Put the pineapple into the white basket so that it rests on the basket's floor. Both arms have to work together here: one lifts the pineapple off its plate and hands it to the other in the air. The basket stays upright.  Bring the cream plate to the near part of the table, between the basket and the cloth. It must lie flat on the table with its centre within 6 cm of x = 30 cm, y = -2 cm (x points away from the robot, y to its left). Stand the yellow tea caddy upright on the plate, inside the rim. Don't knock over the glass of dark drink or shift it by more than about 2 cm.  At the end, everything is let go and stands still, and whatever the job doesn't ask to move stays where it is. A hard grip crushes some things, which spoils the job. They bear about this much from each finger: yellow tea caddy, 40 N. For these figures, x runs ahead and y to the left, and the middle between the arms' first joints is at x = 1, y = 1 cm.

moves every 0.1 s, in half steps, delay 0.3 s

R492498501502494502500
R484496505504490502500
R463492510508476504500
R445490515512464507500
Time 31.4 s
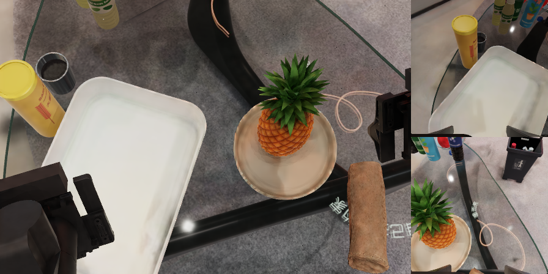C572 R572671311480570569595498530073 L452667276479566572596499529075

R425486519513452509500
R419488521513448511500
R435496518510458507500
R441494516510462507500
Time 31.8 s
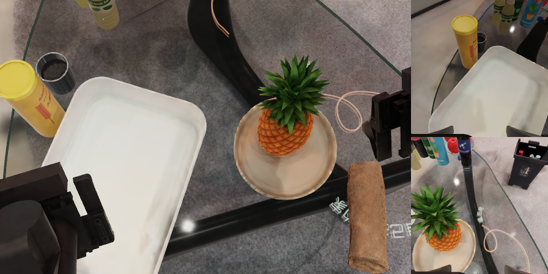C572 R569669312474567570593499536073 L452667276479566572596499529075

R445492513510464507500
R447490513510466507500
R455494511508472504500
R459496509506474504500
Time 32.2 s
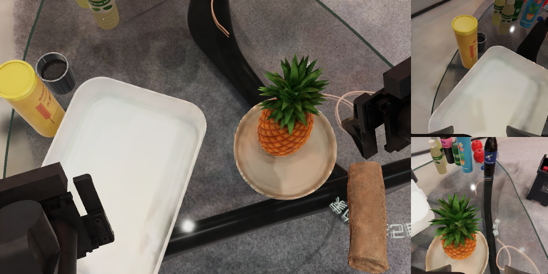C572 R559668315456561566584501555073 L452667276479566572596499529075

R465498508506478502500
R468500506504480502500
R470502506504480502500
R472502506504482502500
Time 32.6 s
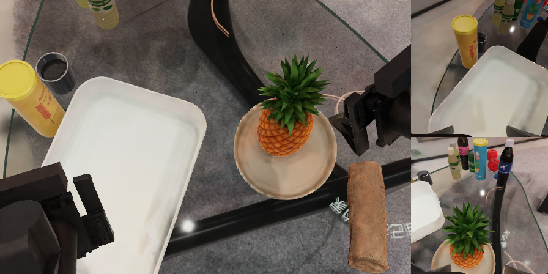C572 R554666317447557563577501564073 L452667276479566572596499529075

R474502506504484502500
R476502504502484502500
R480502505502488502500
R484504503500490500500
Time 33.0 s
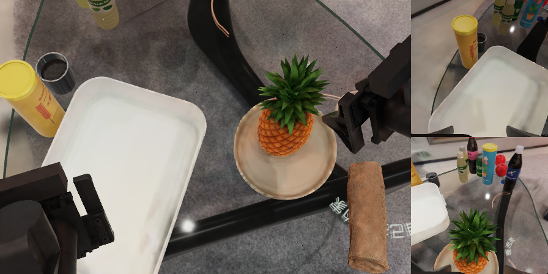C572 R551665317442555560572500569073 L452667276479566572596499529075

R488506501500492500500
R490508501498494500500
R490510501498494500500
R492510501
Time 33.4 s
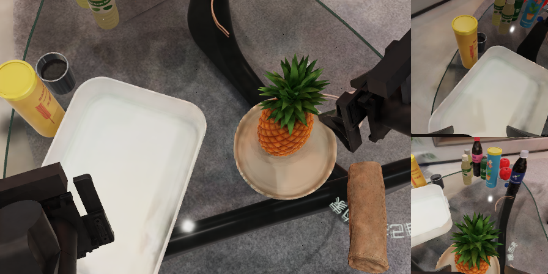C572 R549665318439553559570500572073 L452667276479566572596499529075

R492510501
R492510501
R492510501
R492510501
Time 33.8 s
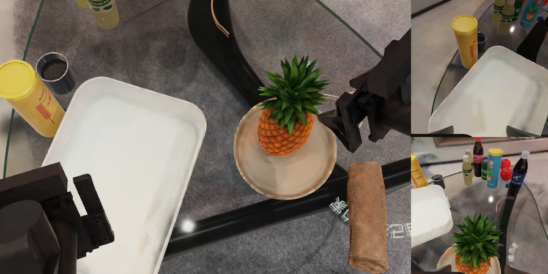C572 R549664318439553558569500572073 L452667276479566572596499529075

R494508502
R494504502
hold
hold
hold
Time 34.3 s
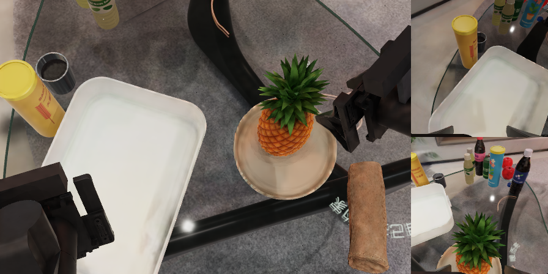C572 R548666318438554557568501573073 L452667276479566572596499529075

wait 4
R496506504
R492510507
R477522521
R468534530
R474530526
R478526527500506500500
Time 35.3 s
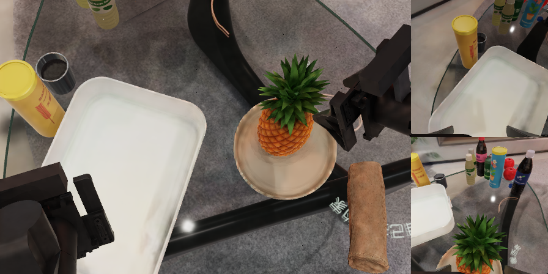C572 R547666319437554556567500574073 L452667276479566572596499529075

R484516527502508500500
R482516529502508500500
R486516525500508500500
R489512523500508500500
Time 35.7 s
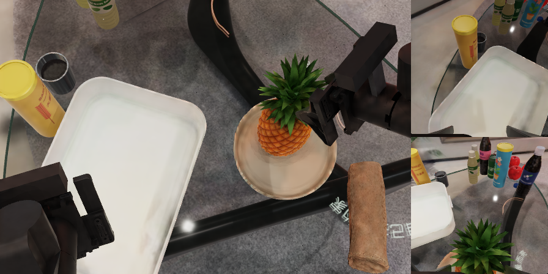C572 R542671322436554555565500576073 L452667276479566572596499529075

R493506520500508502500
R493504520502508502500
R493506518500506502500
R495508514500506500500
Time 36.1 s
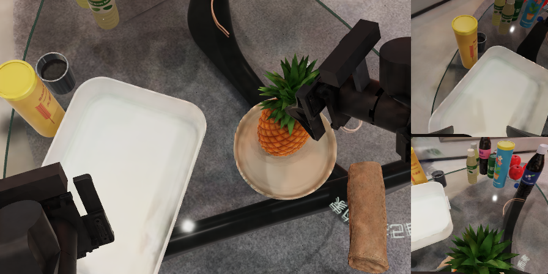C572 R538674325437555555565500576073 L452667276479566572596499529075

R495508514500506500500
R495508512500506500500
R499506510498506500500
R501504508498506500500
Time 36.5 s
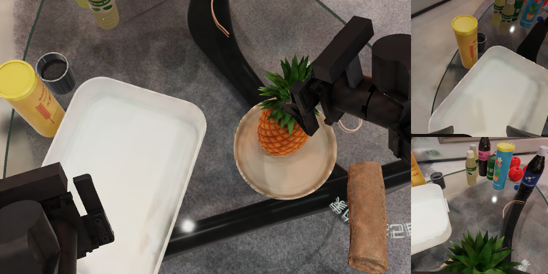C572 R537675327436554555565500576073 L452667276479566572596499529075

R506502506498508500500
R506502504498508500500
R506502504498506500500
R504502502498506500500
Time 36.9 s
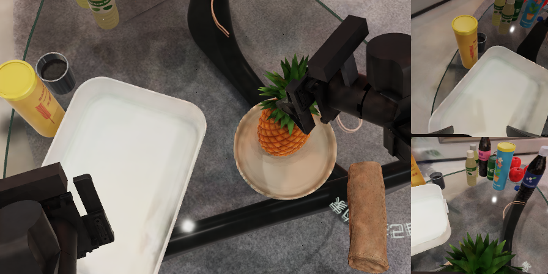C572 R536676328436554555565499576073 L452667276479566572596499529075

R504502502498506500500
R506502502498506500500
R506502502498506500500
R506502504498506500500
R506502504498506500500
R506502504498506500500
R506502502498506500500
R506504502498506500500
R506504502
R504504502
R504504502
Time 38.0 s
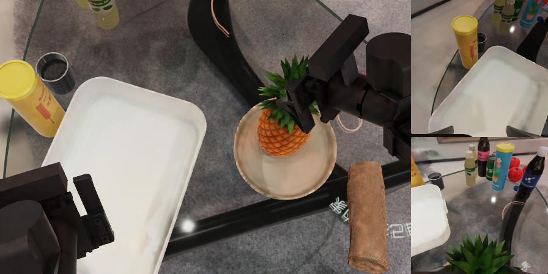C572 R536675328437554556566499575073 L452667276479566572596499529075

R504502502
R504504502
R504504502
R504504502
R504504502
R504504502
R504504500
R504504500
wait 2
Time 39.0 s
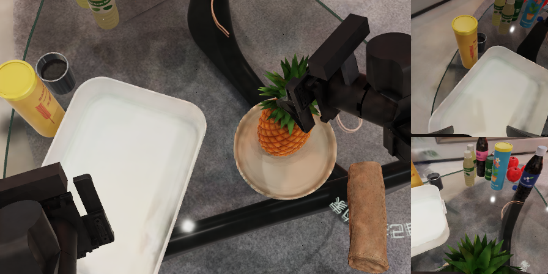C572 R536675328438554557567499574073 L452667276479566572596499529075

R502504500498500500460 L506498500502504498500
R502504500498500500460 L512498503504510498500
R502502500498500500460 L530494506510522495500
R502502498500500500460 L544492509516532493500
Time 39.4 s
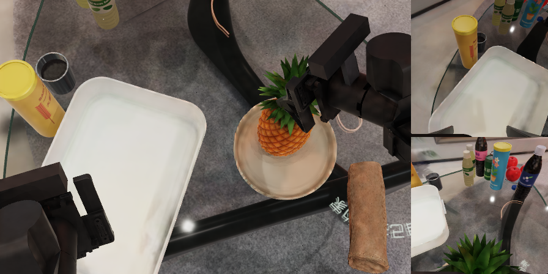C572 R536675329438554557567499574066 L452667276479566572596499529075

R502502498500500500460 L558494508521542491500
R502502498500500500460 L563498510521548491500
L565498512521552489500
L565496514523554489500
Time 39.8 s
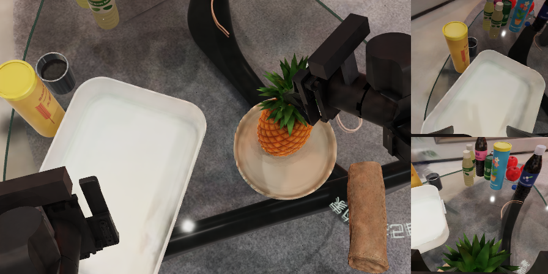C572 R536676329438554557567500574044 L456665276487561578598495521075

R502490500 L567494514523554489500
R502476498 L569492512525554490500
R500446498 L567490510525554492500
R500418496 L564492508525552492500
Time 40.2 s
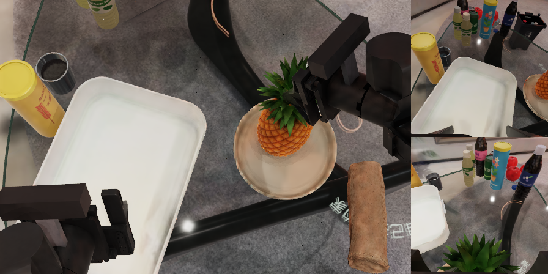C572 R536676329438554557567500574044 L464664278509553585599488497075

R500418498 L550494505520540493500
R497422482500490500490 L552494505520542493500
R494436462494484498490 L556494506521544491500
R484450433492470496490 L562492506523548491500
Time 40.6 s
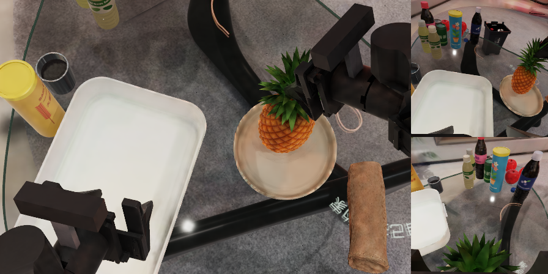C572 R536668329438553558568499574044 L473663280532542585595484473075

R473458414494458498490 L564496508523550491500
R475476420494460498490 L548506507516540493500
R476474410496456498490 L550508505514540493500
R476456404500452500490 L556506504517544491500
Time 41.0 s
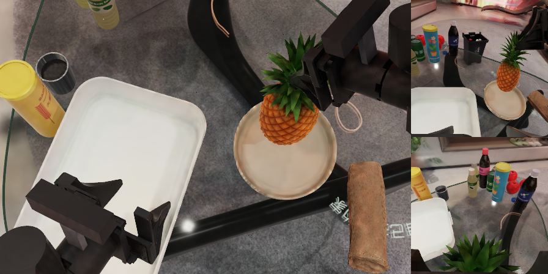C572 R535658328435552556565499576044 L479660281547532583588484456075

R477448416506458502490 L548506503514538493500
R476440408506454506490 L550508503514540493500
R478442406506454506490 L550506501514538493500
R481446415506458504490 L546508501514536493500
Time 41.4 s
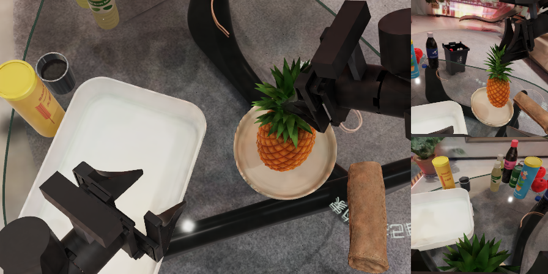C572 R531658317427557538548502588043 L486658283564521574577486438075

R481450419506462504490 L546508499512534493500
R487454425504466504490 L542508501510532493500
R490458431504468506490 L540508501510532493500
R494460441504472506490 L534510498506528492500
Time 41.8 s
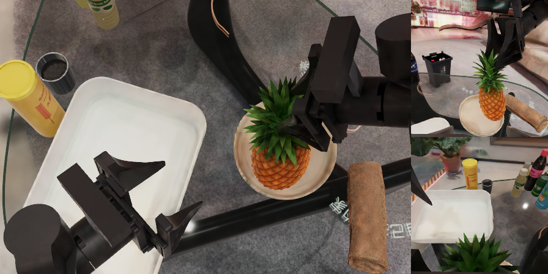C572 R527654308421556525531502595043 L492657284576513564565490425075

R495464450504478506490 L528512498504524492500
R497466456504482504490 L526512496504522492500
R496468462504484504490 L526512496502522494500
R498468466506486506490 L526514496502520494500
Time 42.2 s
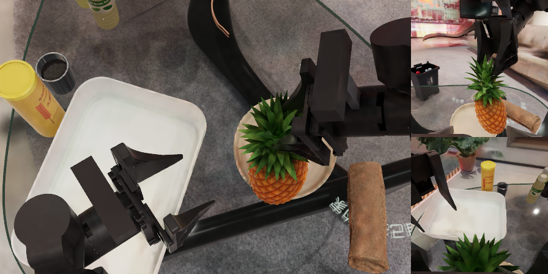C572 R525651301418556515519502598043 L497656285584506554554495416075

R498470470504488506490 L522514497500518496500
R500472472504490506490 L520514497500516496500
R502472474504490504490 L518516497498516496500
R502472476504492504490 L514516497498512496500
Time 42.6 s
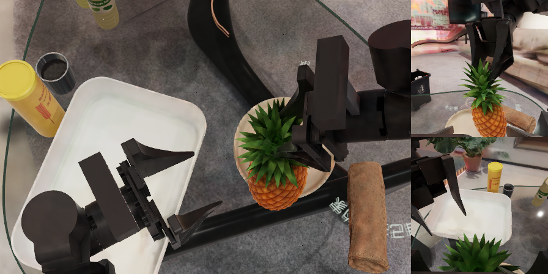C572 R524650299418556511515502599043 L500655285588502547547498412075

R502472476504492506490 L510518497496508498500
R499474478504492506490 L506518496494506498500
R499474478504492506490 L506520496492504497500
R501474480504492506490 L506522496492504497500
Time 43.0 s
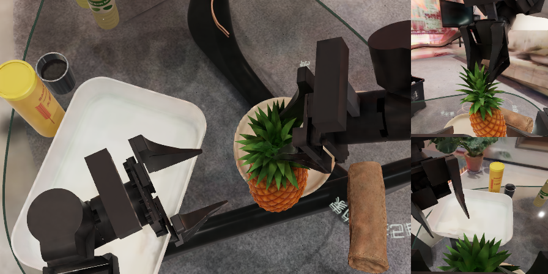C572 R524650298418556510514502599043 L502655286591500542542500409075

R501474480504492506490 L504522496492504497500
R501474480504492504490 L504524496492504497500
R501474480504494504490 L504526496492504497500
R501474480504494504490 L504526496490504497500
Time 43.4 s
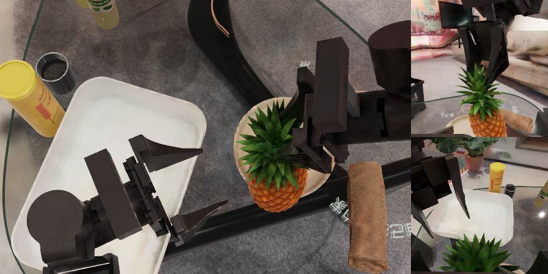C572 R524650298418556510514502599043 L502654286591499542542500409075

R501476482504494504490 L504526496490504497500
R501476482504494504490 L504526498490504499500
R501476482504494504490 L504526498490504499500
R501476482504494504490 L504526498490502499500
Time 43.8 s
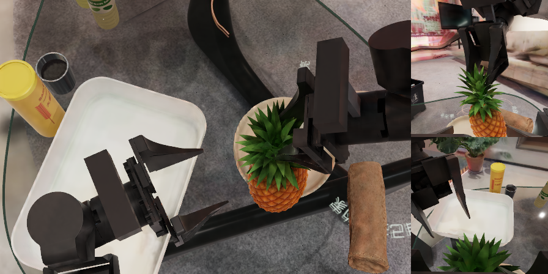C572 R524650298418556510513502599043 L502654286591499541541501409074

R501476482504494506490 L504524498492502499500
R501478482504494506490 L504524498492502499500
R501480484504496504490 L504522498492502497500
R501484488 L504522498492502497500
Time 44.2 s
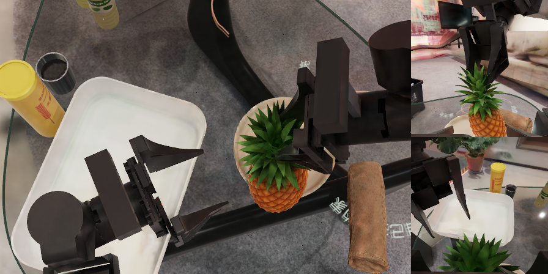C572 R524650297417556510513502599043 L502654285591499541541500409074

R501486490 L504522498492502499500
R501488490 L504524498492502499500
R503488492 L504526498490502499500
R503488492 L504524498492502499500
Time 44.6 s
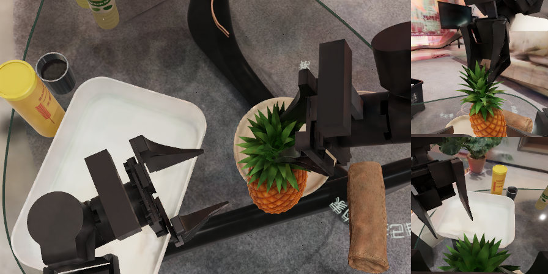C572 R524649297417555509512502599043 L502654285591499541541500409074

R503488492 L504524498492502499500
R503486492 L504522498492502499500
R503486492 L504522498492502497500
R503488492 L504522498492502497500
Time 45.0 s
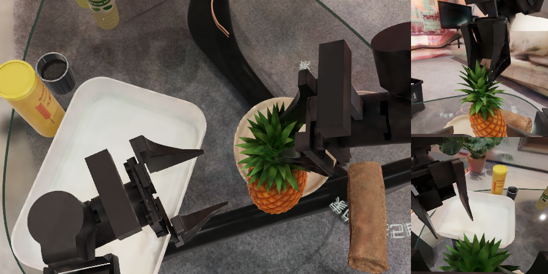C572 R524649296417555509512502599043 L502654285591499541541500409074

R501488492 L504522498492502499500
R501488492 L504524498492502499500
R500488494 L504524498492502499500
R500490494 L504522498492502499500
R502490494 L502522498492502499500
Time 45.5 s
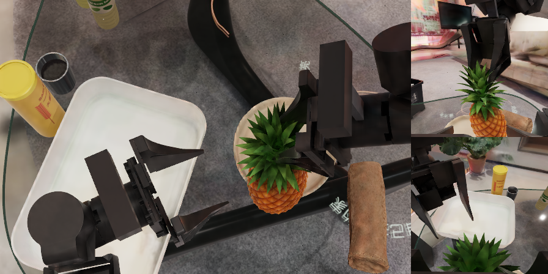C572 R524648296417555509512502599043 L502654285591499541541500409074

R502490494 L514522503492502499500
R500490494 L524522506492502499500
R500490494 L551522515492502499500
R502490494 L568522526492500499500
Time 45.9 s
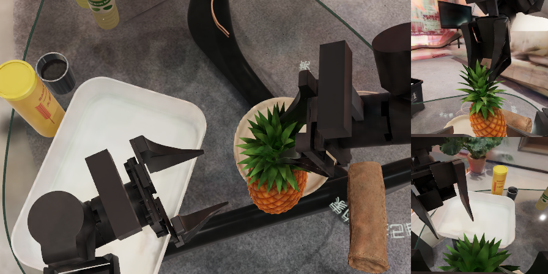C572 R524648296417555509512501599043 L502654285591499541541500409074

R502490494 L552520527492498499500
R500490494 L546516533494494500500
R502490494 L540510537498492500500
R502490494 L540506537498494500500
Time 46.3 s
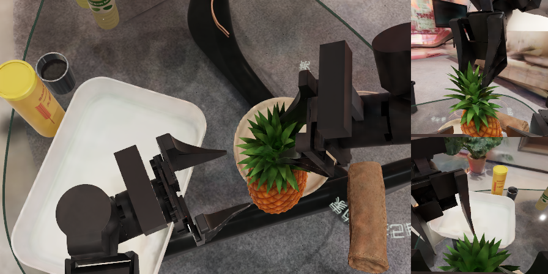C572 R524648296417555509512501599043 L511656286593500537537498407074

R500490494 L536506530
R502490494 L528506528
R502490494 L522506525
R500490494 L521508523
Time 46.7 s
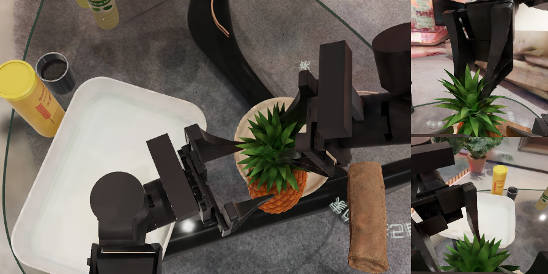C572 R524648296417555509512501599043 L519657289593500537537497407074

R502490494 L519508523
R502490494 L517508521
R502490494 L515506519
R500490494 L515506517
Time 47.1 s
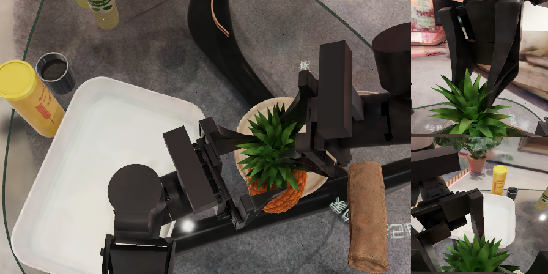C572 R524648296417555509512501599043 L522657291593501538538497408074

R500490494 L517506517
R502490494 L513506517
R502490494 L509508515
R500490494 L503508512
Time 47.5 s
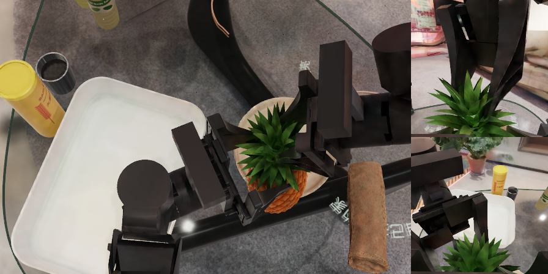C572 R524648296417555509512501599043 L524657292592501538538497408074

R500490494 L503508512
R502490494 L503508510
R502490494 L503508510
R500490494 L503508510
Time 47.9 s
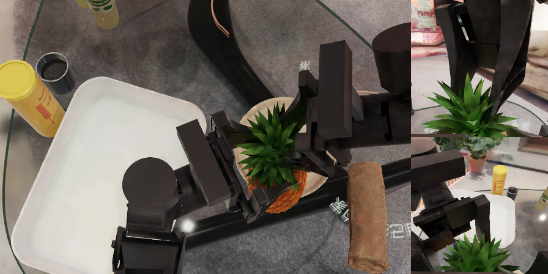C572 R524648296417555509512501599043 L526657293592501539539498408074

R500490494 L503508510
R502490494 L503508510
R502490494 L501508508
R500490494 L502506504
R500490494
R502490494
R500490494
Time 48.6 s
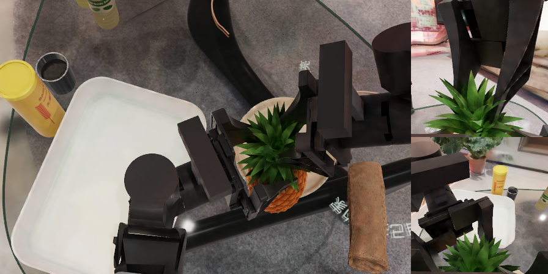C572 R524648296417555509512501599043 L526658294592501539539497408074

R502490494
R502490494
R500490494
R500490494
R502490494
R502490494
R500490494
R500490494
R500490494
R502490494
R500490494
R500490494
R500492496
R500492496
R500492496
R500492496 L500500500500500500460
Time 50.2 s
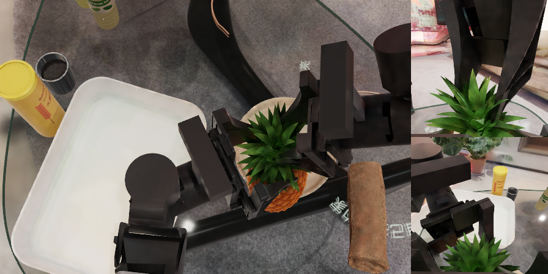C572 R524648296417555509512501599042 L526658294592501539539497408074

R500492496 L500500500500500500460
R500492496 L500500500500500500460
R500494498 L500500498500500500460
R500494498 L500500498500500500460
R500494498 L500500498500500500460
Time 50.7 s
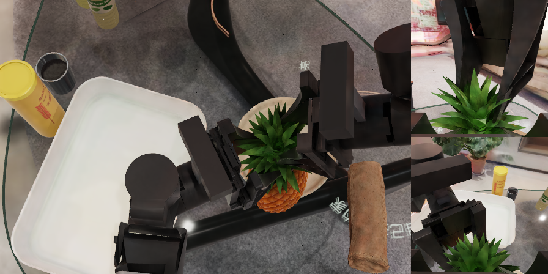C572 R524648296417555509511501599042 L526658294592501540540497408043

R500494498 L500500498500500500460
R500494498
R500494498
R500494498
R500494498
R500494498
R500496498
R500496498
R500496498
R500496498
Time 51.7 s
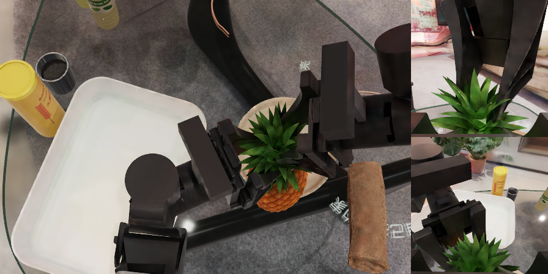C572 R524648296417554509511501599042 L526657295592501540540498408042

R500496498
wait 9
L500504498
L500504498
L498504498
L500504498
L500504500
L500506500
R498500500500498502525 L500506500
R498500500500498500525 L500506500
R498500500500498500524 L500506500
R500508504500502498505 L500502500
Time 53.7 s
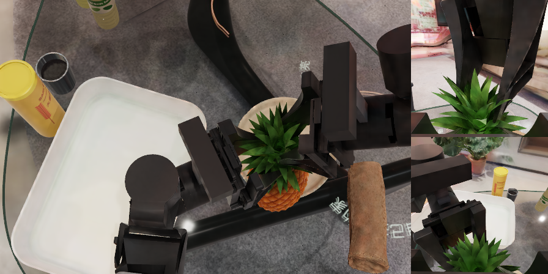C572 R524647295416554509511501599042 L526657294592500540540498408042

R503524510496506494500
R503534516495508490500 L500494502
R505538516495508490500 L498494502
R505540518495508488500 L498494502
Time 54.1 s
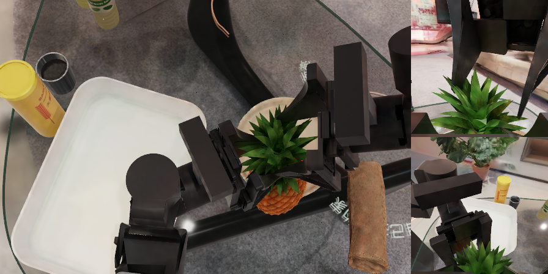C572 R523642294413550507508499600067 L526658294592502539539496408042

R515540517495508488500 L490496505500498502490
R527540516495508488500 L482498507496494506490
R555540512495508488500 L459500511489488513490
R584542509493508488500 L439496516485484519490
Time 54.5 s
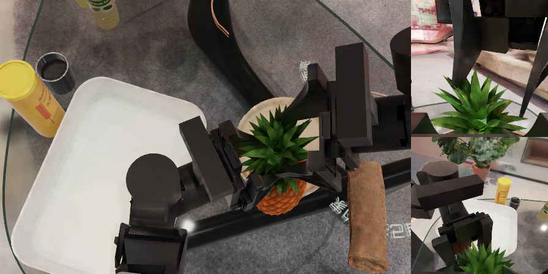C572 R523642293413549507507499600067 L526659294592502539539495408042

R576550505489508485500 L441482518493484518490
R574566509481510483467 L429482518491482523490
R569582514475510478467 L423492513482482527490
R564604532464516474481 L411496512476480531490
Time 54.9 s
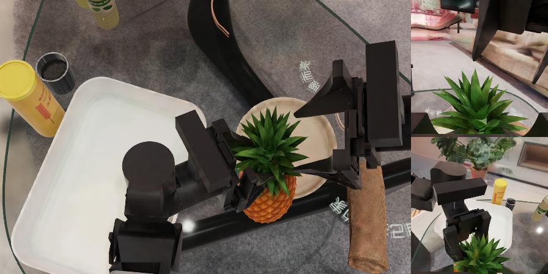C572 R530639294412547510509495600067 L522662295590512543544488411042

R559618550456524469500 L401506518472476534490
R535610542460518473500 L429522510476484525490
R529612550458522471500 L432538506470484524490
R533608556460526469500 L428538503466484526490
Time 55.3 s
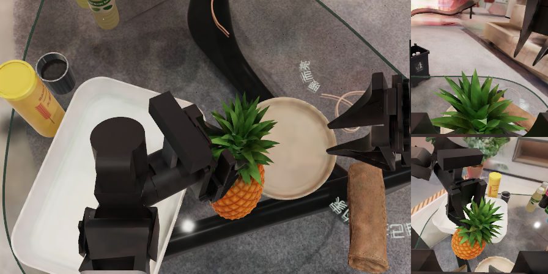C572 R540642296414549512513499599033 L511658297583526550554487417042

R533596552464526472500 L437520510477486523490
R536604560460530467500 L429516512478482525490
R540610563456532465500 L426524505476482527490
R537598552462528470500 L437520508479484523490
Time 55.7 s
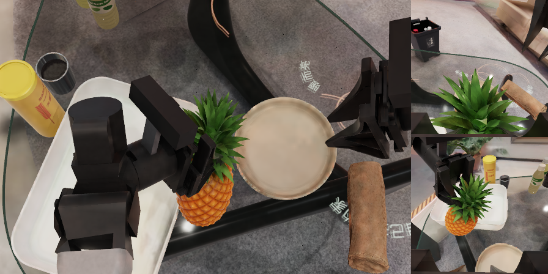C572 R542651302417556509519513597033 L501662299574544551563482424042

R541608555458532467500 L431532512478482525490
R545612555454534465500 L427542509474480526490
R539600549460528467500 L439534510479484523490
R543608551458530467500 L435542512478482525490
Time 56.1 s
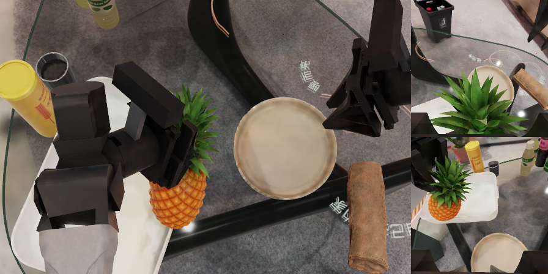C572 R544659310422562509529523593033 L492665300564558551571481432042

R545614549454532465500 L431552512476482527490
R542600541458528467500 L441542510483484523490
R543608545456530465500 L435550514480482525490
R548612541452530465500 L431554514478480527490
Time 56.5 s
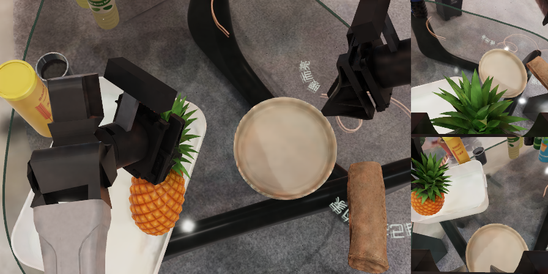C572 R546666318428569508540533586033 L485672301553571546578481440042

R544602535458528467500 L439542516483482523490
R546614529458526467500 L435550516480480525490
R545624521458524467500 L431556514478478527490
R541612519464520472500 L439544514483480523490
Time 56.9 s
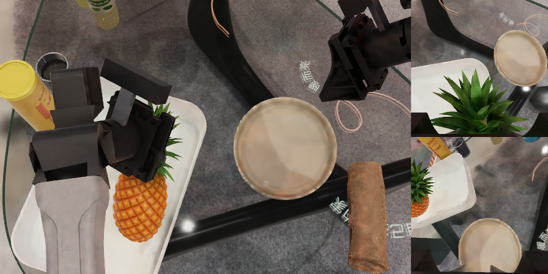C572 R548674326433574506551540576033 L478680301541582540584484448042

R537624512468518474500 L437552514481480523490
R536634504473514476500 L435556512478478525490
R532620502477512477500 L445544513485480519490
R530622502481510479500 L453554509487482519490
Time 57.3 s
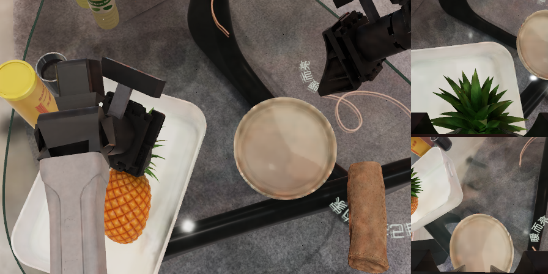C572 R550682331437578503558544568033 L471688303530589534588488455042

R528614506487508481500 L461560508487482517490
R526610502487508481500 L469566508489484515490
R528596500489508481500 L477576509489486511490
R526576504491508481500 L486566507493490510490
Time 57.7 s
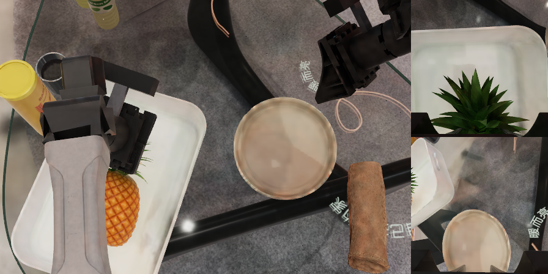C572 R551691331439580499561547563033 L465696303518595525592493462042

R528566500491506481500 L487550509496492506490
R528560498489506481500 L488540507498494506534
R529560492487506481500 L488536507498496506534
R529558492487506481500 L488534507498498504533
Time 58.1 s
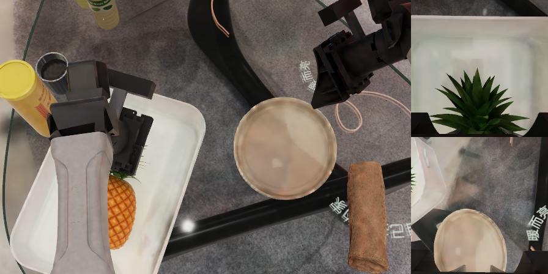C572 R551699332440580499562547563033 L463704303512597522595496468041

R529558490485506481500 L489526509498498502512
R529560490485506481500 L491520511
R529560490485506481500 L493518512
R529560490485506481500 L493516512
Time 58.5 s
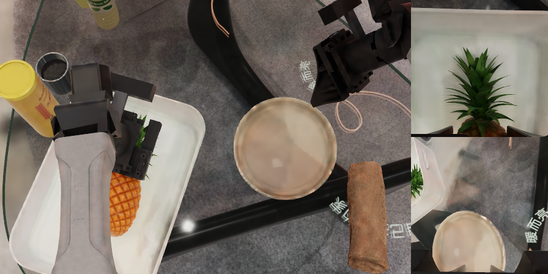C572 R551699332439580500562547563033 L462706303509597520595498469076

R529558490485506481500 L493516512
R529558490485506481500 L495516512
R527558490485506483500 L496494508508496501500
R525556488485506483500 L496466504514492501500
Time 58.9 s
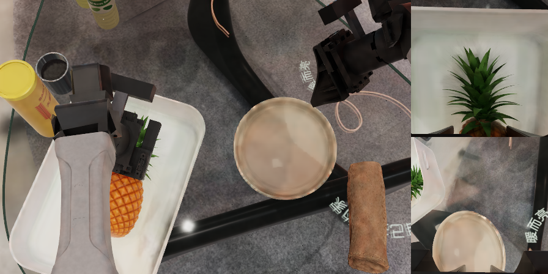C572 R551699332440580500562547563033 L462707303509598520595497469074

R525556488485506483500 L492434499522486501500
R525554490485506485500 L492400496530482502500
R523552489487506485500 L488378497536480502500
R523552489487504485500 L478372501544476503500
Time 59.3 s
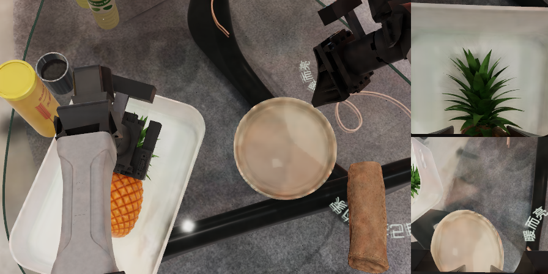C572 R552699332441581501563546563033 L462709303509598520596497471074

R523552489487504485500 L468380502546472503500
R523550491487504485500 L452408505546468503500
R523550491487504485500 L441428512548468501500
R523550491487504485500 L435442520548468501500
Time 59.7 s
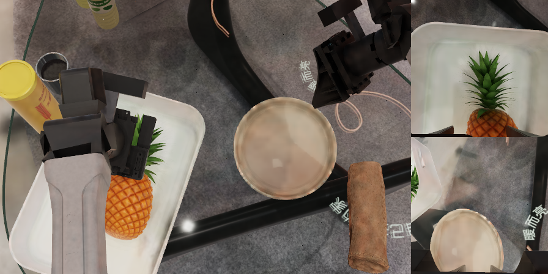C572 R552700332441581500563546563033 L462696302507594533597501477074

R523550491487504485500 L430446526550468501500
R523550491487504485500 L430442532554468503500
R519544491489504487500 L432436532556470504500
R515530489491504491500 L430430532558470504500
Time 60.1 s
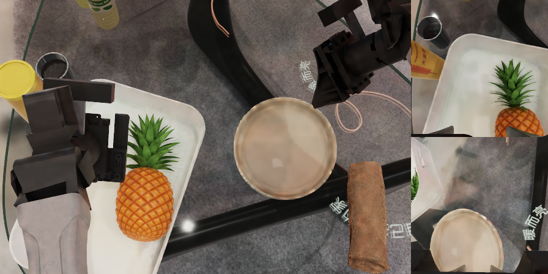C572 R552700332441581500563546563033 L454687301499585552600505494074

R508514493494502496500 L428426534560470504500
R502504496 L429430538560470506500
L435434540558472506500
L454442535546478505500
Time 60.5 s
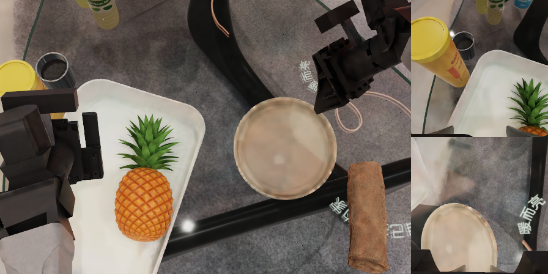C572 R555705331446584497566545560033 L444684303489573567599506511074

L466450536540482505500
L474456536536484504500
L476466533530486502500
L480474529526488502500
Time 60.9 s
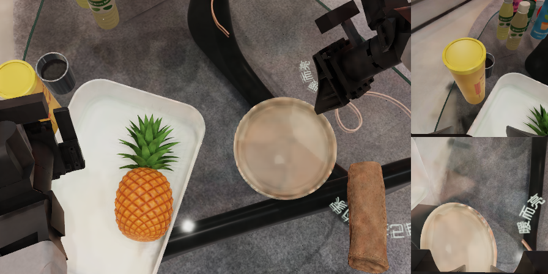C572 R555706331446584497567545560033 L436682307478558578597504524074

L482482525522490501500
L485494519516490501500
L487502517512492499500
L489506517510492499500
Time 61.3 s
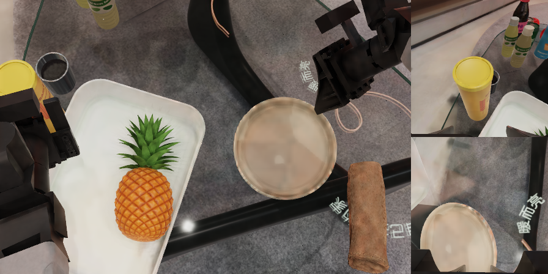C572 R555706331446584497567545559033 L433679312473548584595502530074

L491506517512492499500
L493504514510494501500
L494502508506496500500
L494498506
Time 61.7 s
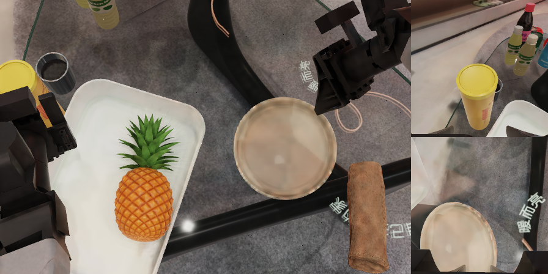C572 R555706331446584497567545559033 L431679314470543585594501533074

L496498504
L498498502
hold
hold
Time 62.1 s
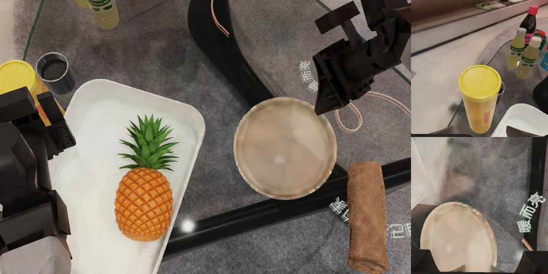C572 R555706331446584497567545559033 L431679315468541585594500535074

hold
hold
hold
hold
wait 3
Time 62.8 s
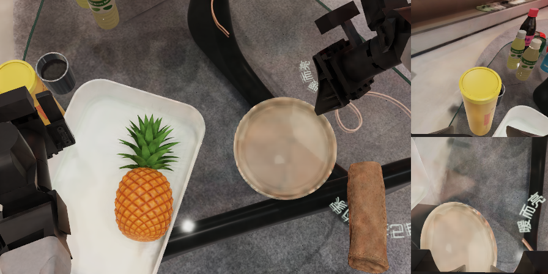C572 R555706331446584497567545559033 L430679315468540586594500535074

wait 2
R502506504 L497506508
R504512506 L495510514
R507528510 L488522533
R509540515 L481528551
R507548514 L476518565
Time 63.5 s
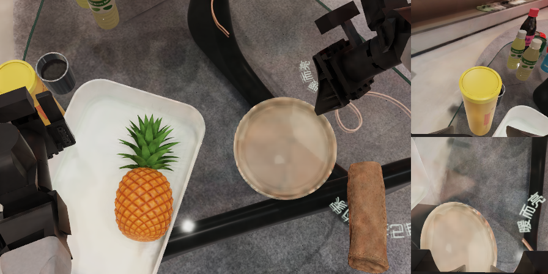C572 R555706331446584497567545559033 L430680315467540586593500536074

R505544514 L476500567508500503500
R501536516508500501500 L478482559510500503500
R499530518510498501500 L481474551512500503500
R501528520510498503500 L483474543510500503500
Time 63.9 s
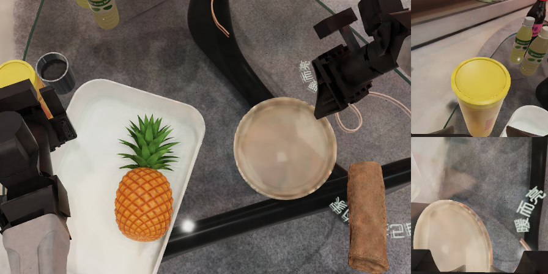C572 R556711331447584494568547557033 L428688320468544584593500536074

R499526520508498503500 L488478537508500503500
R499522518508498503500 L490482529506500502500
R499522516508498503500 L492484526
R501520514508498501500 L491482521
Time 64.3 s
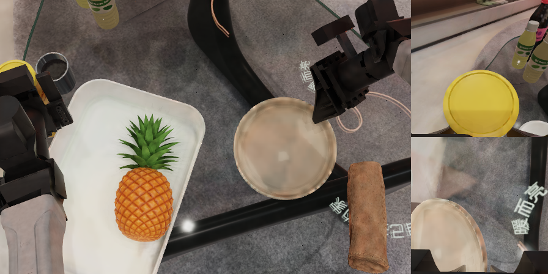C572 R556716330447584494568547557033 L426690327468543585593499536074

R501524512508498501500 L491480521
R499524512508498501500 L493478518
R501526512508498499500 L495478516
R501530514506498496500 L495478514
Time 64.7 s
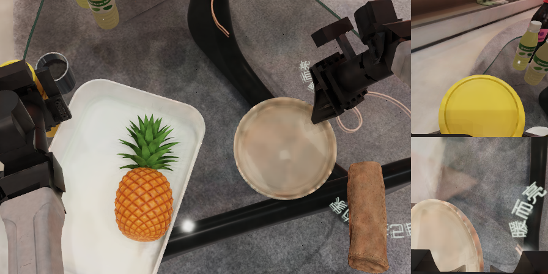C572 R556718331446584495568547557033 L425691330468543584593499536074

R503530514506498496500 L495478512
R503530514506498496500 L495480512
R503530514506498496500 L495480512
R503530514506498496500 L497480512
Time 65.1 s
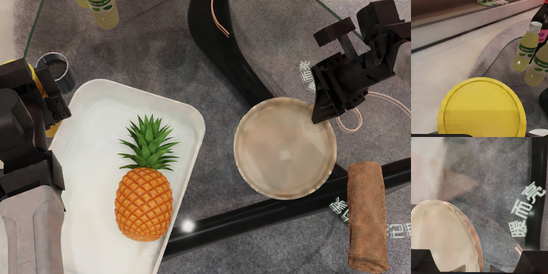C572 R556718331444583495567548556033 L424691331468542585593499536074

R503530514506498496500 L497480512
R503530512506498496500 L495480512
R503530514506498496500 L495480512
R503530512506498496500 L495480512
R503530514508498495500 L495480512
R503530514508498495500 L495480512
R503530512508498495500 L497482510
R503530512506496494500 L500488506
R503530514506496494500
R503530512506496494500
R503530514506496494500
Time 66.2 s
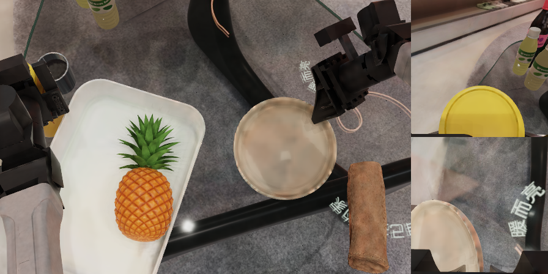C572 R556718331444583495567548556033 L424689332467540585593499536074

R503530514506496494500
R503528514506496494480
R503526514506496494480
R501522510506496496491 L500502500500500500481
R499514508506496496506 L500502500500500500481
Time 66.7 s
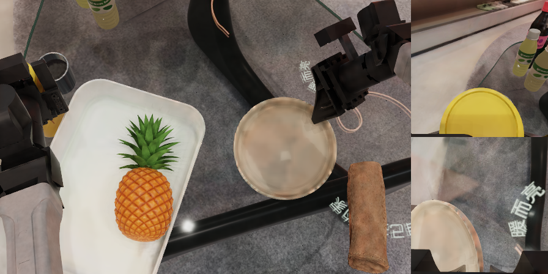C572 R556718331444583496568548556028 L424688332467540586593499536074

R501514510506496496488 L500502500500500500492
R501514510506496496488 L502502500500502500494
R501512508506496496494 L502502500500502500494
R501512510506496496495 L502500500500502500494
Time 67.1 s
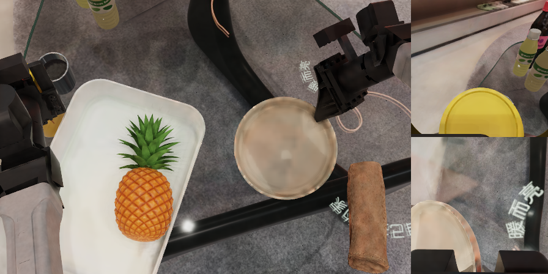C572 R556720332445583496568548556009 L424688332467540585593500536062

R501498508506496496495 L498488500500502500504
R501484510506496496495 L494476502
R501444508506496496495 L486442505
R501406508506496496495 L481408509
R490382495506496500495 L482370505
R479372477506498504495 L482348497
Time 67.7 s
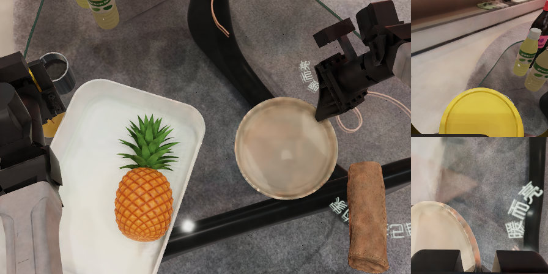C572 R557719332446584496568547556006 L424688332467541585593500536062

R467394444502498506495 L491366485
R457404421502498506495 L501390478
R453416419503498508495 L510426475490504497500
R449436423505500508495 L524454469488508497500
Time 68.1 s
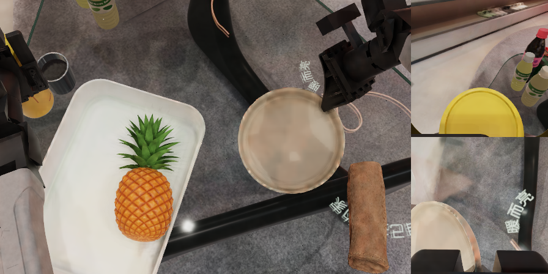C572 R557710332449586497569544558006 L421668336467538586593499536062

R448454431509502509495 L536468466490510497500
R450466433509504509495 L546474465490512497500
R450484443511504509495 L565468456494516500500
R451498455515504511495 L585452451502522502500
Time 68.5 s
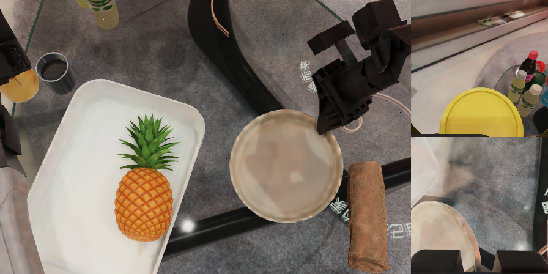C572 R552703318450586492568545557006 L421653334467537587593499536062

R452510463515504513495 L598438446508524504500
R457516477515504513495 L602432444512526505500
R459516489517504513495 L597434448514524507500
R460516499519504515495 L593446450514524507500
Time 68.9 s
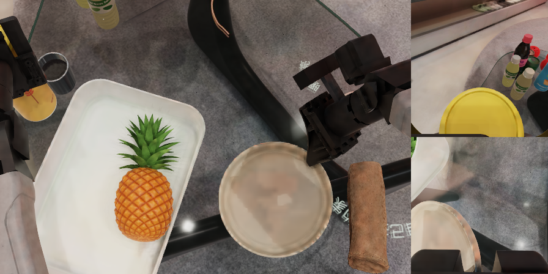C572 R547707304451587490569545557006 L429658330473546584595498532062

R465498508519504515495 L566454466514518507500
R469490516517502515495 L564456468514518507500
R471490522517502515495 L568456466516520507500
R475500518515500513495 L581458457516522505500
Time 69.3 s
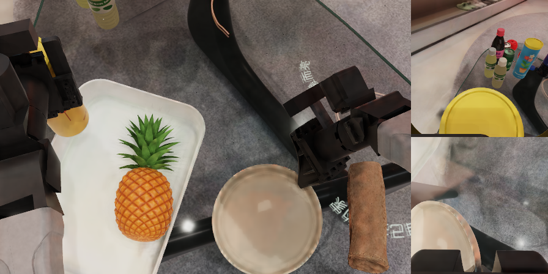C572 R545716298452587490570544556006 L442655323481546587597498522062

R479496513511500511495 L568452464516518505500
R481498511509500509495 L570446466518520505500
R483506511510500507495 L570448464520518505500
R485512511510498507495 L579458455516520505500
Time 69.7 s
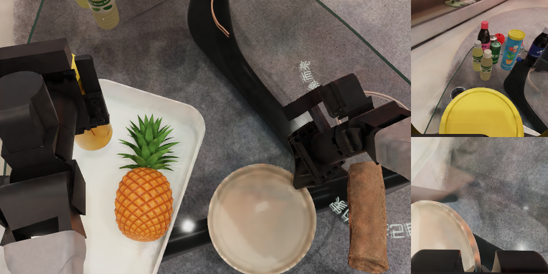C572 R543719298449586494569545557006 L454656317489548587599498514062

R487514511510498505495 L564460464514518505500
R489516509508496503495 L564458466516518503500
R491518509508496503495 L567464462514518503500
R491520509508496501495 L577472453512520503500
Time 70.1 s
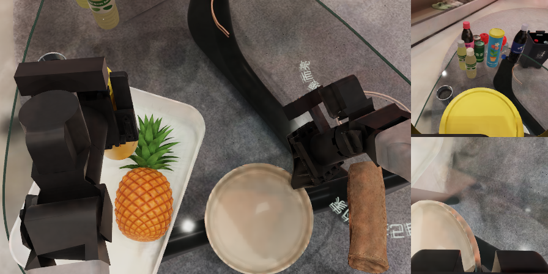C572 R542719298447585495569546556006 L465655313497546589600498505062

R491520509508496501495 L563468462514516503500
R493520510508496501495 L563468462514514503500
R493520510508496501495 L563472460514514503500
R493520510508496501495 L571476456512516501500
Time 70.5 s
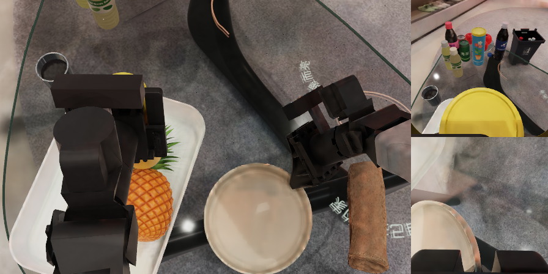C572 R542719298446584495569547556006 L474654309504546589600498497062

R493520510508496499495 L552474465514512501500
R495516510508498499523 L554478465514512501500
R495510510508498499523 L556488463514512499500
R495506510508496499520 L565496460514512499500
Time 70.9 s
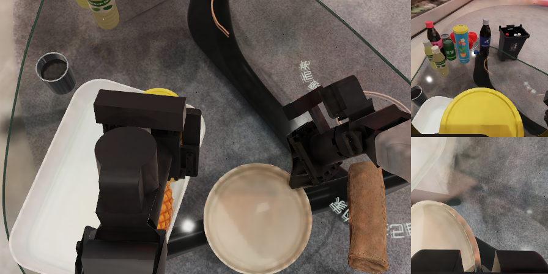C572 R542719298446584495568547556006 L487655303513546588599498486062

R503508516512496493500 L571504458514514497500
R505504516512498493500 L569506462514514497500
R505500518512498493500 L562508466516512495500
R509494517512498493500 L558510472516510495500
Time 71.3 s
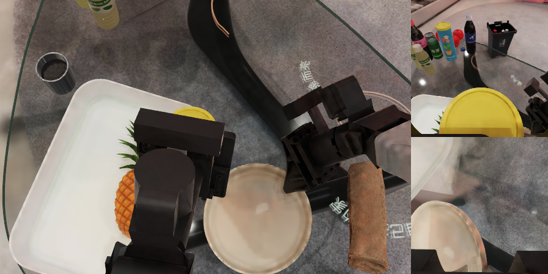C572 R540718297443582493567550555028 L498659297520546586598499478062

R513488517512498493500 L558514472516510495500
R517482517512498493500 L558516474516510493500
R517482517512498493500 L539500482518506493500
R531460516512496493500 L539500484518506493500
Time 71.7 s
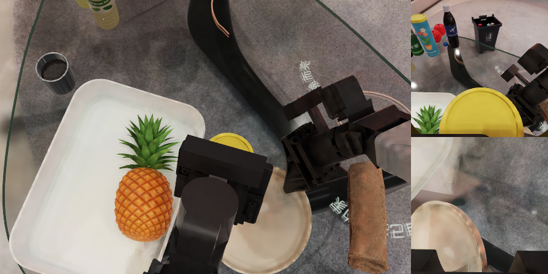C572 R540718297443582493567550555028 L508666292526547584595500470062

R547436515510498495500 L541500485521506491500
R547430517510498497500 L537496486519504491500
R549416519512498501506 L531490488517504491500
R549410519514494501506 L518478495517502491500
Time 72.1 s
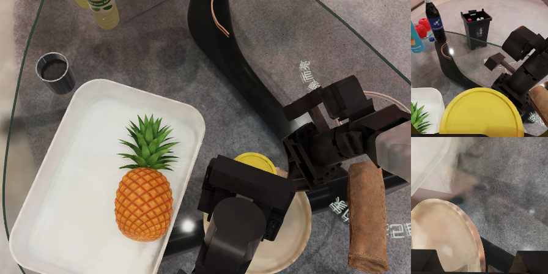C572 R541718297445583494567549556028 L516675288531548582593500464062

R553410515512494503505 L514476499517500491500
R551412515512494503500 L508478499514500493500
R545422511510494503500 L506478498512500493500
R534430506508492504500 L500476500512500495500
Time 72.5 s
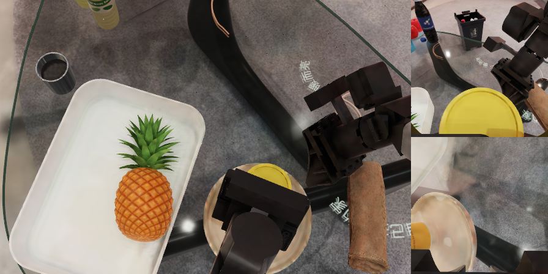C572 R551710299448585495570546555033 L522679285535546582592500461062

R526438504508492504500 L500476500512500495500
R520444503510494507500 L498478498510500495500
R516448505510494507500 L498478498510500495500
R508454506512494507500 L498480498510500495500
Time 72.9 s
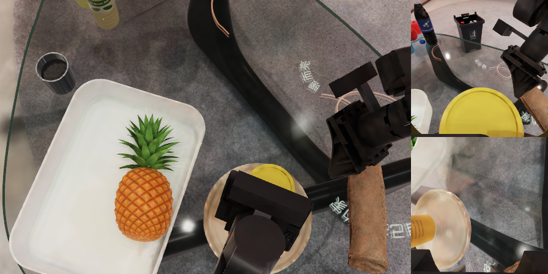C572 R559702301449586495570545555033 L523679285535545582592500460062

R503454510514494507500 L498480498510500495500
R503454512514496507500 L498480498510500495500
R505454512514496507500 L498478498510500495500
R507452514514498507500 L498478498510500495500
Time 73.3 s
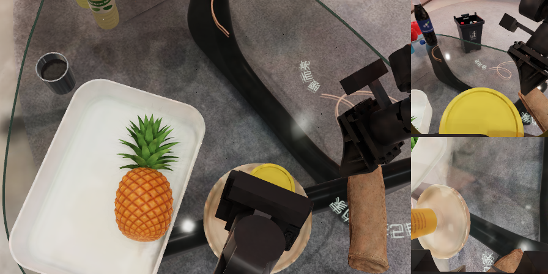C572 R562700300449586493570546555033 L523679285535544582592500460062

R505454514514496507500 L498478498508500497500
R501458512513496509500 L498478498508500497500
R497462512513496509500 L498476498508500497500
R495466512514496507500 L498478498508500497500
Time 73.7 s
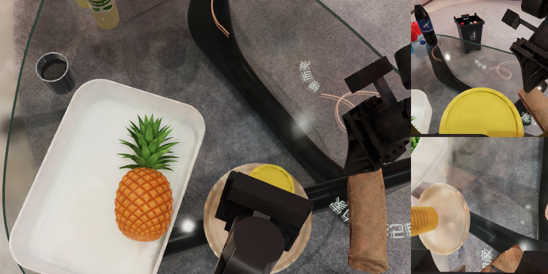C572 R564698300449586493570546555033 L523679285536544582592500460062

R495466512514498507500 L498478498508500497500
R493466514514498507500 L498476498508500497500
R493466514514498507500 L498478498508500497500
R493466514514498507500 L498478498508500497500
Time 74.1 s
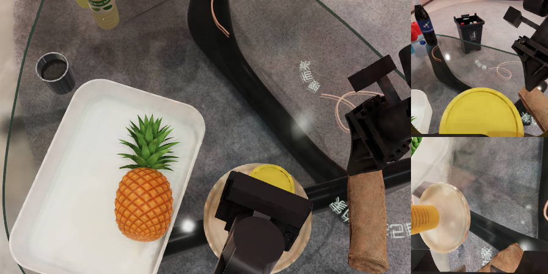C572 R564697300449586492569546555033 L523679285536544583592500460062

R493466514514498507500 L498476498508500497500
R493466514514498507500 L498478498508500497500
R495470514514498507500 L498478498508500497500
R497478508510498505500 L498476498508500497500
R500490504 L498478498508500497500
L498478498508500497500
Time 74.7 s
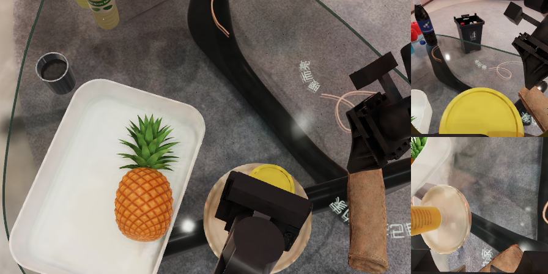C572 R564695301448585495568546557033 L523679285536544583592500460062

L498478498508500497500
L498478498508500497500
L498478498508500497500
L500480498508500497500
L500486500506500498500
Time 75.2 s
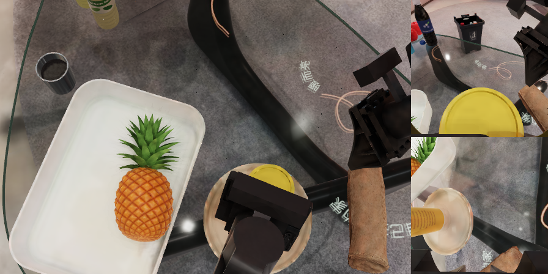C572 R564693302447584497567545559033 L523679285536544583592500460062

L500496500
hold
L500504498
hold
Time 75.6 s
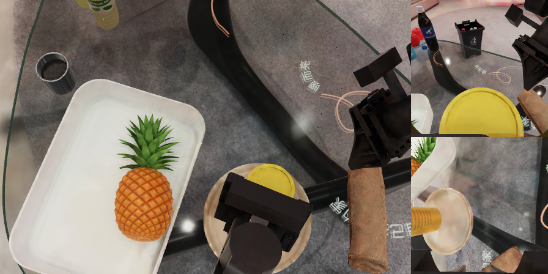C572 R564693302446584497567545559033 L523676285536540584592500461062

hold
hold
hold
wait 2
L500504500
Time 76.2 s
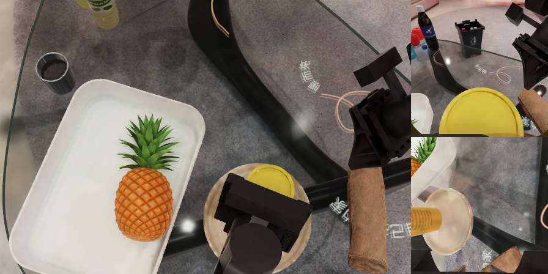C572 R564693302446584497567545559033 L523676285536540584592500461062

L500510500
L500514500
L500518500
L500516502
L502514504
L502516504
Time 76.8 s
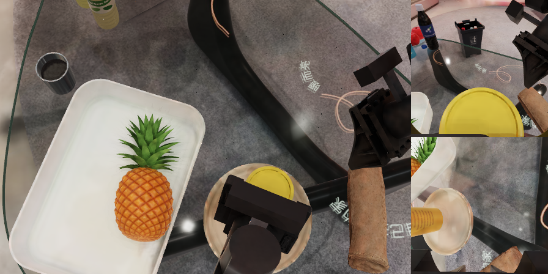C572 R564693302446584497567545559033 L523678284536540584592500461062

L502518504
L502520504
L502524504
L502524504
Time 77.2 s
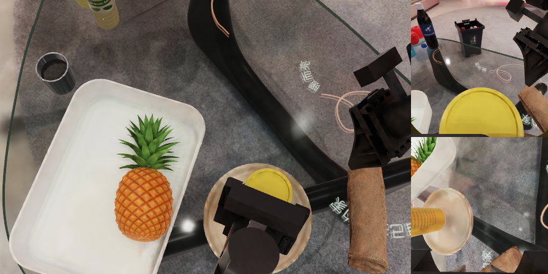C572 R564693302446584497567545559033 L523680284536540584592500461062

L502524504
L502528504
L502528504
L502530506
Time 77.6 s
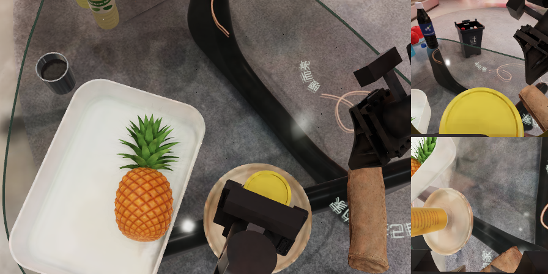C572 R564693302446584497567545559033 L522682284536539585592500461062

L504532506
L504534506
L502534504
L502534504
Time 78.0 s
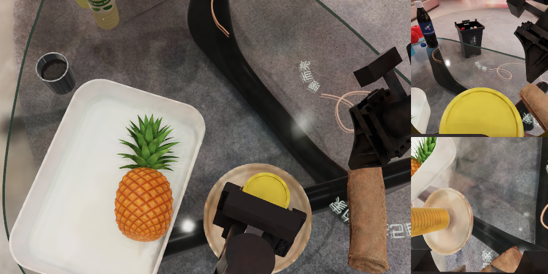C572 R564693302446584497567545559033 L522683284537538585592500461062

L502534504
L502532506
L502532506
L502532504
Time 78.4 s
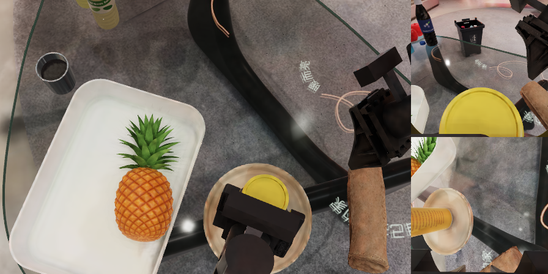C572 R564693302446584497567545559033 L522686284536538585592500461062

L502534504
L500540502494500504500
L500546500492500503500
L498552498490500505500
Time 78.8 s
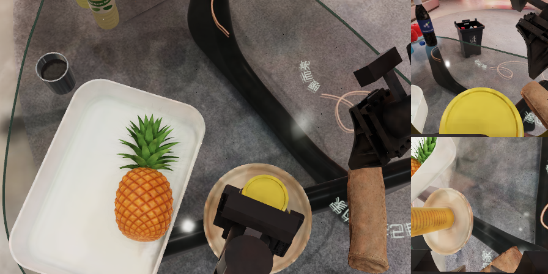C572 R564693302446584497567545559033 L523687285537537585592500461062

L498558498488500505500
L498564496486500507500
L500500500500500500500
L500500500
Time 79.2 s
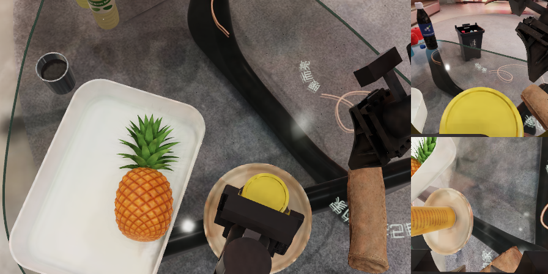C572 R564693302446584497567545559033 L523687285537533587592499461062

hold
L500504498
L500504498
L500504498498500502514
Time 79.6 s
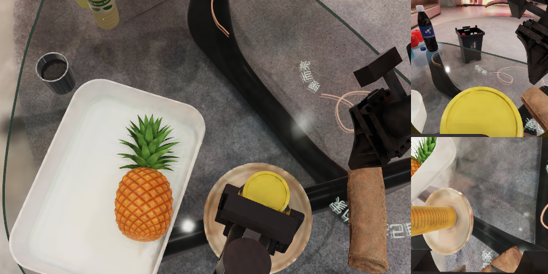C572 R564693302446584497567545559033 L523687286537532587592499461062

L498504500498500502513
L498504500498500502510
L498510498
L498516498494500504500
L496518498494500504500
L496518498494500504500
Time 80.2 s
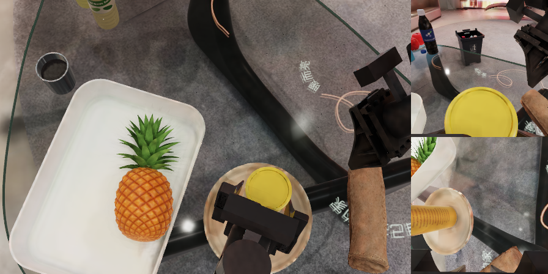C572 R564693302446584497567545559033 L524685286538530588592499461075

L495516490492500503500
L491516481492500503500
L481510459492500505500
L472510438490500505500
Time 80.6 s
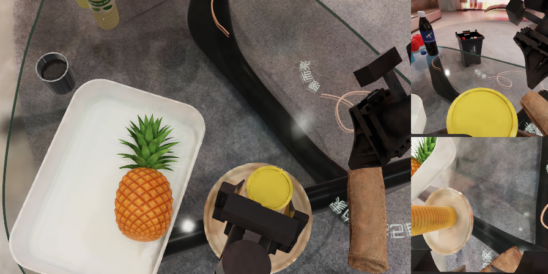C572 R564693302446584497567545559033 L524685287538529588592499461074

L465510424485500509500
L463508420481500511500
L470526438477500513500
L470524434471500514500
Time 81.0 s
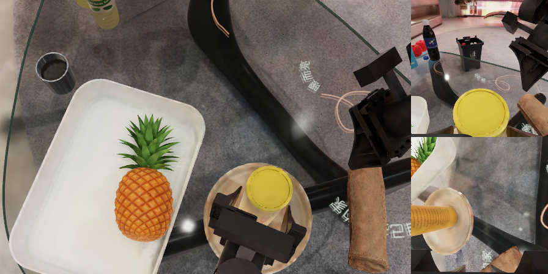C572 R564693302446584497567545559033 L522680283539524589592499461074

L466518430465498518500
L467502426465498518500
L468476432469498514500
L473490448471498514500
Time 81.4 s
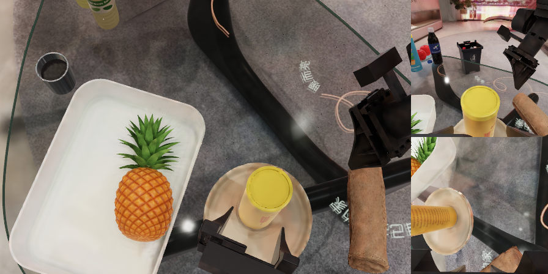C572 R564693302446584497567545559033 L518673272539524589592499460074

L477518458471498514500
L482544471471498514500
L487550477473498514500
L491538485479498511500
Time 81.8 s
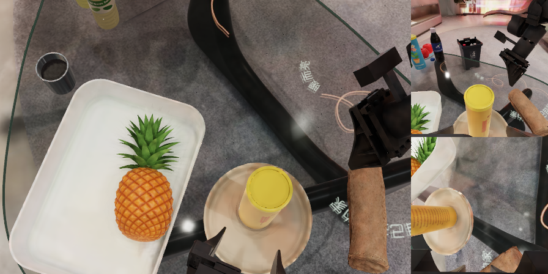C572 R564693302446584497567545559033 L515663265539527588592499460074

L495526490484498507500
L495522492486498505500
L497520492486500505500
L496520494486500505500
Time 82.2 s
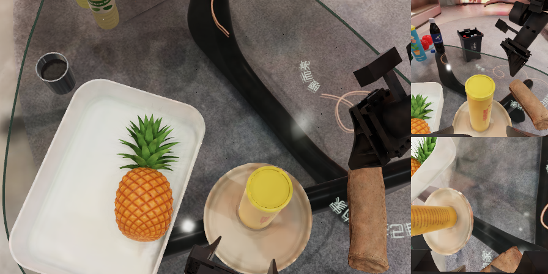C572 R564693302446584497567545559033 L514666262537534586592500460074

L496518494486500505500
L496518494488500505500
L498516494488500505500
L498518494488500505500
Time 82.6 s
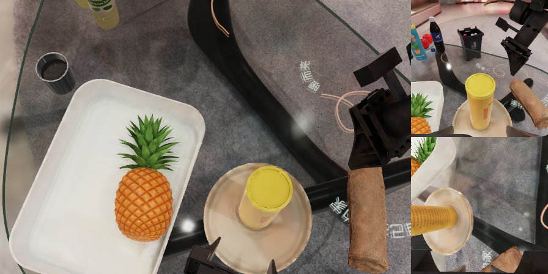C572 R564693302446584497567545559033 L513666262537535586592501460074

L496518494488500505500
L496518494488500505500
L496518494488500505500
L496518494488500505500
L496518494488500505500
L498516494488500503500
L500516496490500503500
L500512496494500502500
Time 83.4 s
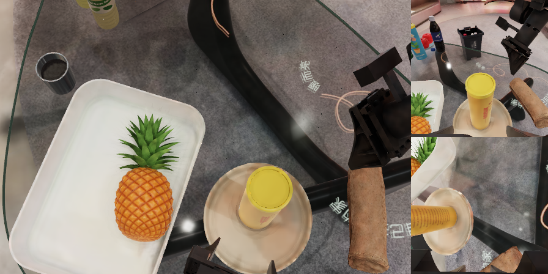C572 R564693302446584497567545559033 L513666262537536586592501460074

L500508496
L500504498
L500504498
L500504498
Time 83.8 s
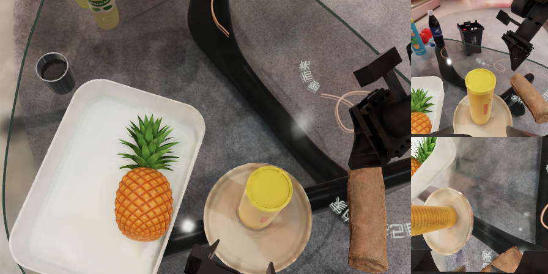C572 R564693302446584497567545559033 L513667261536539585592501460074

hold
hold
hold
hold
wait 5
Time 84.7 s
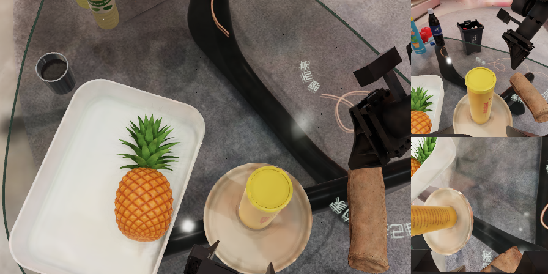C572 R564693302446584497567545559033 L513668261536540584592500461074

hold
hold
hold
hold
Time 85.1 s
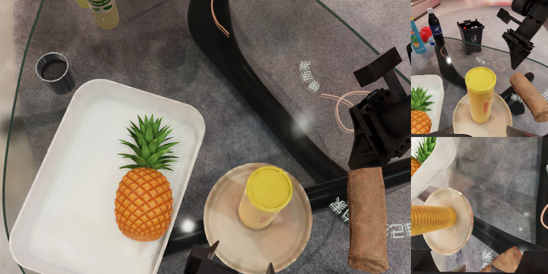C572 R564693302446584497567545559034 L513668261536540584592500461074

done
